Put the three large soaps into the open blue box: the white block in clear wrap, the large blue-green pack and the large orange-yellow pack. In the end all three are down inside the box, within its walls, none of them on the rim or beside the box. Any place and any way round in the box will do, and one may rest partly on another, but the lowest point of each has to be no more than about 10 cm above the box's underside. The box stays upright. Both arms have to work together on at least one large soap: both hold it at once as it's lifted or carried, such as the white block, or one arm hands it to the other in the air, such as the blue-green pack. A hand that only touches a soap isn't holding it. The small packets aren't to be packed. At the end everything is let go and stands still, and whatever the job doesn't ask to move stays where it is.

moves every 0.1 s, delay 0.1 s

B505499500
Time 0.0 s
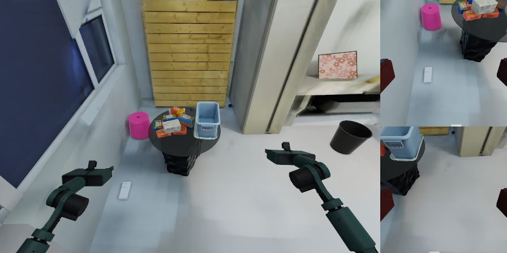C541 R600662391500560580600504497086e606637262 L398673377501559581600499500086e393642247 E500541

R497503499 B510499498
R497503499 B515498497
R498503499 B518498497
R499502499 B518497496
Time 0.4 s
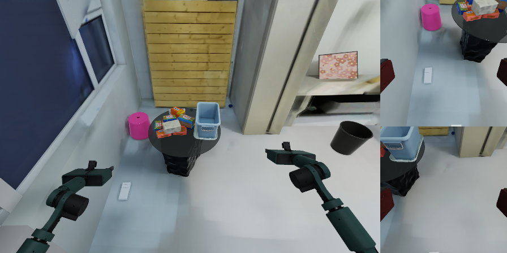C541 R600662392500560580600504497086e607637262 L399673378501559581600499499086e393642247 E500541

R499502499 B518497495
B518497495
B518497495
B519497495
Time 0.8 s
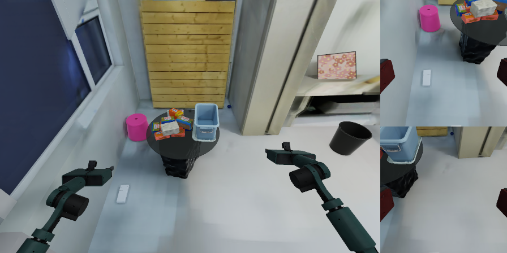C542 R599663390500560580600504497086e605638261 L398674377501559581600499499086e391643246 E500541

B519497495
B519497495
B518497496
B518497496
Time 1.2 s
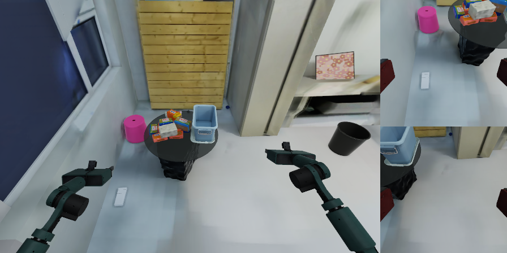C541 R598660391499560580600504499086e606635262 L397671375500559581600499501086e393640245 E500541

B518497495
B518497495
B519497495
B519497495
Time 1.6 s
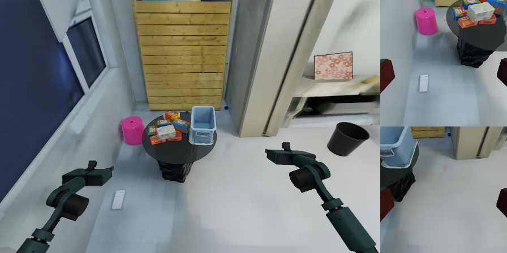C541 R599666394499560580600504498086e607641265 L397677379500559581600499501086e393646248 E500541

B519497495
B518497495
B518497495
B518497495
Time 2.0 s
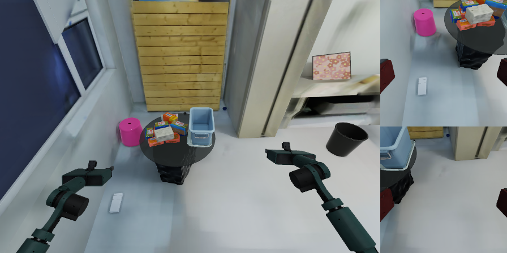C541 R599661390498560580600504499086e609636261 L398672372499559581600499502086e395641241 E500541

B518497496
B518498496
B518498495
B519497495
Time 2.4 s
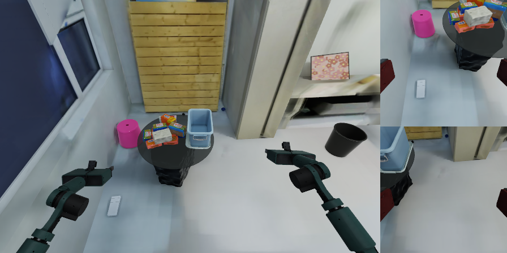C540 R597660391499560580600504498086e604635262 L395671376500559581600499500086e391640245 E500541

B519497495
B519497495
B519497495
B518497495
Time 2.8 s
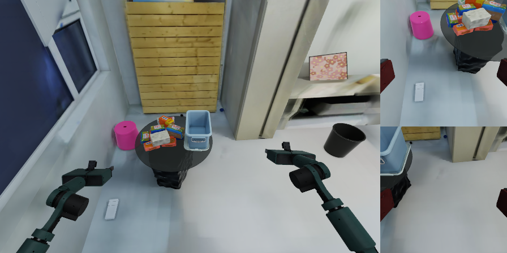C540 R597656396498560580600504499086e605631268 L396667380500559581600499501086e392636249 E500541

B518497495
B518497495
B518497495
B518497496
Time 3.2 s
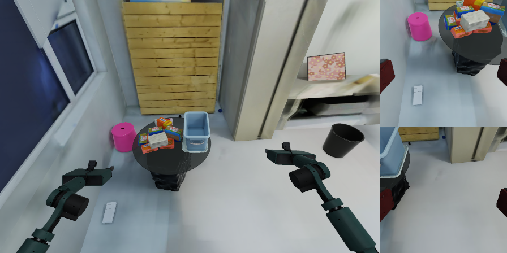C541 R601661390499560580600504498086e608637261 L399672375500559581600499500086e395641244 E500541

B519497496
B519497495
B519497495
B518497495
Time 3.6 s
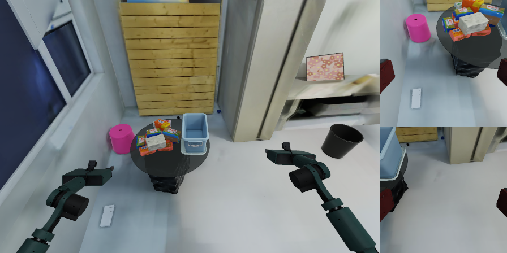C541 R600662390499560580600504498086e607638262 L398673376500559581600499500086e393642245 E500541

B518497495
B518498495
B518498495
B519498495
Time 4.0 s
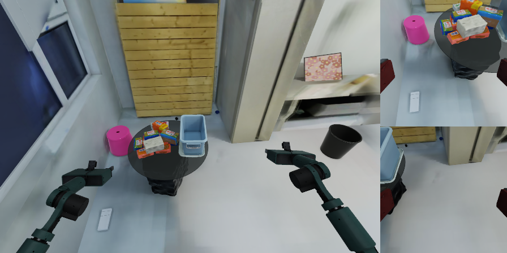C542 R601662390498560580600504499086e609637261 L400673373500559581600499501086e396642242 E500541

B519497495
B519497495
B519497495
B518497496
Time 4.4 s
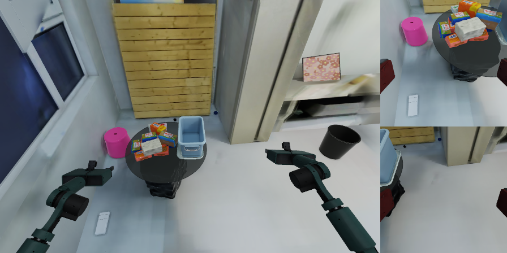C540 R603658391499560580600504498086e610633262 L401668376500559581600499500086e397638245 E500541

B518497496
B518497495
B518497495
B518497495
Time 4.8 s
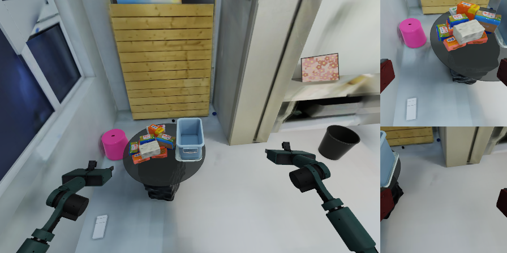C542 R599661388499560580600504498086e606636260 L398672375501559581600499500086e392641244 E500541

B519497495
B519497495
B519497495
B519497495
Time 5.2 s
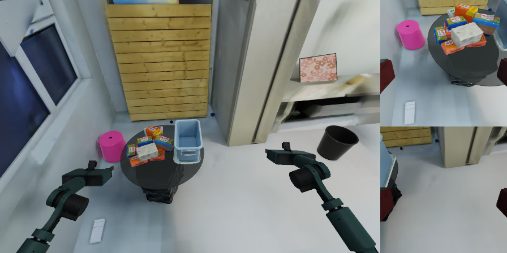C541 R602658390499560580600504498086e608633261 L400669376501559581600499500086e395638246 E500541

B518497495
B518497496
B518497496
B518498495
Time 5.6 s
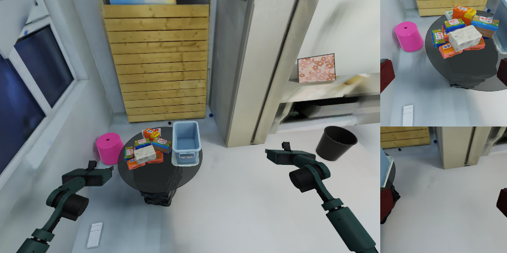C541 R601660392500560580600504497086e608635263 L400671379501559581600499499086e394640248 E500541

B518498495
B519498495
B519497495
B519497495
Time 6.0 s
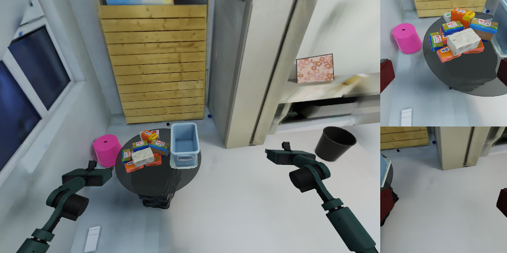C541 R601660394498560580600504499086e610635265 L400671377499559581600499501086e397640246 E500541

B519497496
B518497495
B518497495
B518497495
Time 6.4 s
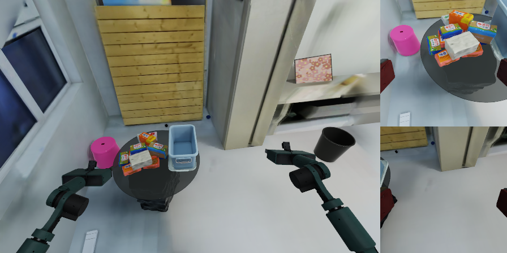C541 R600662389499560580600504498086e608637260 L399672373500559581600499501086e395642243 E500541

B518497495
B519497495
B519497495
B519497496
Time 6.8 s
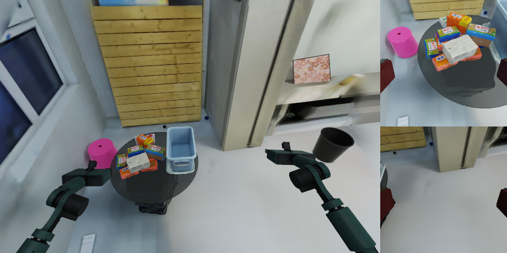C541 R600660391499560580600504498086e607635262 L399671377500559581600499500086e394640246 E500541

B519497495
B518497495
B518498495
B518498495
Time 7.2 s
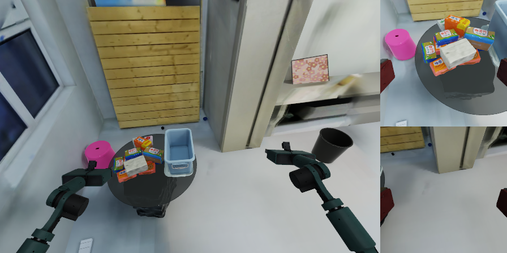C541 R603663394499560580600504498086e610638265 L401674379500559581600499500086e397643248 E500541

B518498495
B519497496
B519497496
B519497495
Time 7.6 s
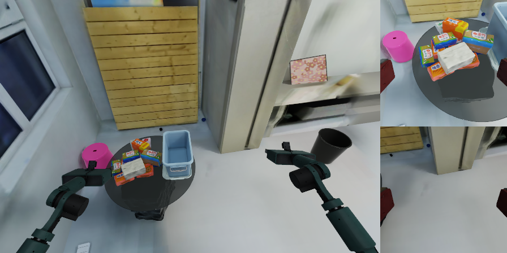C541 R596661394498560580600504499086e604636265 L395672378500559581600499501086e391641247 E500541

B519497495
B518497495
B518497495
B518497495
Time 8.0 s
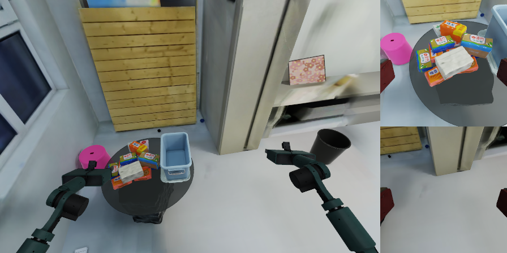C541 R602663388499560580600504498086e609638259 L400674373501559581600499500086e395643243 E500541

B518497495
B519497495
B519497495
B519497495
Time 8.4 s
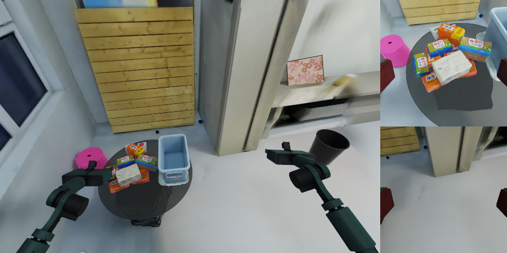C541 R601662391500560580600504497086e607637262 L399672377501559581600499500086e394641247 E500541

B518498496
B518498495
B518498495
B518497495
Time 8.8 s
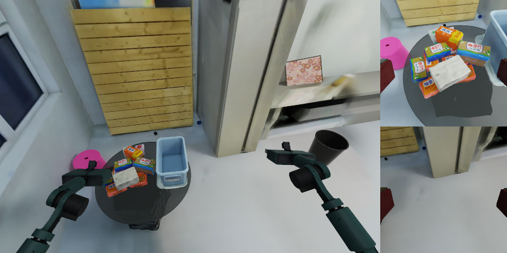C541 R601663392499560580600504498086e609638263 L400674376500559581600499500086e395643246 E500541

B519497495
B519497495
B519497496
B519497496
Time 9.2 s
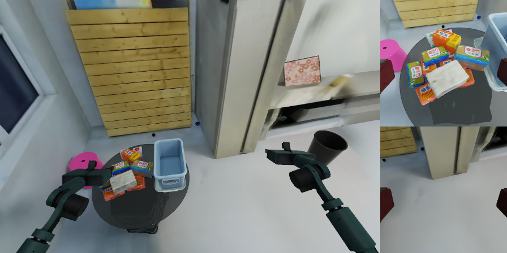C540 R599658396498560580600504499086e608634267 L397669378499559581600499502086e394638248 E500541

B518497495
B518497495
B518497495
B519498495
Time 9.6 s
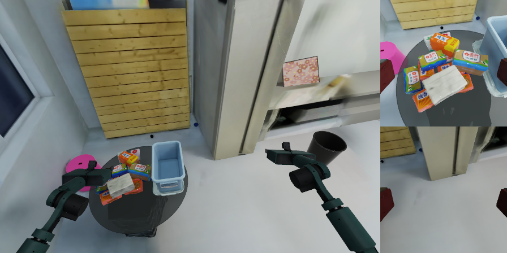C541 R601662391499560580600504497086e608638262 L399673377501559581600499500086e394642246 E500541

B519498495
B519498495
B519497495
B518497496
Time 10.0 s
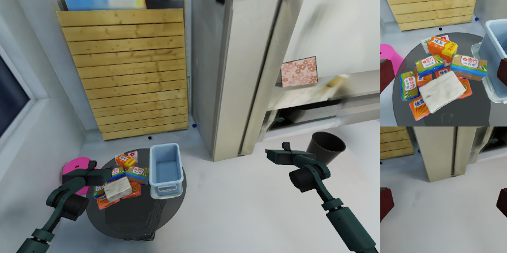C541 R599661391499560580600504498086e606636262 L398672377500559581600499500086e393641246 E500541

B518497495
B518497495
B518497495
B519497495
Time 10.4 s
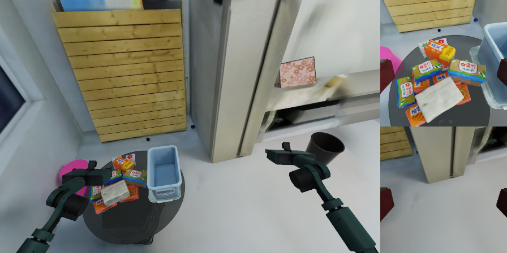C542 R598663391499560580600504498086e605638262 L396674376500559581600499500086e392643245 E500541

B519497495
B519497495
B519498496
B518498496
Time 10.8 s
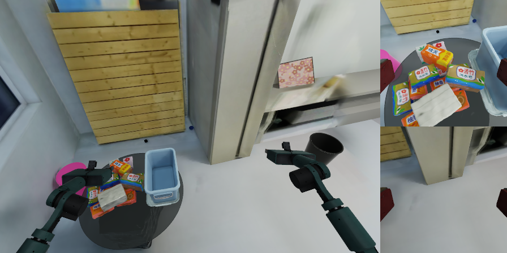C541 R597660389499560580600504498086e605636260 L396671374500559581600499501086e391640243 E500541

B518498495
B518497495
B519497495
B519497495
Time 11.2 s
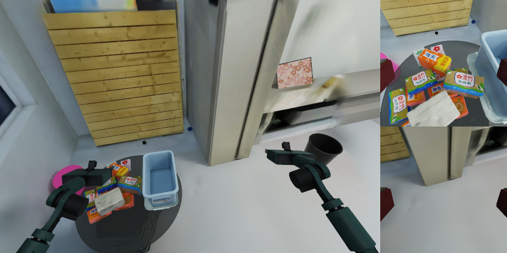C541 R601660391499560580600504498086e608635263 L399671376500559581600499500086e395640245 E500541

B519497495
B519497495
B518497495
B518497495
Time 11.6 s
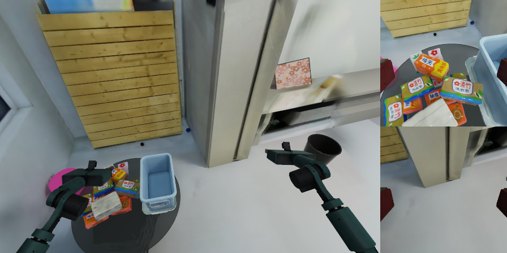C541 R602656391499560580600504498086e609631262 L400666376500559581600499500086e395636245 E500541

B518498495
B518498496
B519498495
B519497495
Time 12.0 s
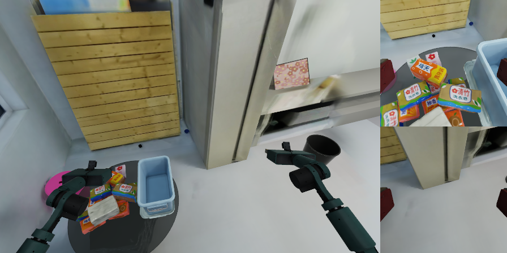C541 R600661392499560580600504498086e607637263 L398672377500559581600499500086e394641246 E500541

B519497495
B519497495
B519497496
B518497495
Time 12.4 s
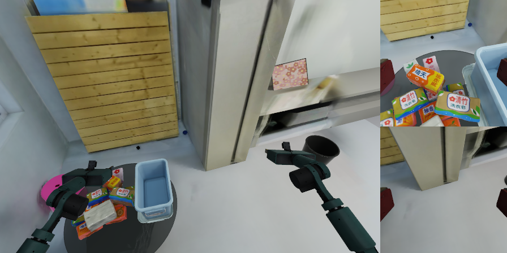C541 R600661393499560580600504498086e607636264 L398671378500559581600499500086e394640247 E500541

B518497495
B518498495
B519498495
B519498495
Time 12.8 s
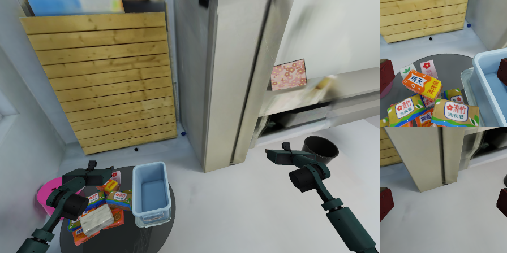C541 R602660390499560580600504498086e609635262 L401671377501559581600499500086e395640246 E500541

B519497496
B519497495
B518497495
B518497495
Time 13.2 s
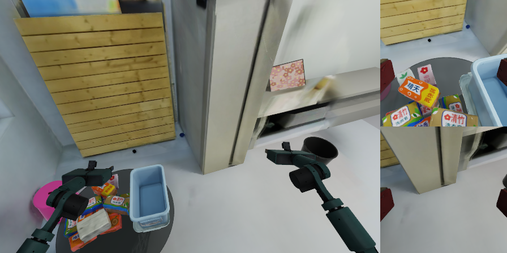C541 R600660391499560580600504498086e607635262 L399670376500559581600499500086e394639246 E500541

B518497495
B519497495
B519498495
B519498496
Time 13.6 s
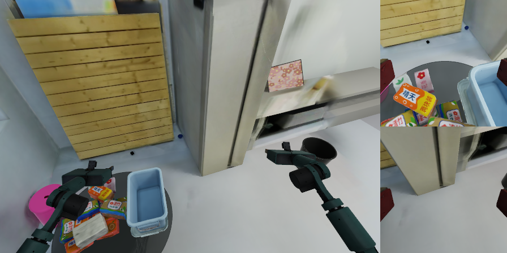C541 R601660394498560580600504499086e609635266 L400670378500559581600499501086e396639247 E500541

B519498496
B518497495
B518497495
B518497495
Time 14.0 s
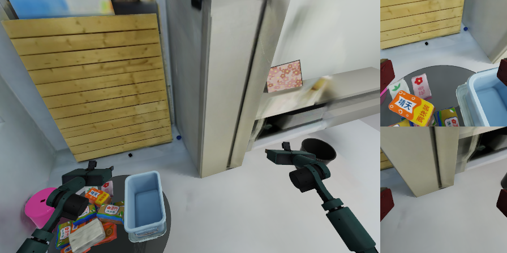C541 R599661393499560580600504498086e607636264 L398672378500559581600499500086e393641247 E500541

B519497495
B519498495
B519498495
B519498495
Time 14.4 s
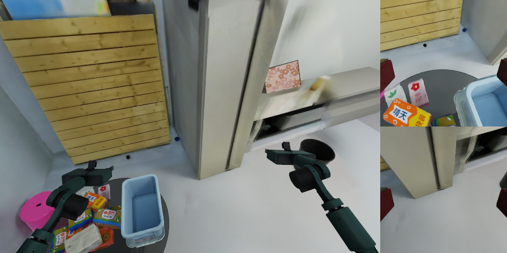C541 R600660391499560580600504498086e607635262 L399671377501559581600499500086e394640246 E500541

B519497495
B518497496
B518497496
B518497495
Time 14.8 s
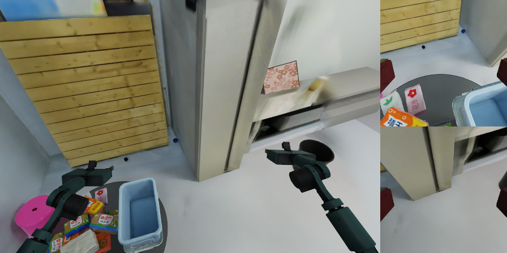C541 R599661390499560580600504498086e606636261 L397672375500559581600499500086e393641244 E500541

B519497495
B519497495
B519498495
B519498495
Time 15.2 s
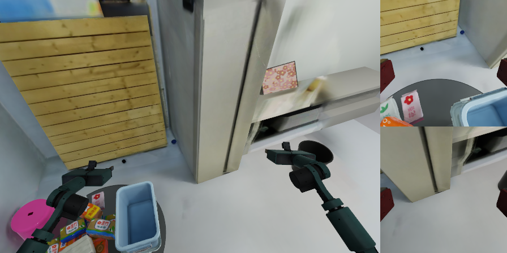C541 R600661392500560580600504497086e606636263 L398672379501559581600499499086e392641248 E500541

B518498495
B518497496
B518497496
B519497495
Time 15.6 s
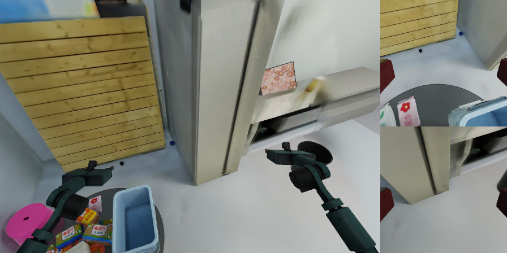C541 R597663391499560580600504498086e604639262 L396674377501559581600499500086e391643246 E500541

B519497495
B519498495
B519498495
B519498495
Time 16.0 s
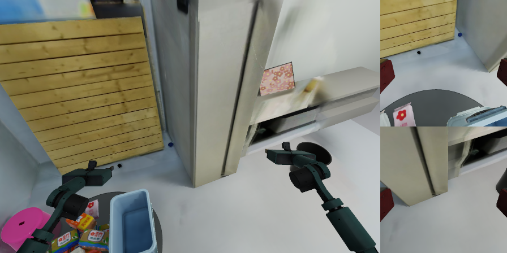C541 R599660392499560580600504498086e606635263 L398671377500559581600499500086e393640247 E500541

B519497495
B514498497
B509498498
hold
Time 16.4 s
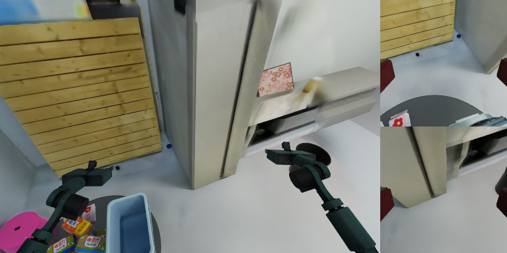C541 R601660391499560580600504498086e609635262 L400671376500559581600499500086e395640245 E500541

hold
hold
E630605
E630605
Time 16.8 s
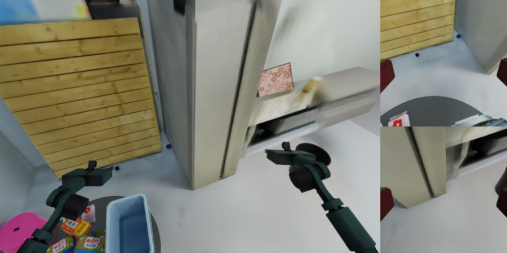C541 R600662392499560580600504498086e607637263 L399672377500559581600499500086e394641246 E503544

E586561
E524514
hold
hold
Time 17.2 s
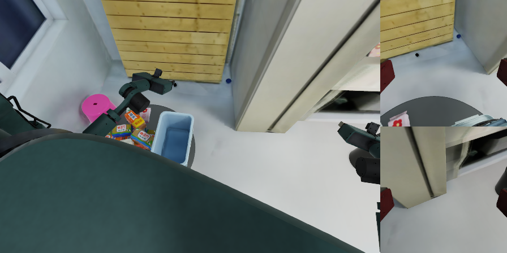C562 R657656332533560573590504456086e609631212 L468667405535559573591499458086e408636288 E526562

L498503498499501501500e498500500
L493513494497503503500e492500500
L486527488495505506500e485499500
L478539481492508510500e478498500
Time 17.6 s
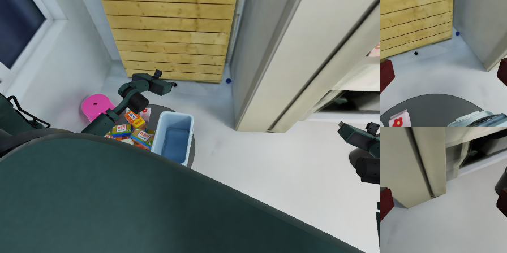C562 R657656332533560573590504456086e609631212 L467670403536562570589501454086e406635289 E526562

L471548473490511512500e472496500
L464552467488513512500e467494500
L459553462486515513500e464492501
L453552456485517513500e461489502
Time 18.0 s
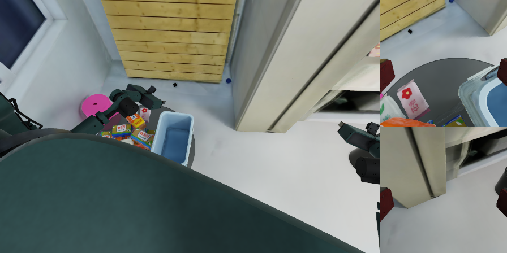C562 R657656332533560573590504456086e609631212 L454690391534578553578507438086e394633288 E526562

L449548452485518511500e460486501
L446541449484518510500e460484502
L446533449484518508500e461482503
L448525450485518506500e463480504
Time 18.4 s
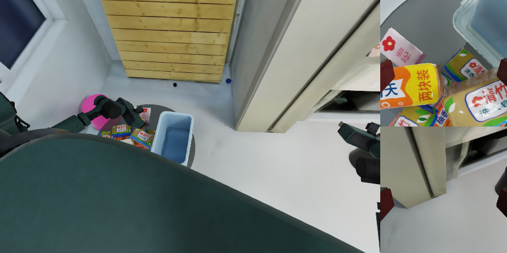C562 R657656332533560573590504456086e609631212 L434710370531592524557502418086e378627289 E526562

L453516454486516504500e467480504
L455509457487514502500e470479505
L461504462489513500500e474480505
L468500469490511500500e479482506
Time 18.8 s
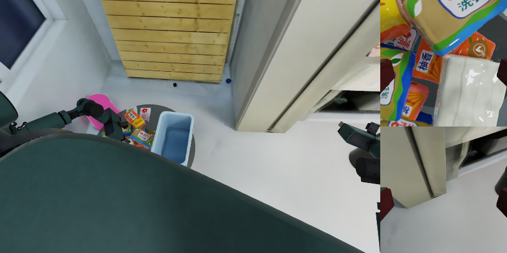C562 R657656332533560573590504456086e609631212 L414716350530595497536486408086e364619291 E526562

L476497477492509499500e485486506
L482497483495506499500e488489504
L490498490497503500500e493493502
L496499496e498497501
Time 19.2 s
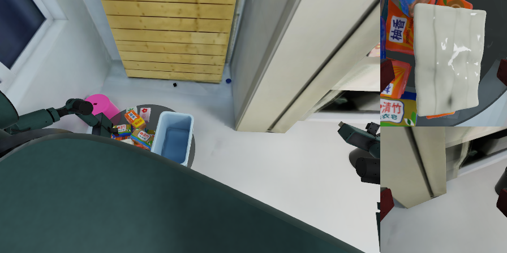C562 R657656332533560573590504456086e609631212 L405716341529594484525477406086e358614293 E526562

hold
hold
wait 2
L502506499
L505511497
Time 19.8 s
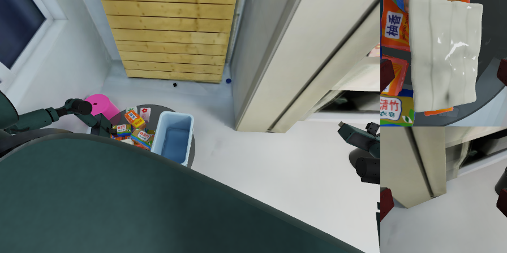C562 R657656332533560573590504456086e609631212 L404716340529594483524476406086e357613293 E526562

L505509498
L502509500500501500500
L501511501
L501510500
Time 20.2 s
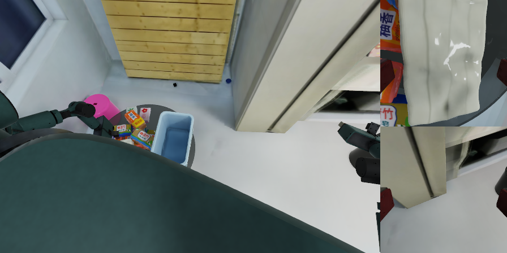C562 R657656332533560573590504456086e609631212 L405720339529594482523475406086e359615293 E526562

L501509499
L501507497
L502504496
L502503495501500500500
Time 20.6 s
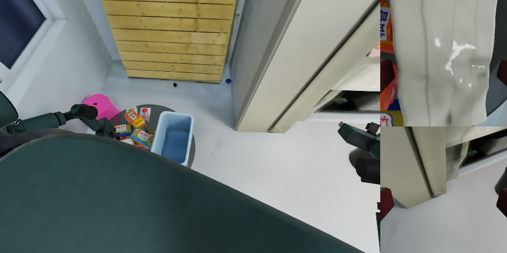C562 R657656332533560573590504456086e609631212 L406723339529594483523476406086e361616293 E526562

L501503495502500500500
L500505496506500501500
L500507498510500502500
L499509498511500503500
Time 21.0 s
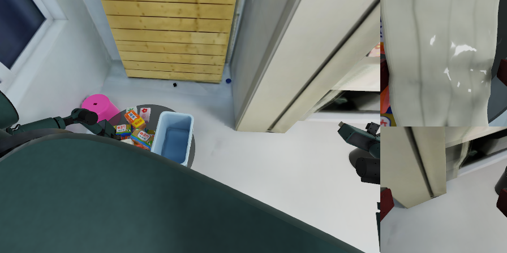C562 R657656332533560573590504456086e609631212 L406725337528595489523482404086e361617289 E526562

L499510499511500503500
L500509500509500502500
L500508501507500501500
L499504501504500501460
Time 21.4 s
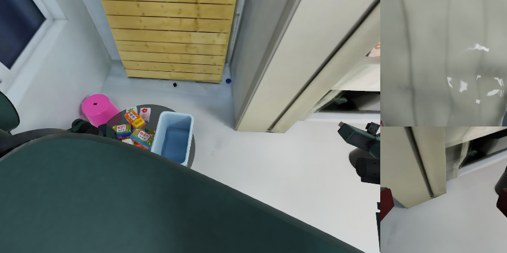C562 R657656332533560573590504456086e609631212 L406729338524597503523497403086e362619280 E526562

L500501500501500500460
L500500500500500500460
L500500500500500500460
L500500500500500500460
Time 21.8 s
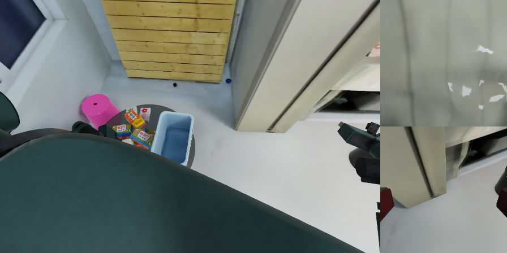C562 R657656332533560573590504456086e609631212 L406730338524597505523500403081e362620278 E526562

L500494501
L500488500
L500486500
L499486500
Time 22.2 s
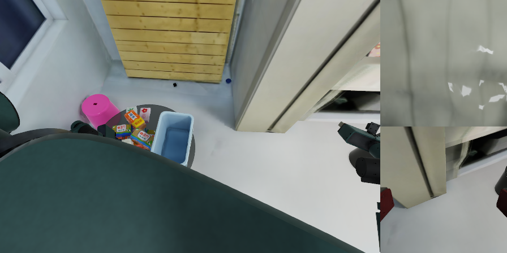C562 R657656332533560573590504456086e609631212 L406727336524597505523499403081e361619277 E526562

L500489500
L500490499
L500487500
L499486500
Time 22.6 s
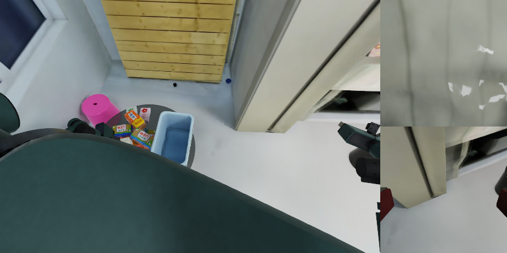C562 R657656332533560573590504456086e609631212 L406721336524597504523499403081e359617275 E526562

L499487500
L500486500
L500487499
L501487500
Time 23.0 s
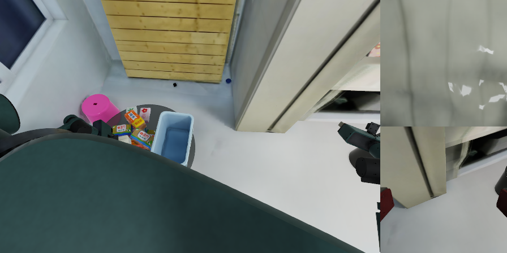C562 R657656332533560573590504456086e609631212 L406716337524597505523499403081e357615275 E526562

L503487501
L504487501
L504486502
L504486502
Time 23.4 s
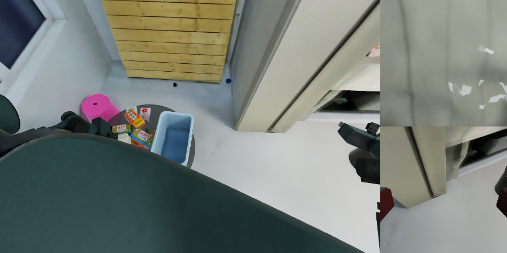C562 R657656332533560573590504456086e609631212 L407710337524597504523499403081e355614274 E526562

L504487501
L503491501
L504491501
L507489502
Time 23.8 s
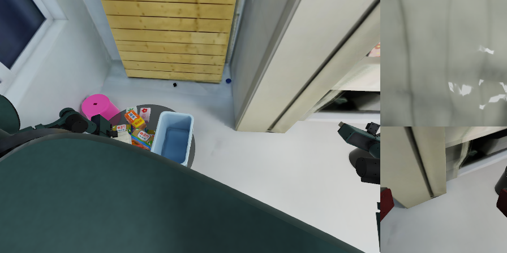C562 R657656332533560573590504456086e609631212 L409705337524597504523499403081e355613275 E526562

L508489503
L508489503
L508489503
L509489503
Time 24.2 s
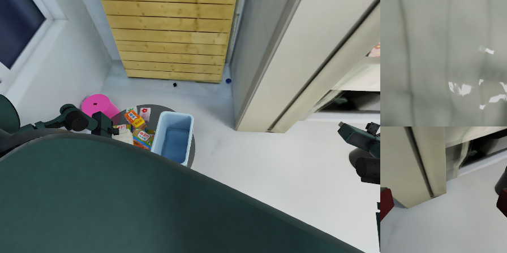C562 R657656332533560573590504456086e609631212 L412701338524597504523499403081e355613276 E526562

L509489503
L505493502
L505493502
L507490502
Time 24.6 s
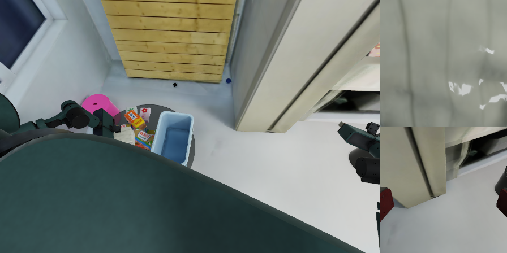C562 R657656332533560573590504456086e609631212 L415697339524597504523499403081e356614278 E526562

L509489503
L509489503
L509489503
L508489503
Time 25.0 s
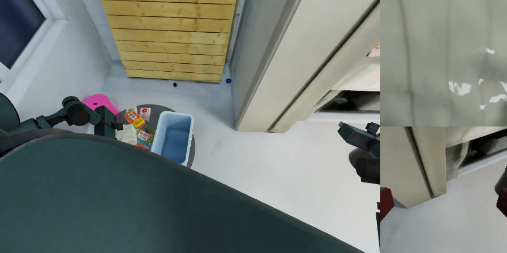C562 R657656332533560573590504456086e609631212 L419693340524597504523498403081e356614280 E526562

L504493502
L501498501
hold
hold
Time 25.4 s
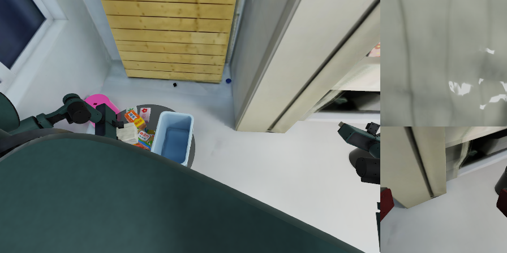C562 R657656332533560573590504456086e609631212 L420690341524597504523499403081e357615281 E526562

L505502502e505504501
L520505506501503500490e518515506
L541507513502507499490e535526514
L563503519504511499490e551532524
L579495525506514499490e563531532
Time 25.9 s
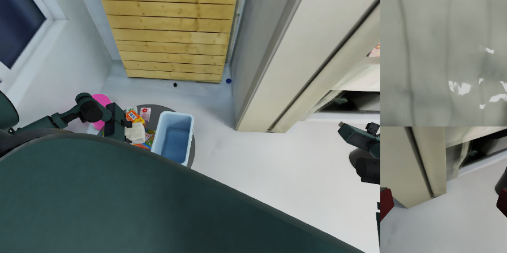C562 R657656332533560573590504456086e609631212 L431693344523597504516500401081e367622286 E526562

L587484527507516499490e569525537
L582476525509516500490e565515536
L569473523509514500490e555507530
L543480514506509500490e534502519
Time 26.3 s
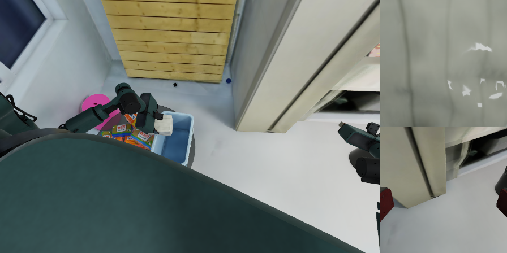C562 R657656332533560573589504455086e609631212 L465687354525596509493511401081e392631299 E526562

L517491507503503500490e513500508
L504498502
hold
hold
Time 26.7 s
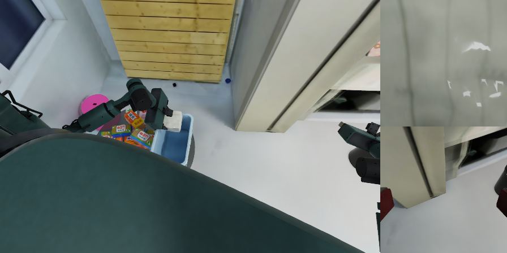C562 R657656332533560573589504456086e609631212 L473684357525596511488515402081e399632303 E526562

hold
L504504501
L508508502
L510509503
L510509503
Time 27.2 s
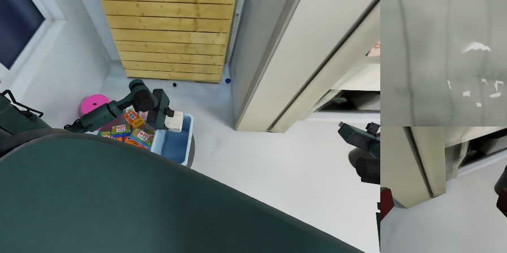C562 R657656332533560573589504456086e609631212 L475686358525596511488515402081e401632303 E526562

L510510503
L507507502
L505509501
L505512501
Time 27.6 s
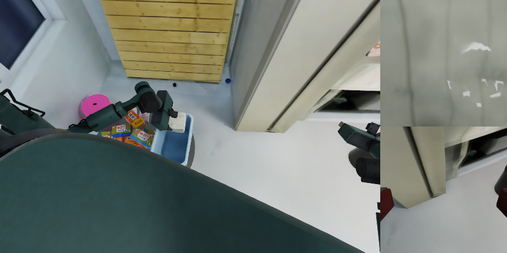C562 R657656332533560573589504456086e609631212 L477690359525596511488515402081e404632304 E526562

L505513501
L504513502
L502513501
L501514500
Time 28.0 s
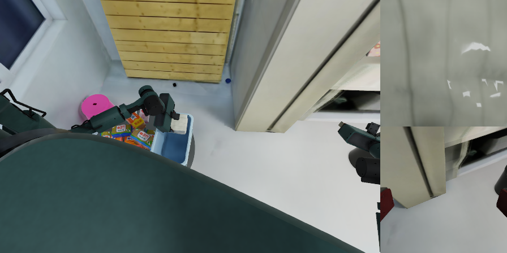C562 R657656332533560573589504456086e609631212 L479695359525596511488515402081e405632304 E526562

L500514500
L500512500
L500512500
L500514500
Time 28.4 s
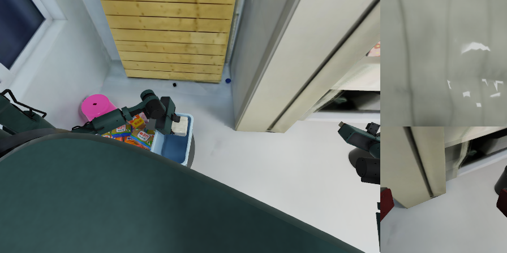C562 R657656332533560573589504456086e609631212 L479701359525596511488515402081e405633303 E526562

L500515499
L500514500
L500513500
L500513500
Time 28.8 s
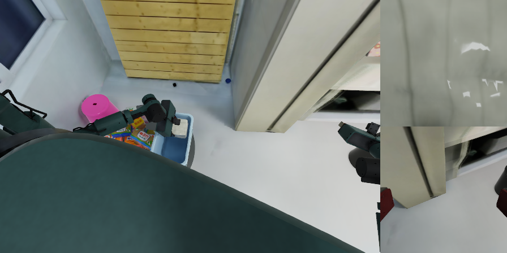C562 R657656332533560573589504456086e609631212 L479707359525596511488515402081e406633302 E526562

L501513500
L500514500
L500514500
L500513500
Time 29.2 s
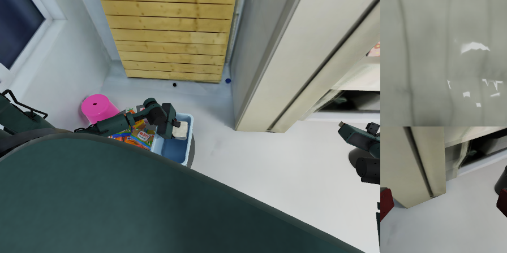C562 R657656332533560573589504456086e609631212 L479713359525596511488515402081e407633302 E526562

L501513500
L501514500
L500514500
L500513500
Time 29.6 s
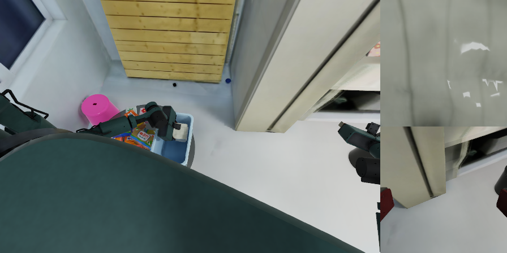C562 R657656332533560573589504456086e609631212 L479719359525596511488515402081e408633302 E526562

L501512500
L501513500
L500514500
L500514500
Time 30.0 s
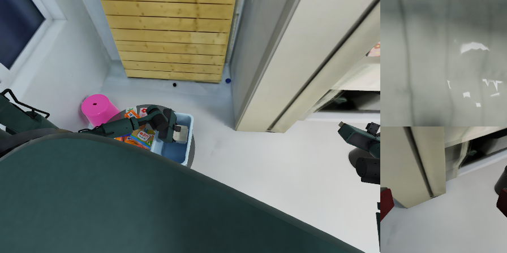C562 R657656332533560573589504456086e609631212 L479724359525596511488515402081e410633302 E526562

L500514500
L501508501
L501508501
L501512501
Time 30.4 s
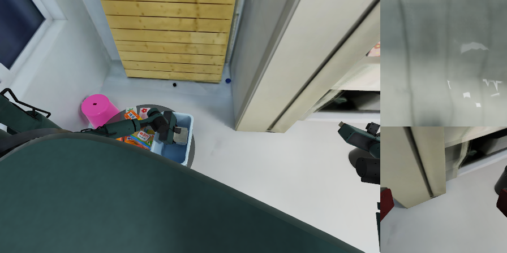C562 R657656332533560573589504456086e609631212 L479729359525596511488515402081e412633303 E526562

L500511500
L501510500
L501511500
L500506500500500500514
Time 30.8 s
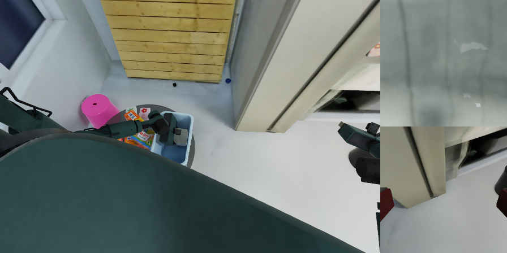C562 R657656332533560573589504456086e609631212 L479734359525596511488515402081e414633303 E526562

L500501500500500500506
hold
hold
hold
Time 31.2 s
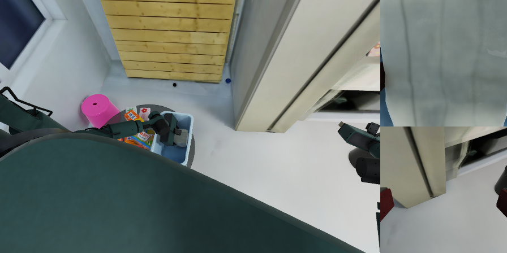C562 R657656332533560573589504456086e609631212 L479735359525596512488515402088e415632304 E526562

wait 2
L500494500
L500488500
L500486500
L499487500
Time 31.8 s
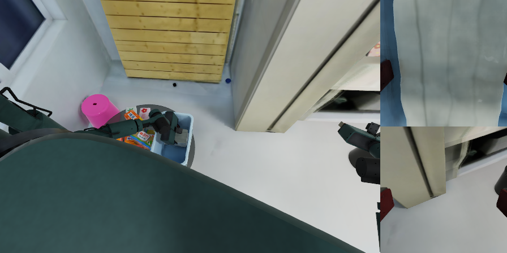C562 R657656332533560573589504456086e609631212 L481731360526596512488516402088e414633303 E526562

L499487500
L499487499
L500486499
L500487499
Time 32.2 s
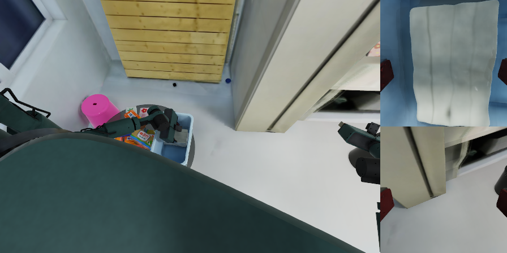C562 R657656332533560573589504456086e609631212 L481725360526596512488516402088e411633303 E526562

L499487500
L499487500
L500487499
L499490499
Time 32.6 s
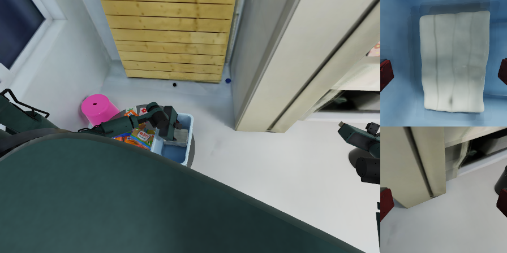C562 R657656332533560573589504456086e609631212 L481719360526596512488516402088e409633302 E526562

L499490500
L500488500
L500487500
L500487500
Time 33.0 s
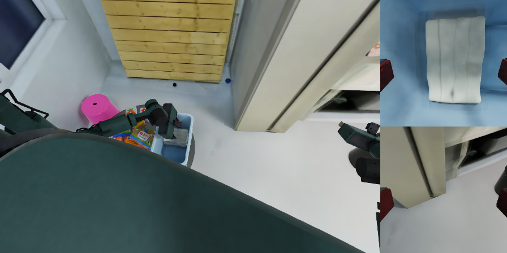C562 R657656332533560573589504456086e609631212 L480714360526596512488516402088e408633302 E526562

L499486500
L499486499
L500487499
L500489500
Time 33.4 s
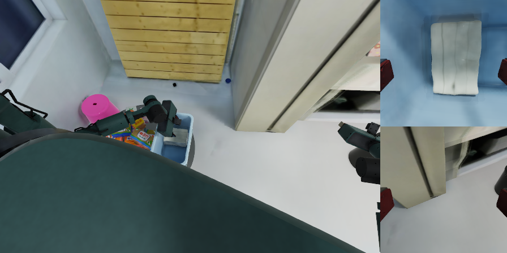C562 R657656332533560573589504456086e609631212 L480708360526596513488516402088e407633302 E526562

L499489500
L497487501
L497486501
L497487501
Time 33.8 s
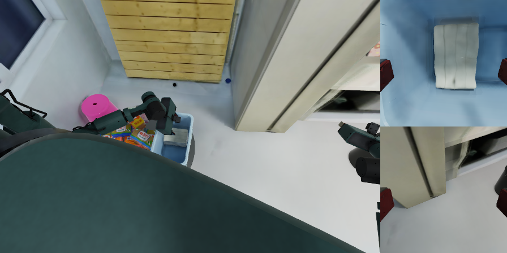C562 R657656332533560573589504456086e609631212 L480702360526596512488516402088e406633303 E526562

L497487501
L497487501
L496487501
L497488501
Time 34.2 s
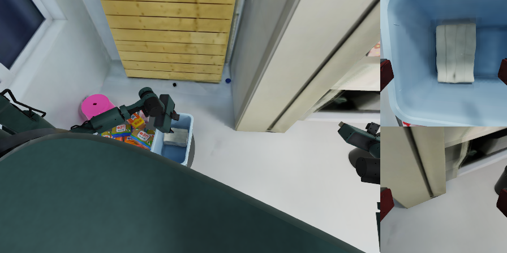C562 R657656332533560573589504456086e609631212 L478697360526596512488516402088e404632303 E526562

L496488502
L495488502
L494488502
L494488502
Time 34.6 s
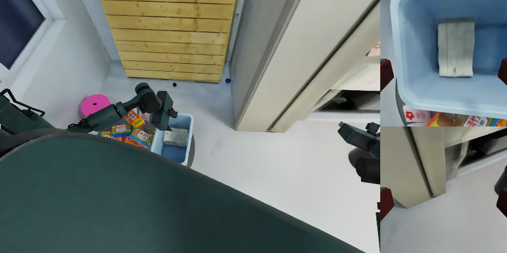C562 R657656332533560573589504456086e609631212 L476692361525596512488515402088e403632304 E526562

L494488503
L494487503
L494488502
L496492501
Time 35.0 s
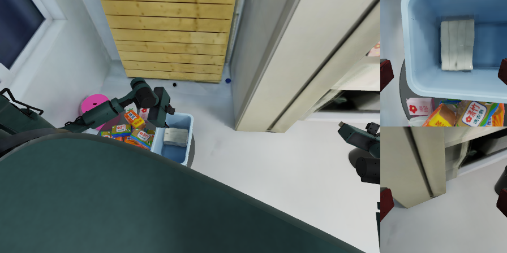C562 R657656332533560573589504456086e609631212 L474687362525596512488515402088e401631305 E526562

L498497501
hold
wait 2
L498502500500501500500e498499501
L493508503500505502500e496498504
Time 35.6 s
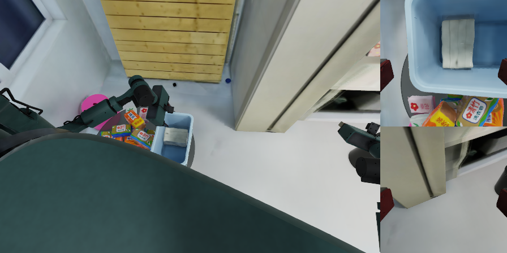C562 R657656332533560573589504456086e609631212 L473685362525596512488515402088e400630306 E526562

L486516506500509504500e493496508
L478522509500512506500e490493511
L470526513500515507500e487491515
L464528516500516508500e485489517
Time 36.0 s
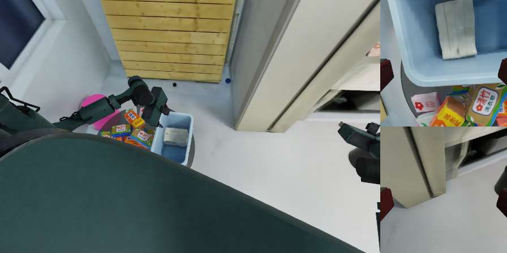C562 R657656332533560573589504456086e609631212 L466693365520598508471514405088e396628310 E526562

L458528518499516508500e485487517
L452527520499516508500e484486517
L447524522499515508500e483485517
L446520522499514507500e484484517
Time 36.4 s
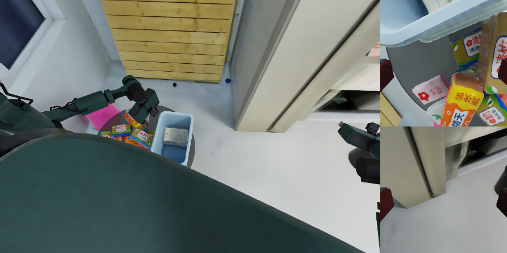C562 R657656332533560573589504456086e609631212 L444706373508600502444506417088e389622317 E526562

L449515521499512505500e485485514
L451511520499510505500e487486513
L458507517499507504500e489488511
L468504513500505503500e492491507
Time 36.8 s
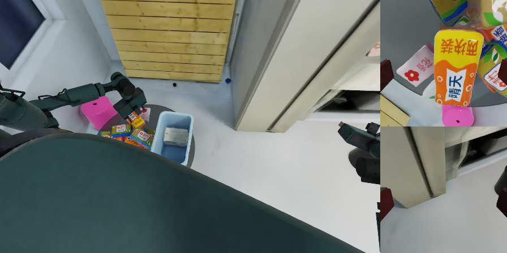C562 R657656332533560573589504456086e609631212 L425711380502600500432501427088e384617322 E526562

L481502508500503501500e495495504
L494501503e498498502
hold
hold
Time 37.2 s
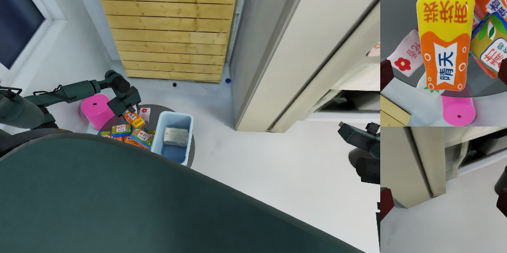C562 R657656332533560573589504456086e609631212 L418712383500600499429500429088e382615324 E526562

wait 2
L499505500
L498511500
L498514499
L500511499
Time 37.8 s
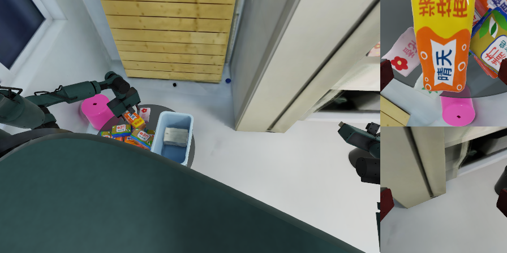C562 R657656332533560573589504456086e609631212 L417715383500600499430500429088e383615324 E526562

L500511500
L500513500
L501514500
L501511500
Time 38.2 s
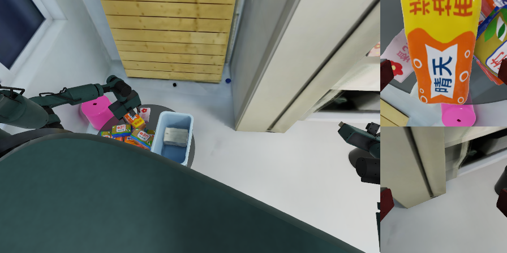C562 R657656332533560573589504456086e609631212 L417720383500600499430500429088e386616324 E526562

L501510500
L500513500
L501511500
L501509500
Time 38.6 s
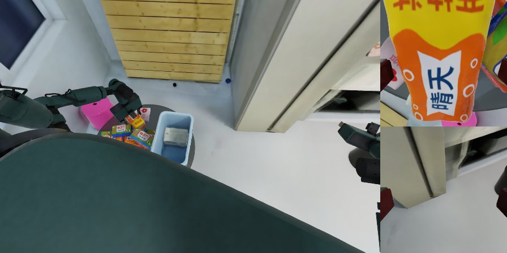C562 R657656332533560573589504456086e609631212 L417725383500600499430499429088e389617325 E526562

L500510500
L500506500500500500460
L502501501500500500460
L501500500500500500460
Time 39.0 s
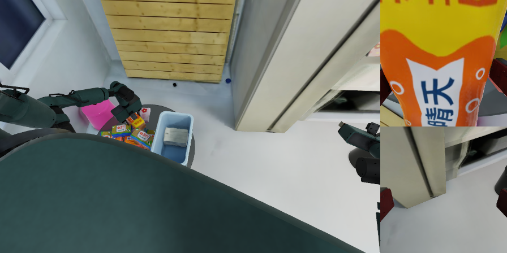C562 R657656332533560573589504456086e609631212 L417728383500600499430500429066e392618325 E526562

L500500500500500500460
L499501500500500500460
L500500500500500500460
L500494500
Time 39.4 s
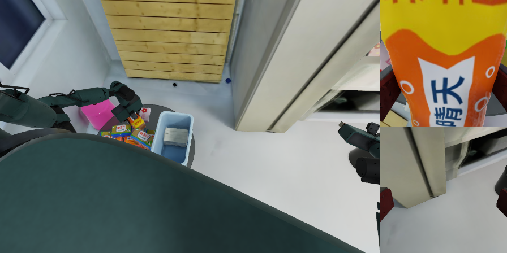C562 R657656332533560573589504456086e609631212 L417728383500600499430500429060e392618325 E526562

L500488500
L499487498
L499486500
L499492500
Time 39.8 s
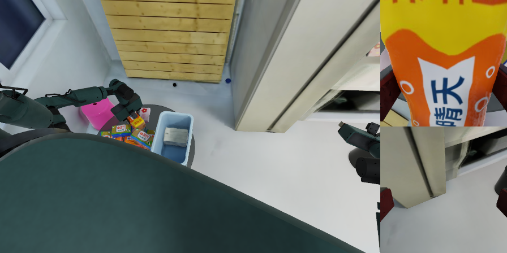C562 R657656332533560573589504456086e609631212 L418724382501600499429500429060e389617325 E526562

L499492500
L500488500
L499486501
L499486501
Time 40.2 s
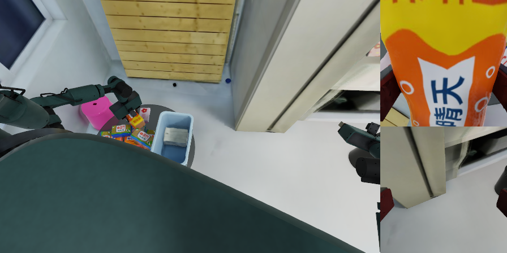C562 R657656332533560573589504456086e609631212 L418720382500600499429499429060e386616324 E526562

L499486500
L499489500
L500489500
L501487499
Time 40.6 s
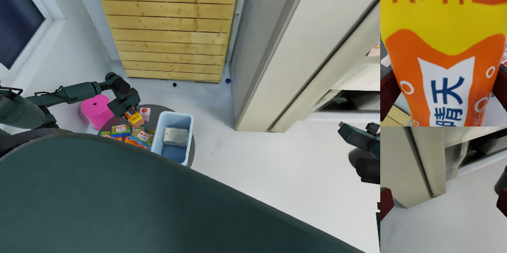C562 R657656332533560573589504456086e609631212 L418714382500600499429499429060e382615324 E526562

L501486499
L500486499
L500486500
L501487500
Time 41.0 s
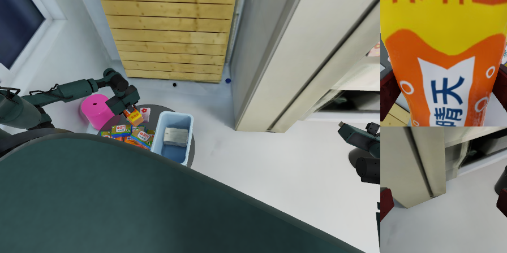C562 R657656332533560573589504456086e609631212 L418708382500600499429499429060e380614324 E526562

L502488498
L503487497
L503487497
L503487498
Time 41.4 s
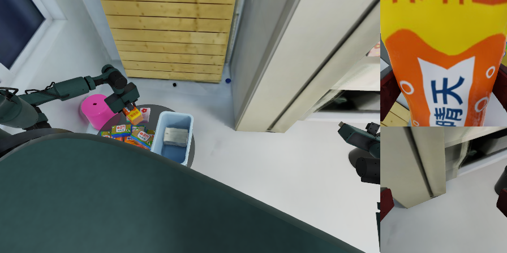C562 R657656332533560573589504456086e609631212 L419703381500600499429499429060e378613323 E526562

L503488498
L503487497
L502489497
L503489498
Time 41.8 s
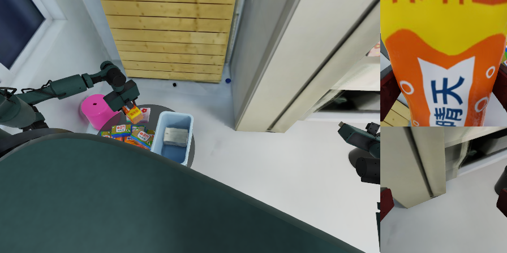C562 R657656332533560573589504456086e609631212 L421697380500600499429499429060e376612324 E526562

L504488498
L503487497
L504487497
L504488497
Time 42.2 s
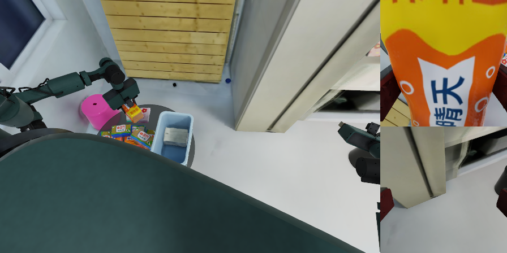C562 R657656332533560573589504456086e609631212 L422692379500600499429499429060e375611324 E526562

L503490498
L501495499
hold
hold
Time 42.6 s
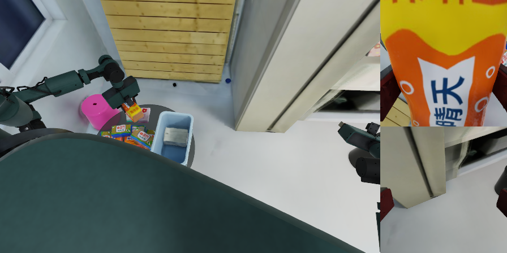C562 R657656332533560573589504456086e609631212 L424689378500600499429499429060e374610324 E526562

hold
L501500499e501500500
L506501495500498501490e503502500
L512502489499496501490e507505500
L518502484498494501490e510507500
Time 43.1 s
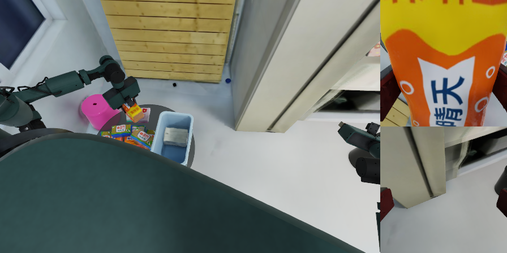C562 R657656332533560573589504456086e609631212 L426689376499600498432498427060e376611324 E526562

L524501480498492502490e514509499
L527501478498491502490e516510499
L531499475499489502490e518511498
L534497473499488502490e520512498
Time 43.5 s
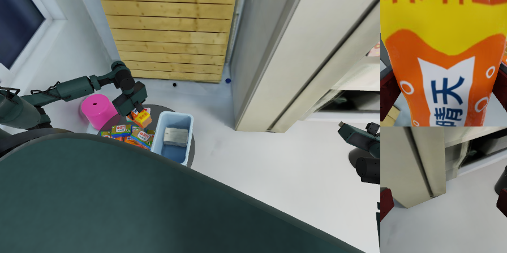C562 R657656332533560573589504456086e609631212 L435690368497600496442494419060e381615324 E526562

L535495473500488501490e522511498
L536493473501488501490e522511497
L535491473501488502490e524510498
L534489475501488501490e524509498
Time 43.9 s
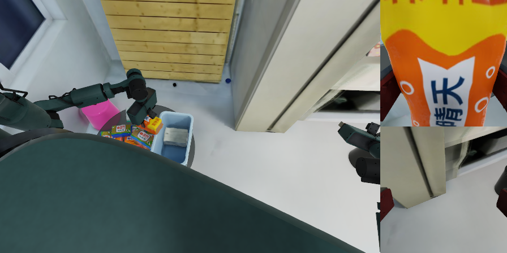C562 R657656332533560573589504456086e609631212 L450688356495600495460493409060e390619323 E526562

L532487477502488500490e523509497
L529487479503488500490e521508496
L526487481503489500490e520506497
L522488484503491500490e517505498
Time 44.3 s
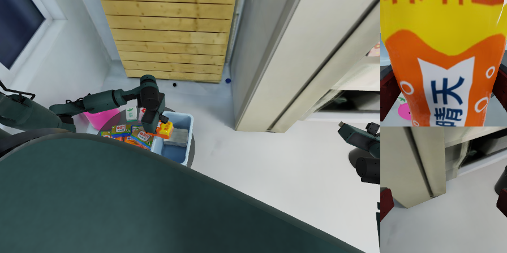C562 R657656332533560573589504456086e609631212 L463682347494600497478496403060e399623322 E526562

L518490487502493499490e514504498
L513492491501495499490e510503498
L507495495501497500490e506501499
L503498499e502500500
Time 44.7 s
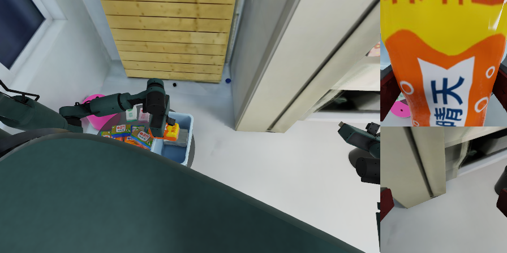C562 R657656332533560573589504456086e609631212 L470679342495600500488499401060e405624321 E526562

hold
hold
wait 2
L502505497
L505510496
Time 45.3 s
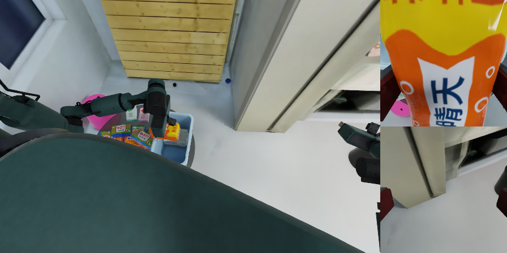C562 R657656332533560573589504456086e609631212 L470679342495600500488499401060e406624321 E526562

L506512495
L506512495
L506512495e507508486
L506510496e507508486
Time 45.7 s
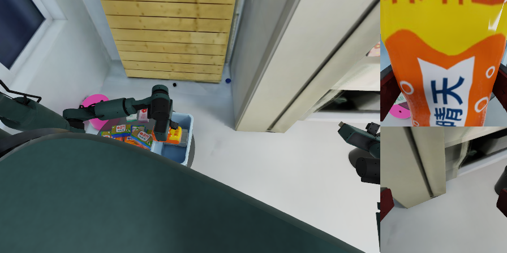C562 R657656332533560573589504456086e609631212 L473684340495600500488500401060e407626319 E526562

L505511495
L504512496
L504512496
L504513496
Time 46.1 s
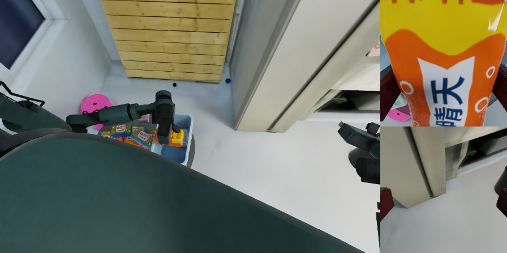C562 R657656332533560573589504456086e609631212 L475689338494600500488499401060e410628315 E526562

L504513497e504506488
L502513498e504506487
L501514499
L500514500
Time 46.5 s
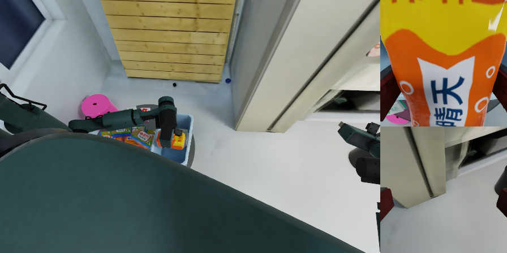C562 R657656332533560573589504456086e609631212 L476694337494600500488499401060e411630312 E526562

L500511500
L500512500
L500514500
L499514500
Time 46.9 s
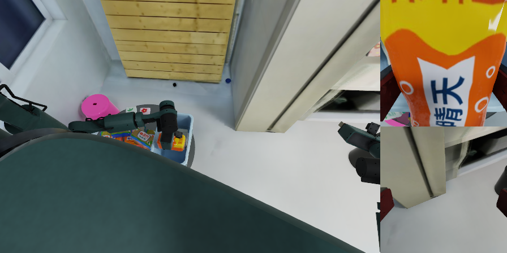C562 R657656332533560573589504456086e609631212 L476700337494600500488499401060e411630310 E526562

L499514500e501503492
L500512500e502503492
L501513499
L500514500
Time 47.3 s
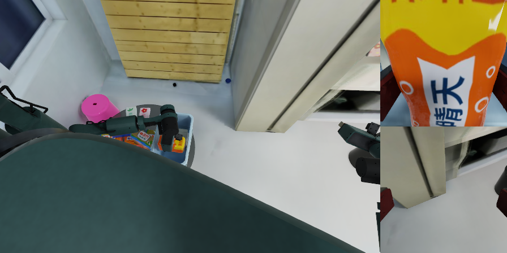C562 R657656332533560573589504456086e609631212 L475705337494600500488499401060e412631309 E526562

L500514500
L500514500
L500514500
L500508500
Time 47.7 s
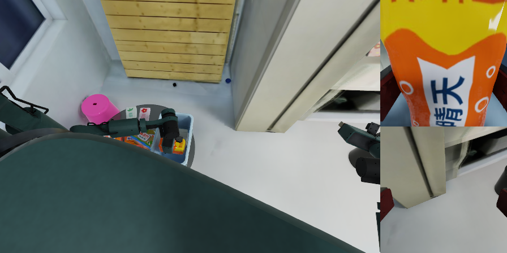C562 R657656332533560573589504456086e609631212 L475712337494600500488499401060e413632308 E526562

L500508500
L500512500
L500514500
L500514500
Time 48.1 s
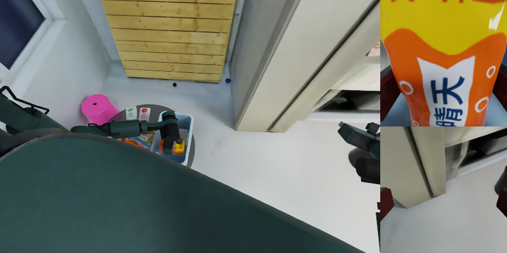C562 R657656332533560573589504456086e609631212 L475716337494600500488499401060e413632307 E526562

L500514500
L500509499
L500509500
L500512500
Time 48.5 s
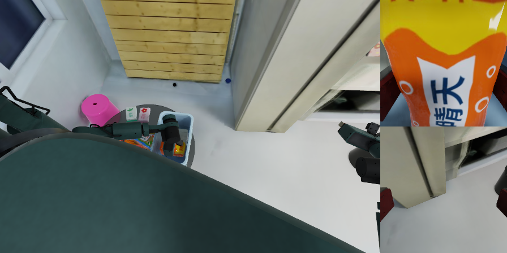C562 R657656332533560573589504456086e609631212 L475721337495600500488499401060e414632307 E526562

L500513500
L500514500
L501510500
L501510500
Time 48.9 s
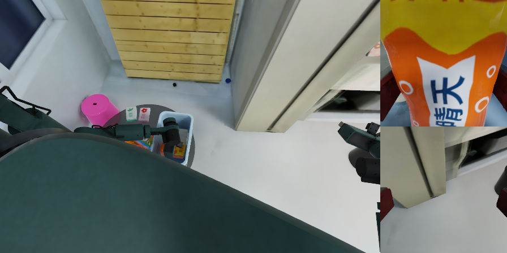C562 R657656332533560573589504456086e609631212 L475726337494600500488499401060e416632306 E526562

L500512500
L500512500
L500512501
L500511500
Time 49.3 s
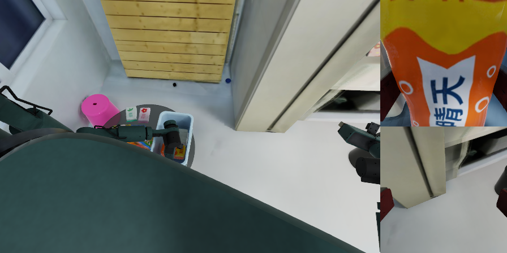C562 R657656332533560573589504456086e609631212 L475731337494600500488499401060e418632306 E526562

L500506500500500500516
L501501500500500499516
L501500500500500499511
hold
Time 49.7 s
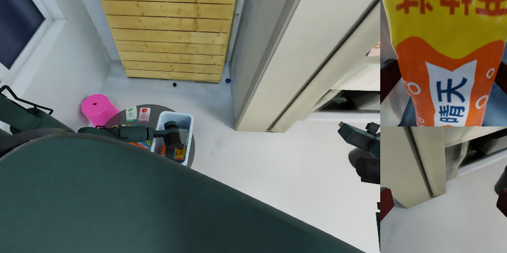C562 R657656332533560573589504456086e609631212 L476733337496600500488500401075e419632306 E526562

hold
hold
L500494500
L499488500
L499487500
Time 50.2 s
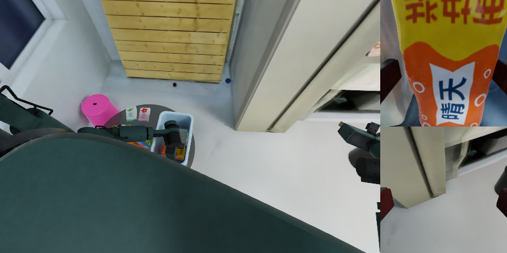C562 R657656332533560573589504456086e609631212 L477731338496600501488500401075e419632306 E526562

L499487500
L500487500
L500487499
L499487500
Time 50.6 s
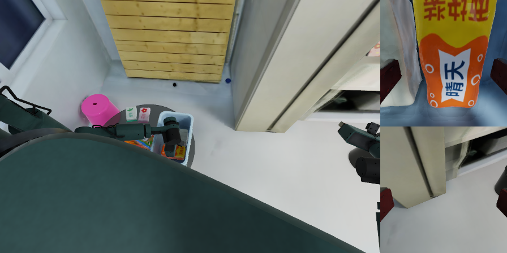C562 R657656332533560573589504456086e609631212 L477724338496600501488500401075e416632307 E526562

L499487500
L499487500
L499486500
L500486499
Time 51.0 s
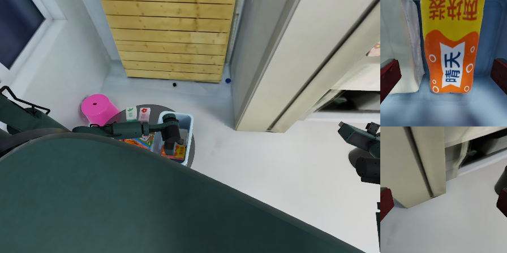C562 R657656332533560573589504456086e609631212 L477719338496600501488500401075e414632307 E526562

L500491499
L500492500500500500508
L500488500500500500509
L500486500
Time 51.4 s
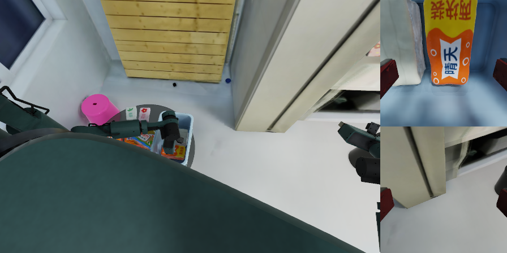C562 R657656332533560573589504456086e609631212 L477714338496600501488500401081e413632307 E526562

L499486500
L499487500
L500487500
L500486500
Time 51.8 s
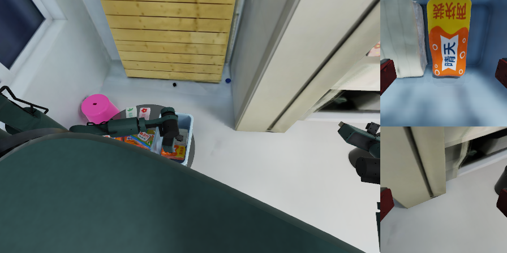C562 R657656332533560573589504456086e609631212 L477709338496600501488500401083e412631308 E526562

L500489500
L497490501
L494489502
L493488502
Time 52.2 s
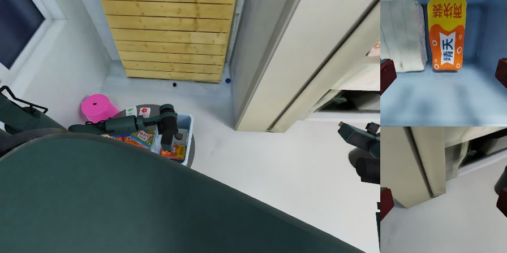C562 R657656332533560573589504456086e609631212 L476703338496600501488500401083e411631309 E526562

L494488502
L494488503
L493488503
L493488503
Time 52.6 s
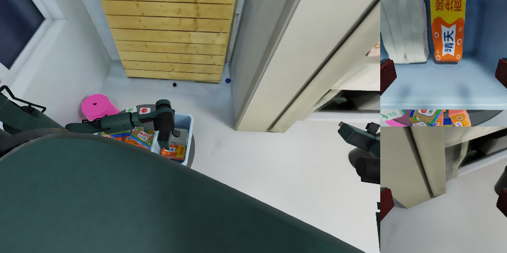C562 R657656332533560573589504456086e609631212 L473698339496600501488500401083e409631309 E526562

L495491501
L494493502
L491492504
L490491504
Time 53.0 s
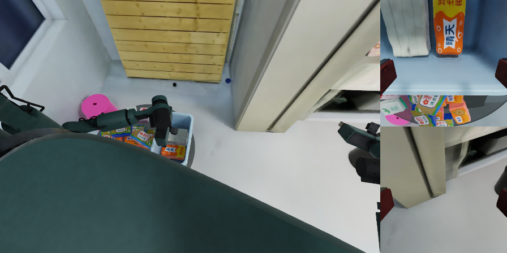C562 R657656332533560573589504456086e609631212 L470694340496600501488500401083e406630311 E526562

L490491504
L490492504
L489492505
L489491505
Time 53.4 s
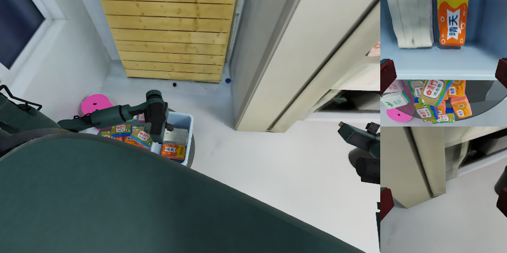C562 R657656332533560573589504456086e609631212 L467690342496600501488501401083e403629312 E526562

L491492504
L491493503
L490492504
L489491504
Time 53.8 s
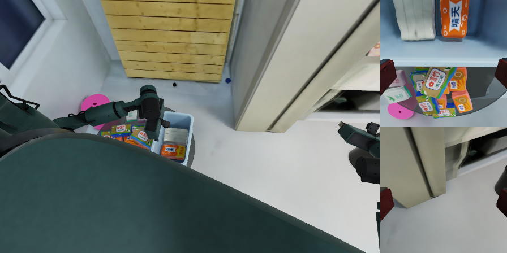C562 R657656332533560573589504456086e609631212 L463687344496600501488501401083e400628313 E526562

L490491504
L490492504
L490491504
L490491504
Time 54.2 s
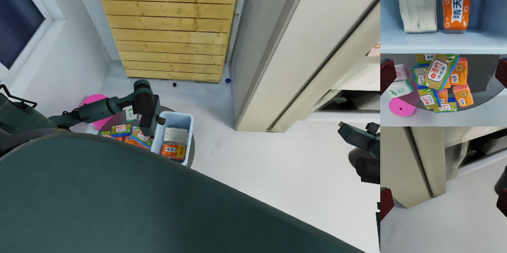C562 R657656332533560573589504456086e609631212 L458683345496600501488501401083e396627314 E526562

L493495503
L497499501
hold
hold
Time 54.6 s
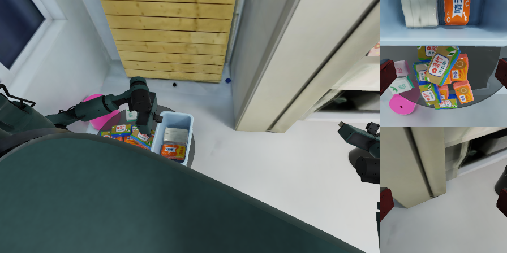C562 R657656332533560573589504456086e609631212 L456681346496600501488500401083e394626314 E526562

hold
L499501500e500500501
L497505500498502500500e499500500
L495510499496505500500e497499500
L492515499494506499500e494499500
L489519499493507498500e492498499
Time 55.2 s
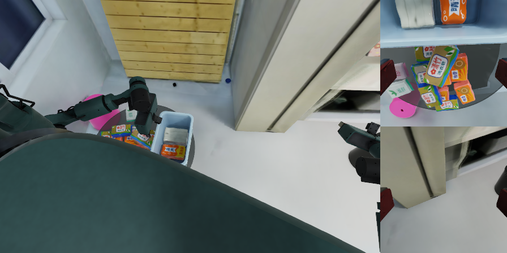C562 R657656332533560573589504456086e609631212 L455684346497600497483496402083e393626314 E526562

L488521499492508497500e491498498
L486523499491509496500e490497498
L485524500491509494500e489497498
L484523501491508493500e488497498
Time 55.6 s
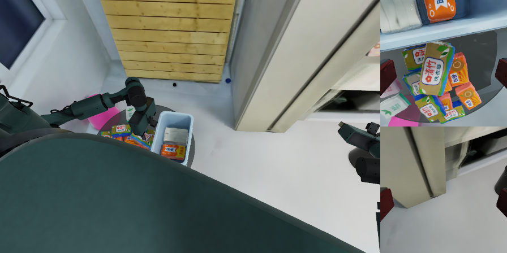C562 R657656332533560573589504456086e609631212 L449693346501599485469486406083e389625313 E526562

L482523502492507491500e487496498
L482521504494505490500e486496497
L481520506495504489500e487496497
L482518509497503488500e488496497
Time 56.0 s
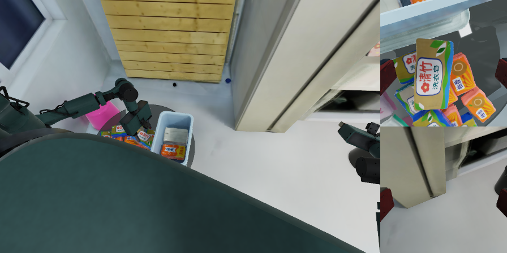C562 R657656332533560573589504456086e609631212 L442703347513596474456481412083e384623312 E526562

L483515511499502489500e489496497
L482513513501501490500e489495498
L483511515502500490500e489495498
L483510515503499491500e491496497
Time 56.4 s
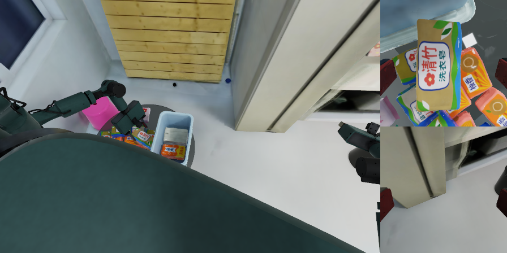C562 R657656332533560573589504456086e609631212 L435709352527592472450489414083e379621311 E526562

L485507514504498493500e492497497
L487505512503499494500e493497498
L490504509502499496500e496498499
L494502506502499498500e497499499
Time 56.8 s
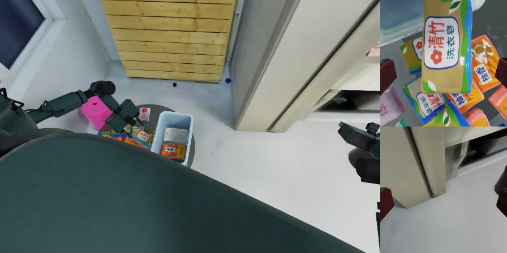C562 R657656332533560573589504456086e609631212 L428712357537590477450498413083e376620310 E526562

L497501502e498499499
hold
hold
hold
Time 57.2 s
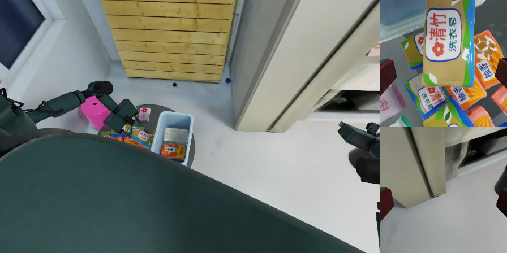C562 R657656332533560573589504456086e609631212 L427713358538590478451500413083e376620310 E526562

hold
L500506499
L500512498
L500514498
L501511499
L501511500
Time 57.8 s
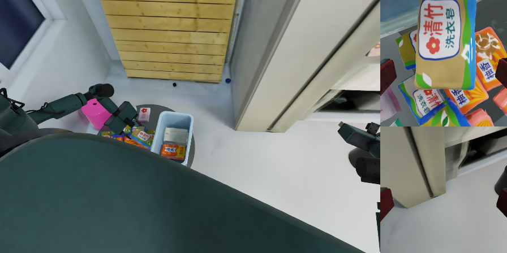C562 R657656332533560573589504456086e609631212 L427717357538590478451500413083e377621310 E526562

L500513500
L500513500
L501510500
L501510500
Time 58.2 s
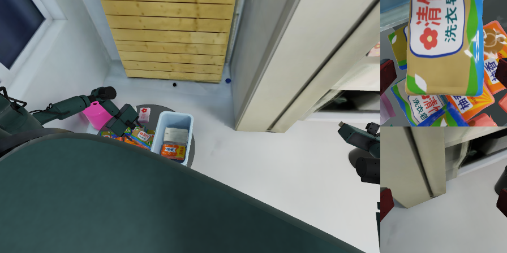C562 R657656332533560573589504456086e609631212 L426723357538590478451500413083e380622311 E526562

L501513500
L501510500
L500509500
L500511501
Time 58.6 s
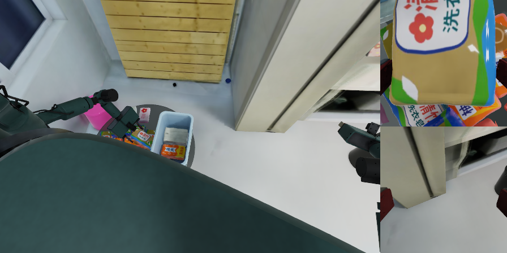C562 R657656332533560573589504456086e609631212 L426727357538590478451500413083e383622312 E526562

L500506500500500500460
L501501500500500500460
L500500500500500500460
L500500500500500500460
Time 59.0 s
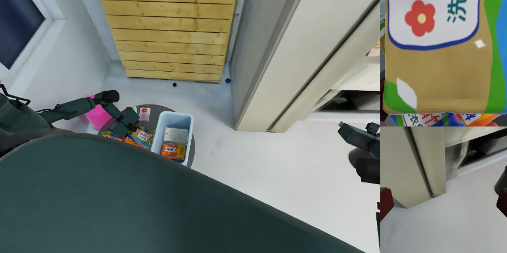C562 R657656332533560573589504456086e609631212 L426729357538590479451500413058e385622313 E526562

L500500500500500500460
L500500500500500500460
L500494500
L500488500
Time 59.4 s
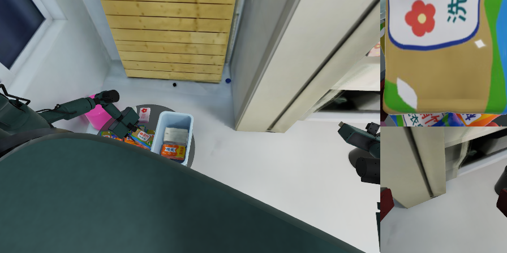C562 R657656332533560573589504456086e609631212 L427728357538590478451500413058e384622313 E526562

L500487498
L499487499
L500486500
L500490500
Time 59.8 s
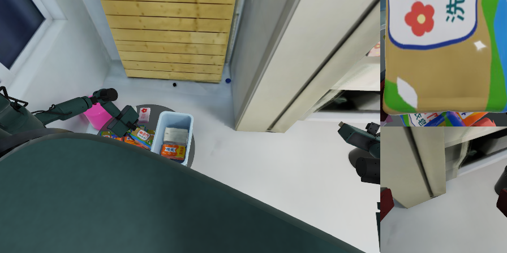C562 R657656332533560573589504456086e609631212 L427723356538590478451500413058e381622311 E526562

L499490500
L500487500
L500486499
L499486499
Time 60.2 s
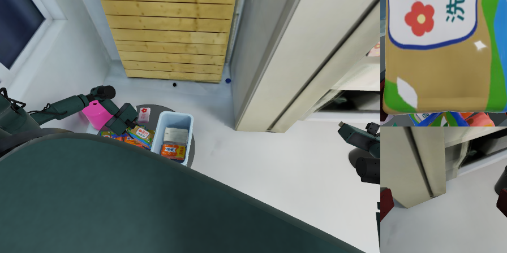C562 R657656332533560573589504456086e609631212 L427718356538590478451500413058e378621310 E526562

L499487500
L500487500
L500486500
L499489500
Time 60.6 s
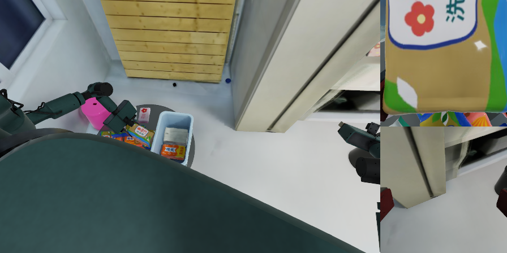C562 R657656332533560573589504456086e609631212 L427712357538590478451500413058e375620309 E526562

L500489499
L500487499
L500487500
L500486500
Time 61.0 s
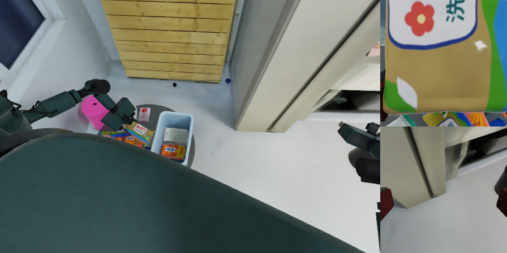C562 R657656332533560573589504456086e609631212 L427707356538590478451500413058e372619308 E526562

L500486500
L500486500
L500486500
L500486499
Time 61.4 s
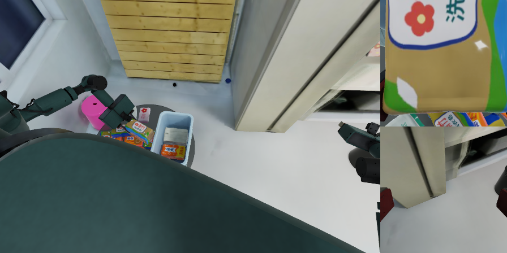C562 R657656332533560573589504456086e609631212 L427701357538590478451500413058e370617308 E526562

L499492499
L499492500
L500487500
L501486500
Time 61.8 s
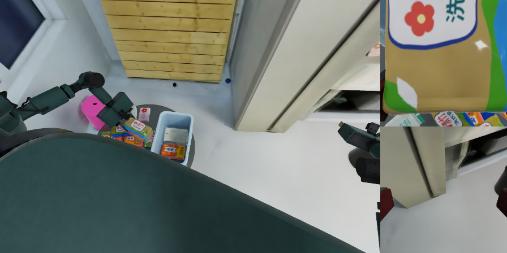C562 R657656332533560573589504456086e609631212 L427697357538590478451500413058e368616308 E526562

L500486500
L500486500
L500486500
L500486499
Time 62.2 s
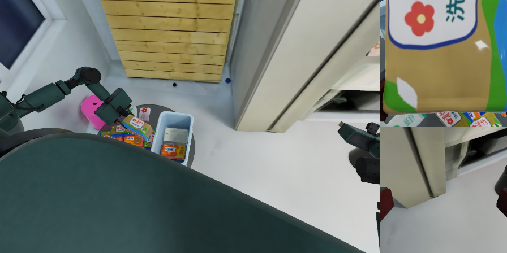C562 R657656332533560573589504456086e609631212 L427690357538590478451500413058e366614308 E526562

L500486500
L500492500
L500491500
L500487500
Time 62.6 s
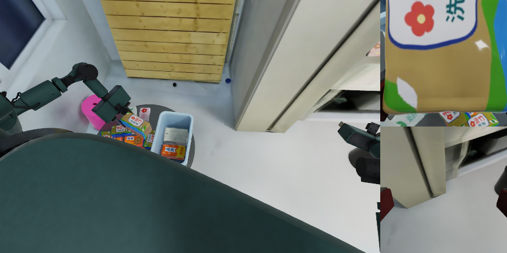C562 R657656332533560573589504456086e609631212 L427685357538590478451500413058e364613308 E526562

L500486500
L500486500
L500486500
L500486500
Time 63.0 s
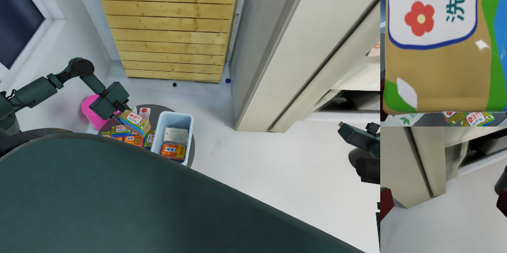C562 R657656332533560573589504456086e609631212 L427679357538590478451500413058e363611309 E526562

L500486500
L500493500
L500498500
hold
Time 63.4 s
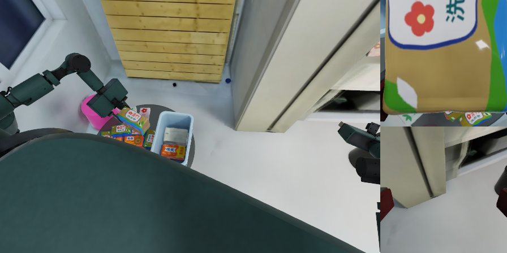C562 R657656332533560573589504456086e609631212 L427676357538590478451500413058e362611309 E526562

hold
L506503499499499500490e504503501
L522512495496498499490e516512503
L544521491494496498490e532521506
L569525487492496498490e548528509
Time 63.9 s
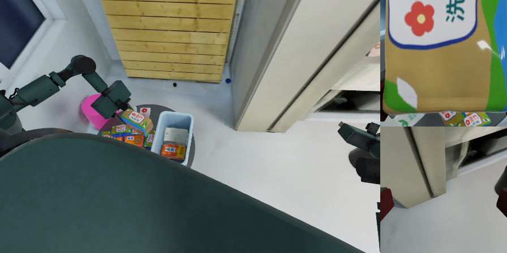C562 R657656332533560573589504456086e609631212 L432680355538589476453496412058e368614311 E526562

L591524483492498498490e564529514
L610515479494501498490e578524517
L623502475496505499490e588515519
L627488473500507500490e593504519
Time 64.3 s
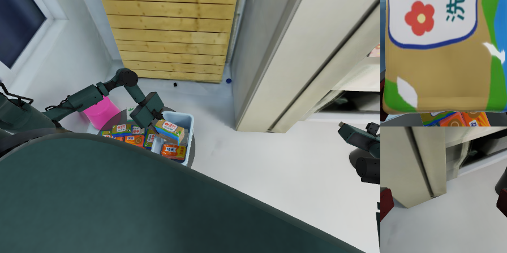C562 R657656332533560573589504455086e609631212 L472689347540586467455487412058e395623316 E526562

L622475473505509500490e591493516
L609467475509510499490e583484512
L590464479511508499490e570480508
L567468483509506499490e553480504
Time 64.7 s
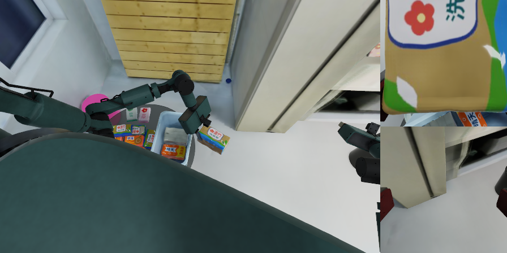C562 R657656332533560573589504455086e609631212 L520680337535588469444493417058e429621323 E526562

L538480490506504499490e531487502
L515491496503502499490e512494501
L503498499
hold
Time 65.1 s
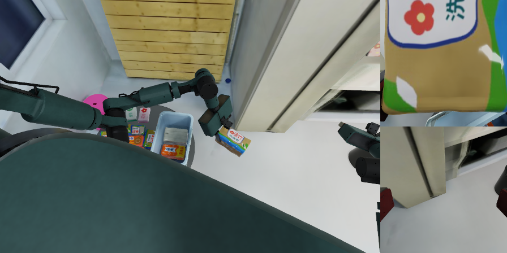C562 R657656332533560573589504455086e609631212 L534672333535590474440499420058e442617324 E526562

hold
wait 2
B500501506
B500501511
B500502516
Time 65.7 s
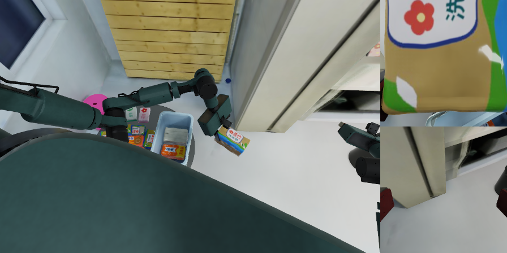C562 R657656332533560573590504456086e609631213 L534673333534590474441500420058e441617324 E526562

B500503519
B500503520
B500503520
B500503520
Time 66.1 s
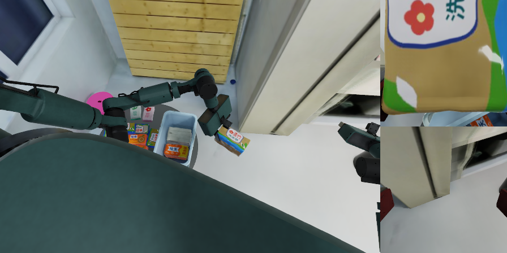C562 R657656333533560573590504456086e609631213 L533673333535590474441500419058e441617324 E526562

B500503520
B500503520
B500503520
B500503520
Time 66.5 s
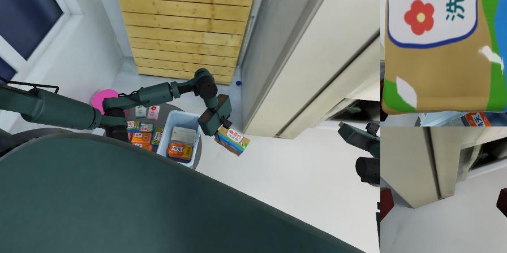C562 R658656334533560573590504456086e609631214 L535673335534590474441500420058e442617326 E526562

B500503520
B500503520
B500503520
B501503520
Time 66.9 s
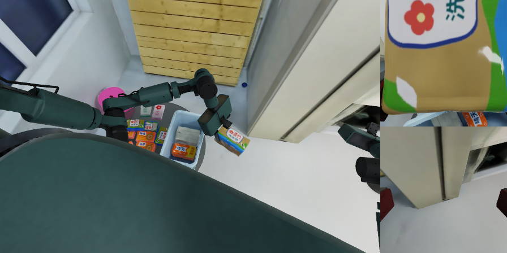C562 R658656334533560573590504456086e609631214 L535673335534590474441500420058e442617326 E526562

B501504520
B501504520
B500504520
B500503520
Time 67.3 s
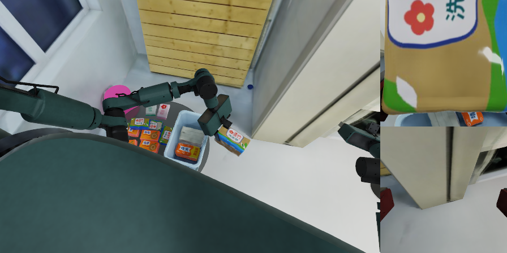C562 R656654331535560572589504454086e605629212 L533670335534590473439500421058e441614327 E526562

B500503520
B500503520
B500503520
B500503520
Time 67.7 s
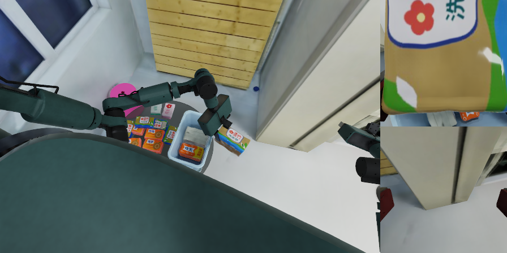C562 R658656331534560572589504455086e608631212 L535673334534590474440500420058e442617325 E526562

B500503520
B500503520
B501503520
B501503520
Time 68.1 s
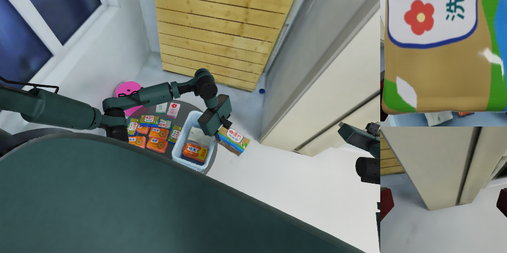C562 R658659331533560573589504455086e609633211 L535675332534590474440500420058e443619323 E526562

B501503521
B500503520
B500503520
B500503520
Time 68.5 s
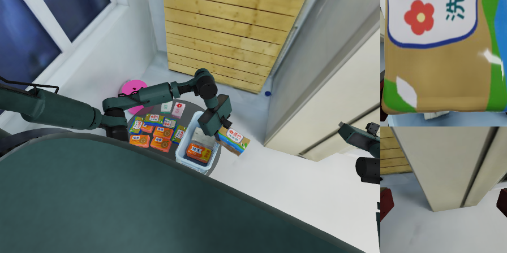C562 R658659331533560573589504455086e609633211 L535675332534590474440500420058e443619323 E526562

B500503520
B500503520
B500503520
B500503520
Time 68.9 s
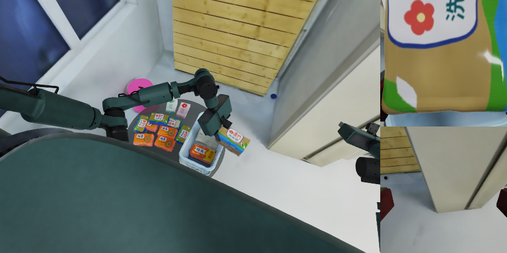C562 R656657332534560573589504455086e607632212 L533674334534590474440500420058e441618324 E526562

B500503521
B500503520
B500503520
B500503520
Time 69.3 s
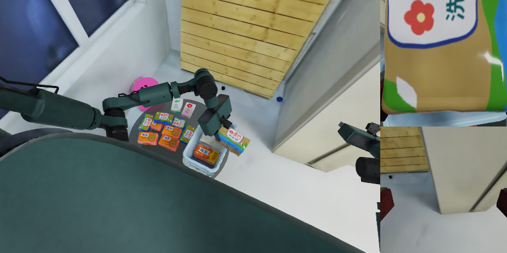C562 R658656331533560573589504455086e610631212 L535672333534590474440500420058e443616323 E526562

B500503520
B500503520
B500503520
B500503520
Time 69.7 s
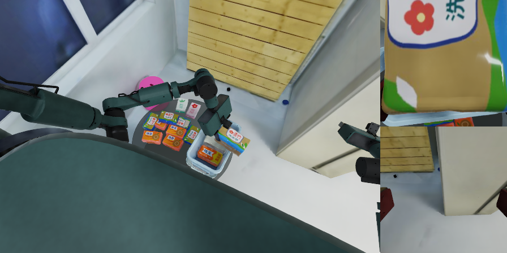C562 R658656331533560573589504455086e610631212 L535672333534590474440500420058e443616323 E526562

B500503521
B500503521
B500503521
B500503520
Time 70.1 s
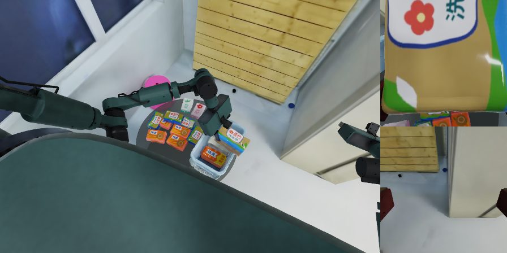C562 R658655333533560573590504456086e611630213 L535671334535590474441500419058e443615323 E526562

B500503520
B500503520
B500503520
B500503520
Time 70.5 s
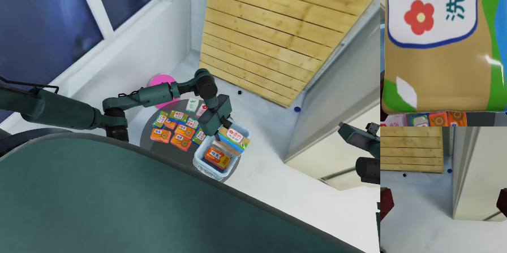C562 R659652330534560572589504455086e609627210 L536669332534590474440500420058e444613323 E526562

B500503520
B500503520
B500502514
B499502509
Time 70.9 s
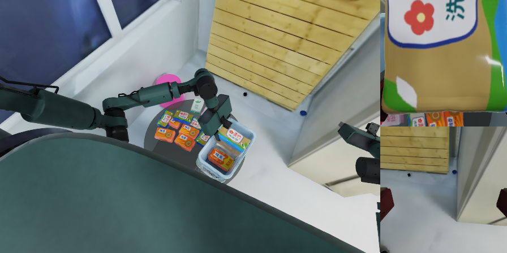C562 R659652329534560572589504455086e609627210 L536669332534590474440500420058e444613324 E526562

hold
hold
hold
hold
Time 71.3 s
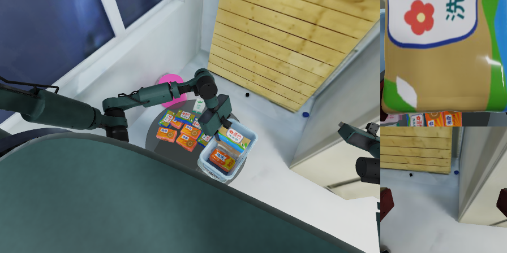C562 R656657327533560573589504456086e608632207 L533674328534590474440500420058e441618318 E526562

hold
R501498502501500499500e501500500
R503489507504500497500e503499500
R506476513508501494500e506498500
R505464519512500492500e508497500
R500454525515498490500e511496500
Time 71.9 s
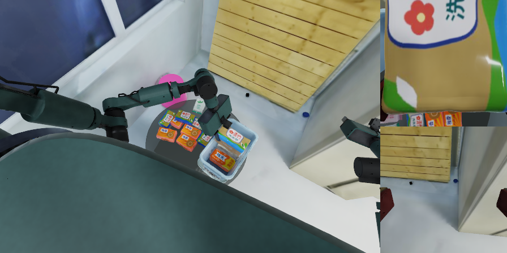C562 R657650331537551578589503455086e609631207 L533674328534590474440500420058e441618318 E526562

R491447528517495489500e513495500
R478442530519490487500e514495499
R462442530520486488500e515494498
R444447527519481489500e516493498
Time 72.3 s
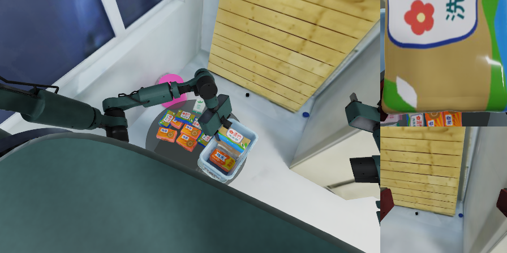C562 R650626343534521592594500466086e614629207 L533674328534590474440500420058e441618318 E526562

R427457521516476490500e517493498
R412473512511471491500e517492498
R403492501506468491500e517492498
R401512489500467493500e516492497
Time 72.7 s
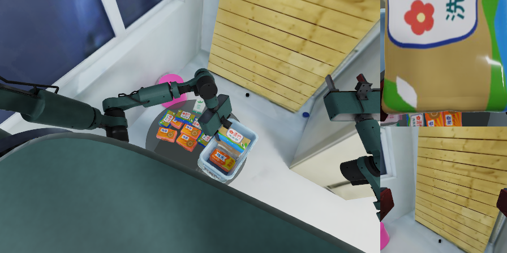C562 R616611350497498600600492503086e621626206 L533674328534590474440500420058e441618318 E526562

R402532478494466492500e517491498
R413547467488468494500e515492498
R425558457484471493500e513492497
R441564451483475491500e512493497
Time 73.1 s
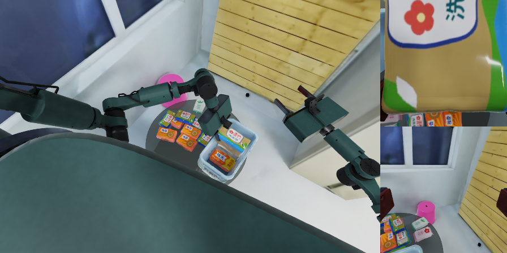C562 R576626338450512586585487551086e628623205 L533674328534590474440500420058e441618318 E526562

R456564449481479491500e511494497
R470559451482483492500e509494498
R482549458485487493500e507496498
R490536468488491495500e505497499
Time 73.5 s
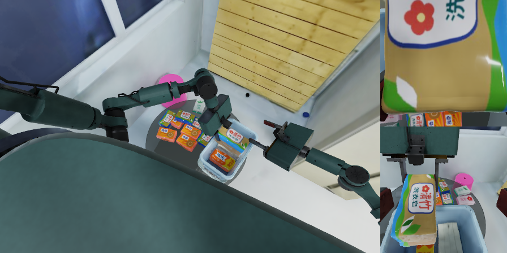C562 R558651317431539561565495576086e632620204 L533674328534590474440500420058e441618318 E526562

R496521481493495496500e503498499
R499508493498498498500e501499499
hold
hold
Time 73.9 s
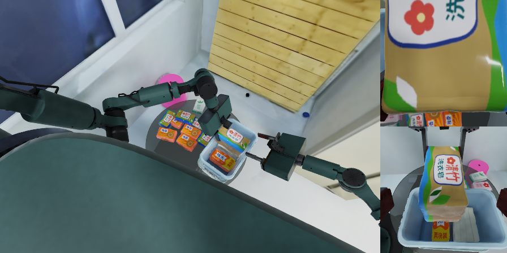C562 R557659310429547553559499580086e633620204 L533674328534590474440500420058e441618318 E526562

hold
hold
R498504502496500496500
R496509504492500491500
R495510506492499487500
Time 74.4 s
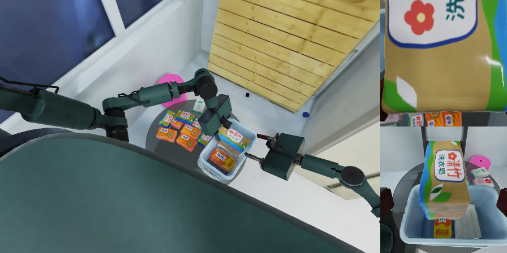C562 R556661311431552550560501580086e634618207 L533674328534590474440500420058e441618318 E526562

R495510506492499486500
R497506504495499491500
R496505504496499493500
R495508504494500491500
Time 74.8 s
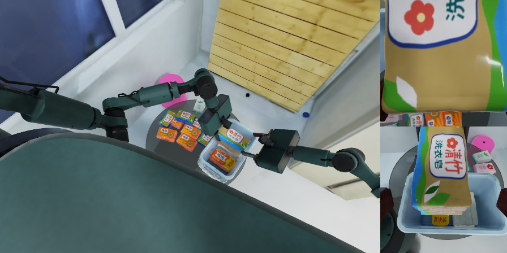C562 R554665312442569543560500580086e636610221 L533674328534590474440500420058e441618318 E526562

R495507505494499491500
R497504503497499495500
R498503503498499496500
R496505503497500496500
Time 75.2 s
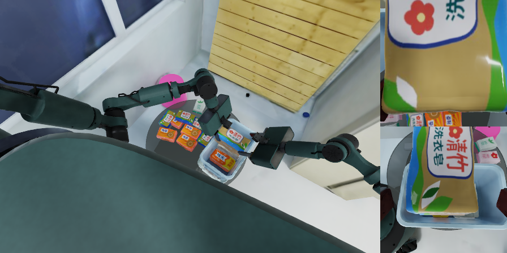C562 R553667314448576539559499581086e634607228 L533674328534590474440500420058e441618318 E526562

R495505503497500496500
R496505503497499496500
R498503502498500498500
R498503502498500498500
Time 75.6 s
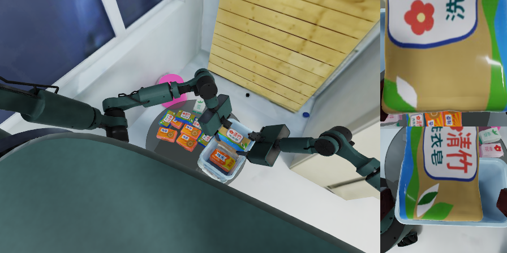C562 R551669315452580535559500581086e631605233 L533674328535590474440500420058e441618318 E526562

R497503502498500497500
R497503502498500497500
R497503502
R497503502499500498500e492503503
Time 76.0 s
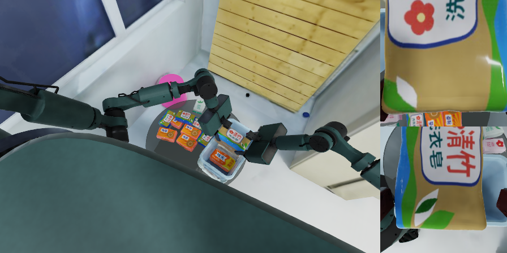C562 R550670316455583533559500581086e629604236 L533674328535590474440500420058e441618318 E526562

R498503501498500498500
R497503501498499498500
R498501501
R498501501499500499500
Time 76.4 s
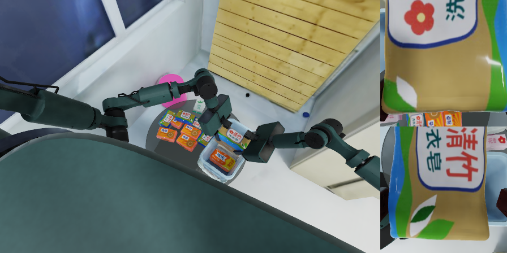C562 R550671316457585531559500581086e627605238 L533674328535590474440500420058e441618318 E526562

R498503501499500498500
R498503502499500498500
R498502502498500498500e491503503
R498503502498500498500e490504504
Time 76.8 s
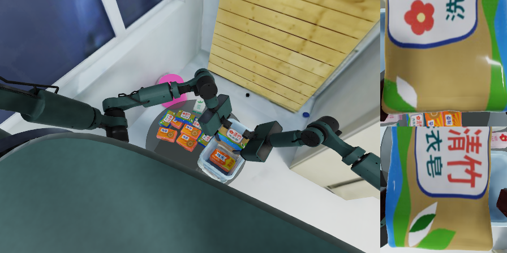C562 R549672317460587529559499581086e624604240 L533674328535590474440500420058e441618318 E526562

R497503501498500498500
R498502500
R499500501500500499460
R500500500500500500460
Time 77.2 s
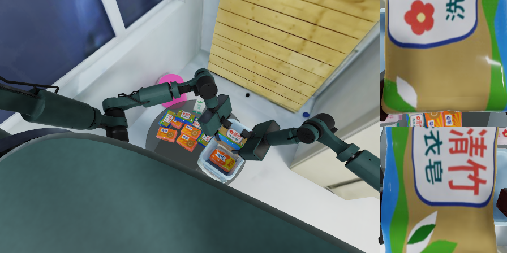C562 R548673317462588528559500581079e622605241 L533674328535590474440500420058e441618318 E526562

R500500500500500500460
R500500500500500500460
R500500500500499500460
R500500500500499500460
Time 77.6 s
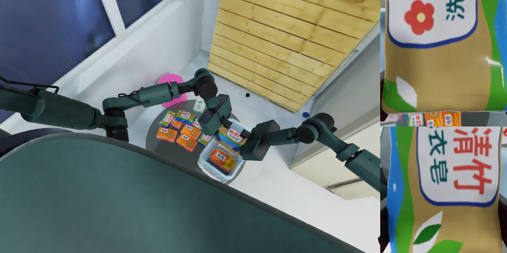C562 R548673317462588527559500581058e622605242 L533674328535590474441499419058e441618318 E526562

hold
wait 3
R499506500500500499490 L499506500
R498512499 L499512500499501499490
R499513499499501499490 L498514499
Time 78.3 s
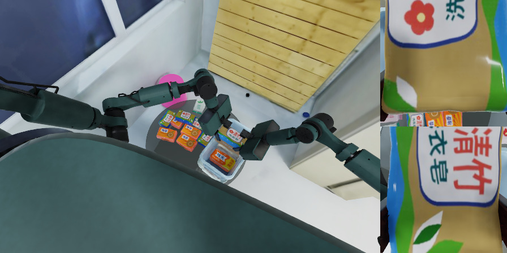C562 R548674318462588528559500581058e621605242 L533675329535590474441500419058e440618318 E526562

R499509499 L499510499
R499510499500501498490 L499511499499500499490
R499513499 L499513499
R499513499499500499490 L498514499499500499490
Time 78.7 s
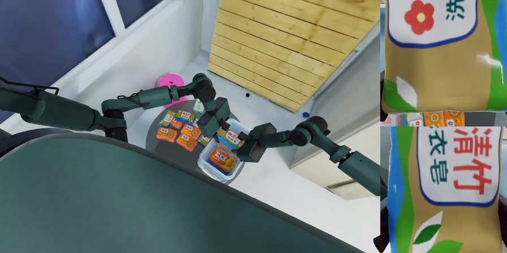C562 R547679317464589528560499580058e619606242 L533680328536589473440500420058e439619317 E526562

R499510499 L499511499
R499510499500500498490 L499511499499500499529
R498512499 L499513499499500498529
R498513499499501499490e491507498 L498514499499499499522
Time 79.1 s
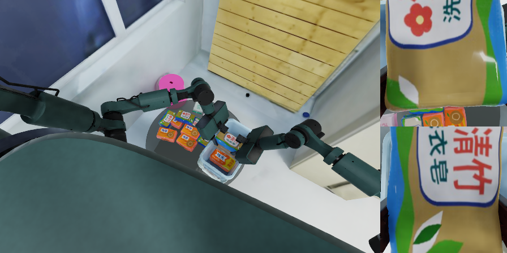C562 R548685316467591527559498581058e617607242 L533684328538588472438502422073e439620316 E526562

R498509499 L498511499
R498509499499502499490 L499511499499499499500
R498512499 L499513499
R498513499 L498514499499499500500
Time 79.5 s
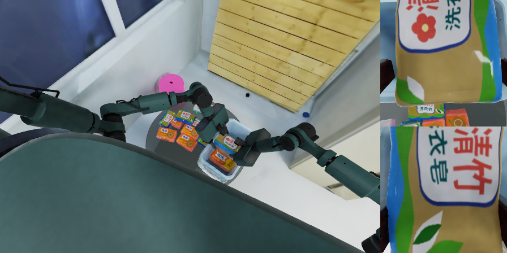C562 R547690316469591526560497580058e614610241 L533689327540587471438503422086e438621315 E526562

R499509499499501500490 L499510500
R498509500 L499504500
R499512500 L499499501
R499514500 L498498501
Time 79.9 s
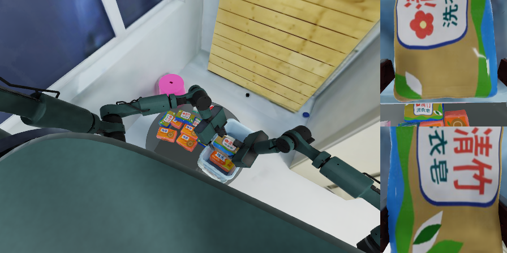C562 R547695316470592526560497580058e611611241 L532692327540587471438502422086e438621315 E526562

R499509500
R499509500 L497497502
R499512500 L496494503
R500514500 L496493503
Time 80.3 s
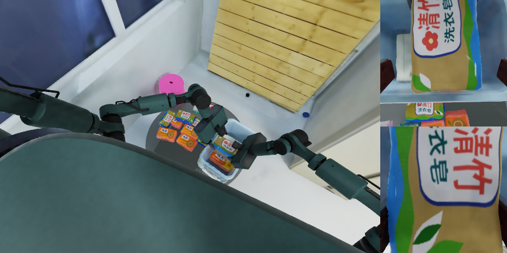C562 R547699316470592526560497580058e609612240 L532690328540587471437503422086e437621315 E526562

R499508500 L497496502
R499508500 L496495503
R499512500 L495491504
R499514500 L494489504
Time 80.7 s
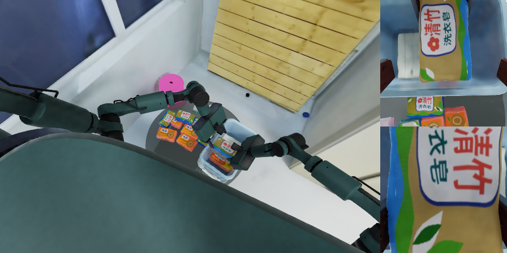C562 R547704316470592526560497580058e607614240 L530688328540587470437502422086e436621316 E526562

R499509500 L496493502
R499508500 L496494503
R499511500 L494490504
R499513500 L493488505
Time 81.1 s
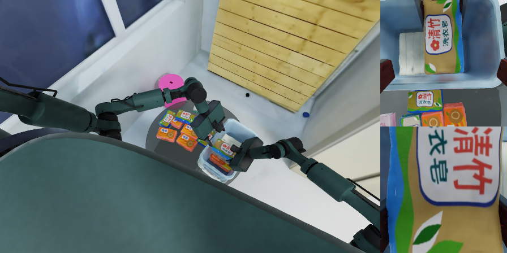C562 R547708316470592526560498580058e604615239 L528684329540587470437502422086e434621317 E526562

R498512500 L494489505
R499511500 L494489505
R499510500 L494489505
R499509500 L494489505
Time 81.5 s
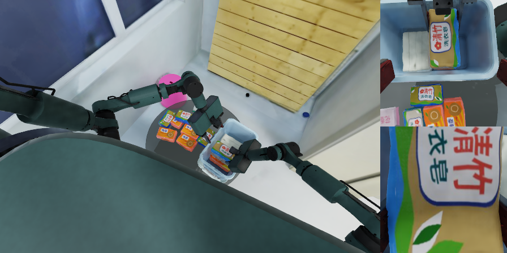C562 R547714315470592525560498580058e600616239 L526679331540587470437502422086e431621319 E526562

R498508500 L494488505
R499507500 L493488505
R499504500 L496494503
R499501500500501500529
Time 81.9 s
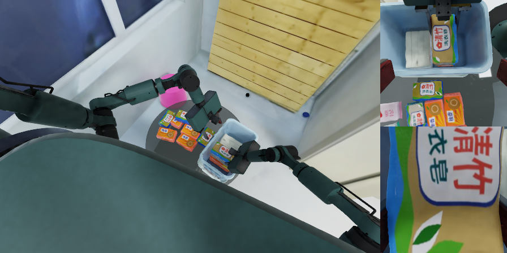C562 R547717315470592525560498580058e597617239 L523674333540586470437503422086e430620320 E526562

R499500500500501500529
R499500500500501500522
hold
hold
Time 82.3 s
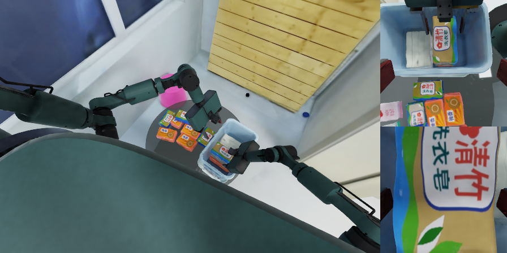C562 R546717316470592526560497580086e597617239 L523674333540586470438502422086e429620320 E526562

hold
hold
R500494499 L496496503
R501489499 L493492506
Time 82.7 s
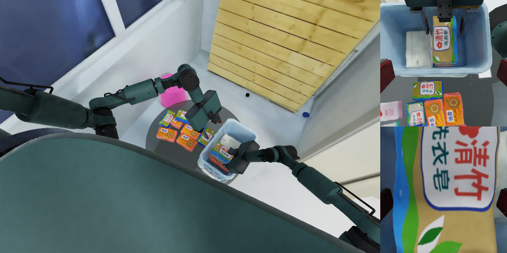C562 R546716316469591526561498579086e597617239 L523674333540587470438502421086e429620320 E526562

R502488500 L491491507
R502488500 L491491506
R501491500 L493494505
R501491499 L494495504
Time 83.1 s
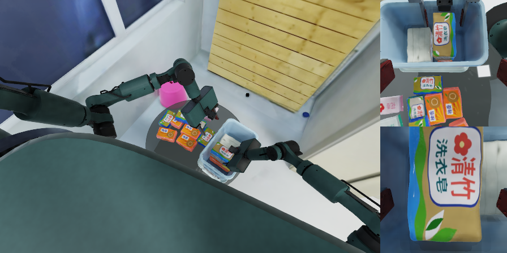C562 R546711316469591527561497579086e602616239 L520670336540587470438502421086e427619322 E526562

R502488498 L493494505
R503486498 L493492506
R503487498 L493492506
R503488498 L493493505
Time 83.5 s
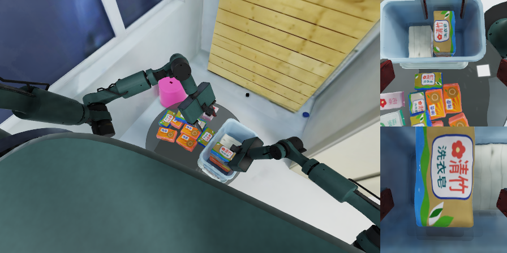C562 R547705315469591526561497579086e606614239 L517667338540587470438502421086e425619324 E526562

R502492499 L495496504
R503492499 L495496504
R504489497 L493494504
R505487497 L493493505
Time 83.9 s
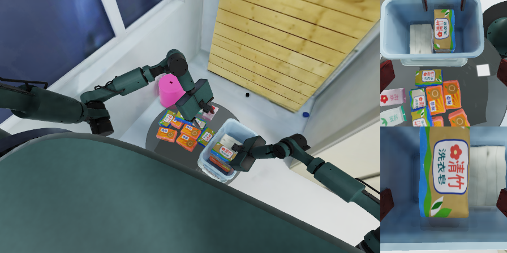C562 R548700314469591526561497579086e611613239 L514664340540587470438502421086e423618325 E526562

R505487497 L493493505
R505488497 L493493505
R504491497 L494494504
R502496498 L497497502
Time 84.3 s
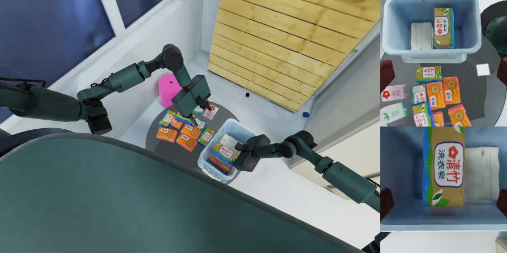C562 R549696313469591526561497579086e614612238 L511662342540587470438502421086e421617326 E526562

hold
hold
hold
hold
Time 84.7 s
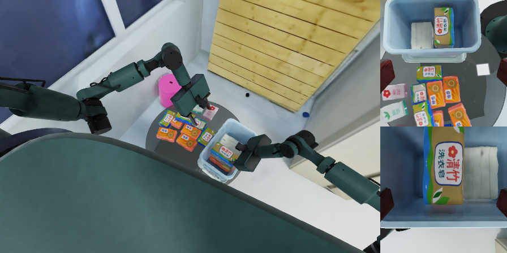C562 R550695313469591527561497579086e615612238 L511661342540587470438502421086e421617327 E526562

hold
hold
hold
hold
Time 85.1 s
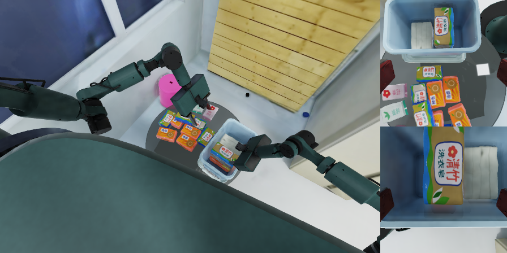C562 R550695313469591527561497579086e615612238 L511661342540587470438502421086e421617327 E526562

hold
hold
hold
hold
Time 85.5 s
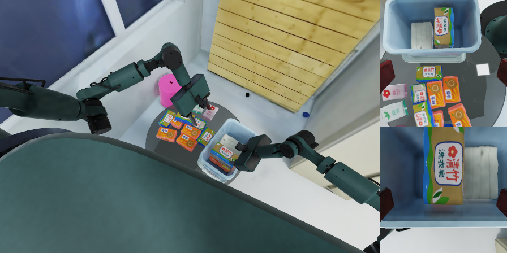C562 R550695313469591527561497579086e615612238 L511661342540587470438502421086e421617327 E526562

hold
hold
hold
hold
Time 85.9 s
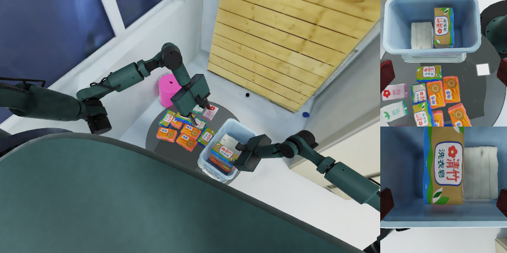C562 R550695313469591527561497579086e615612238 L511661342540587470438502421086e421617327 E526562

done
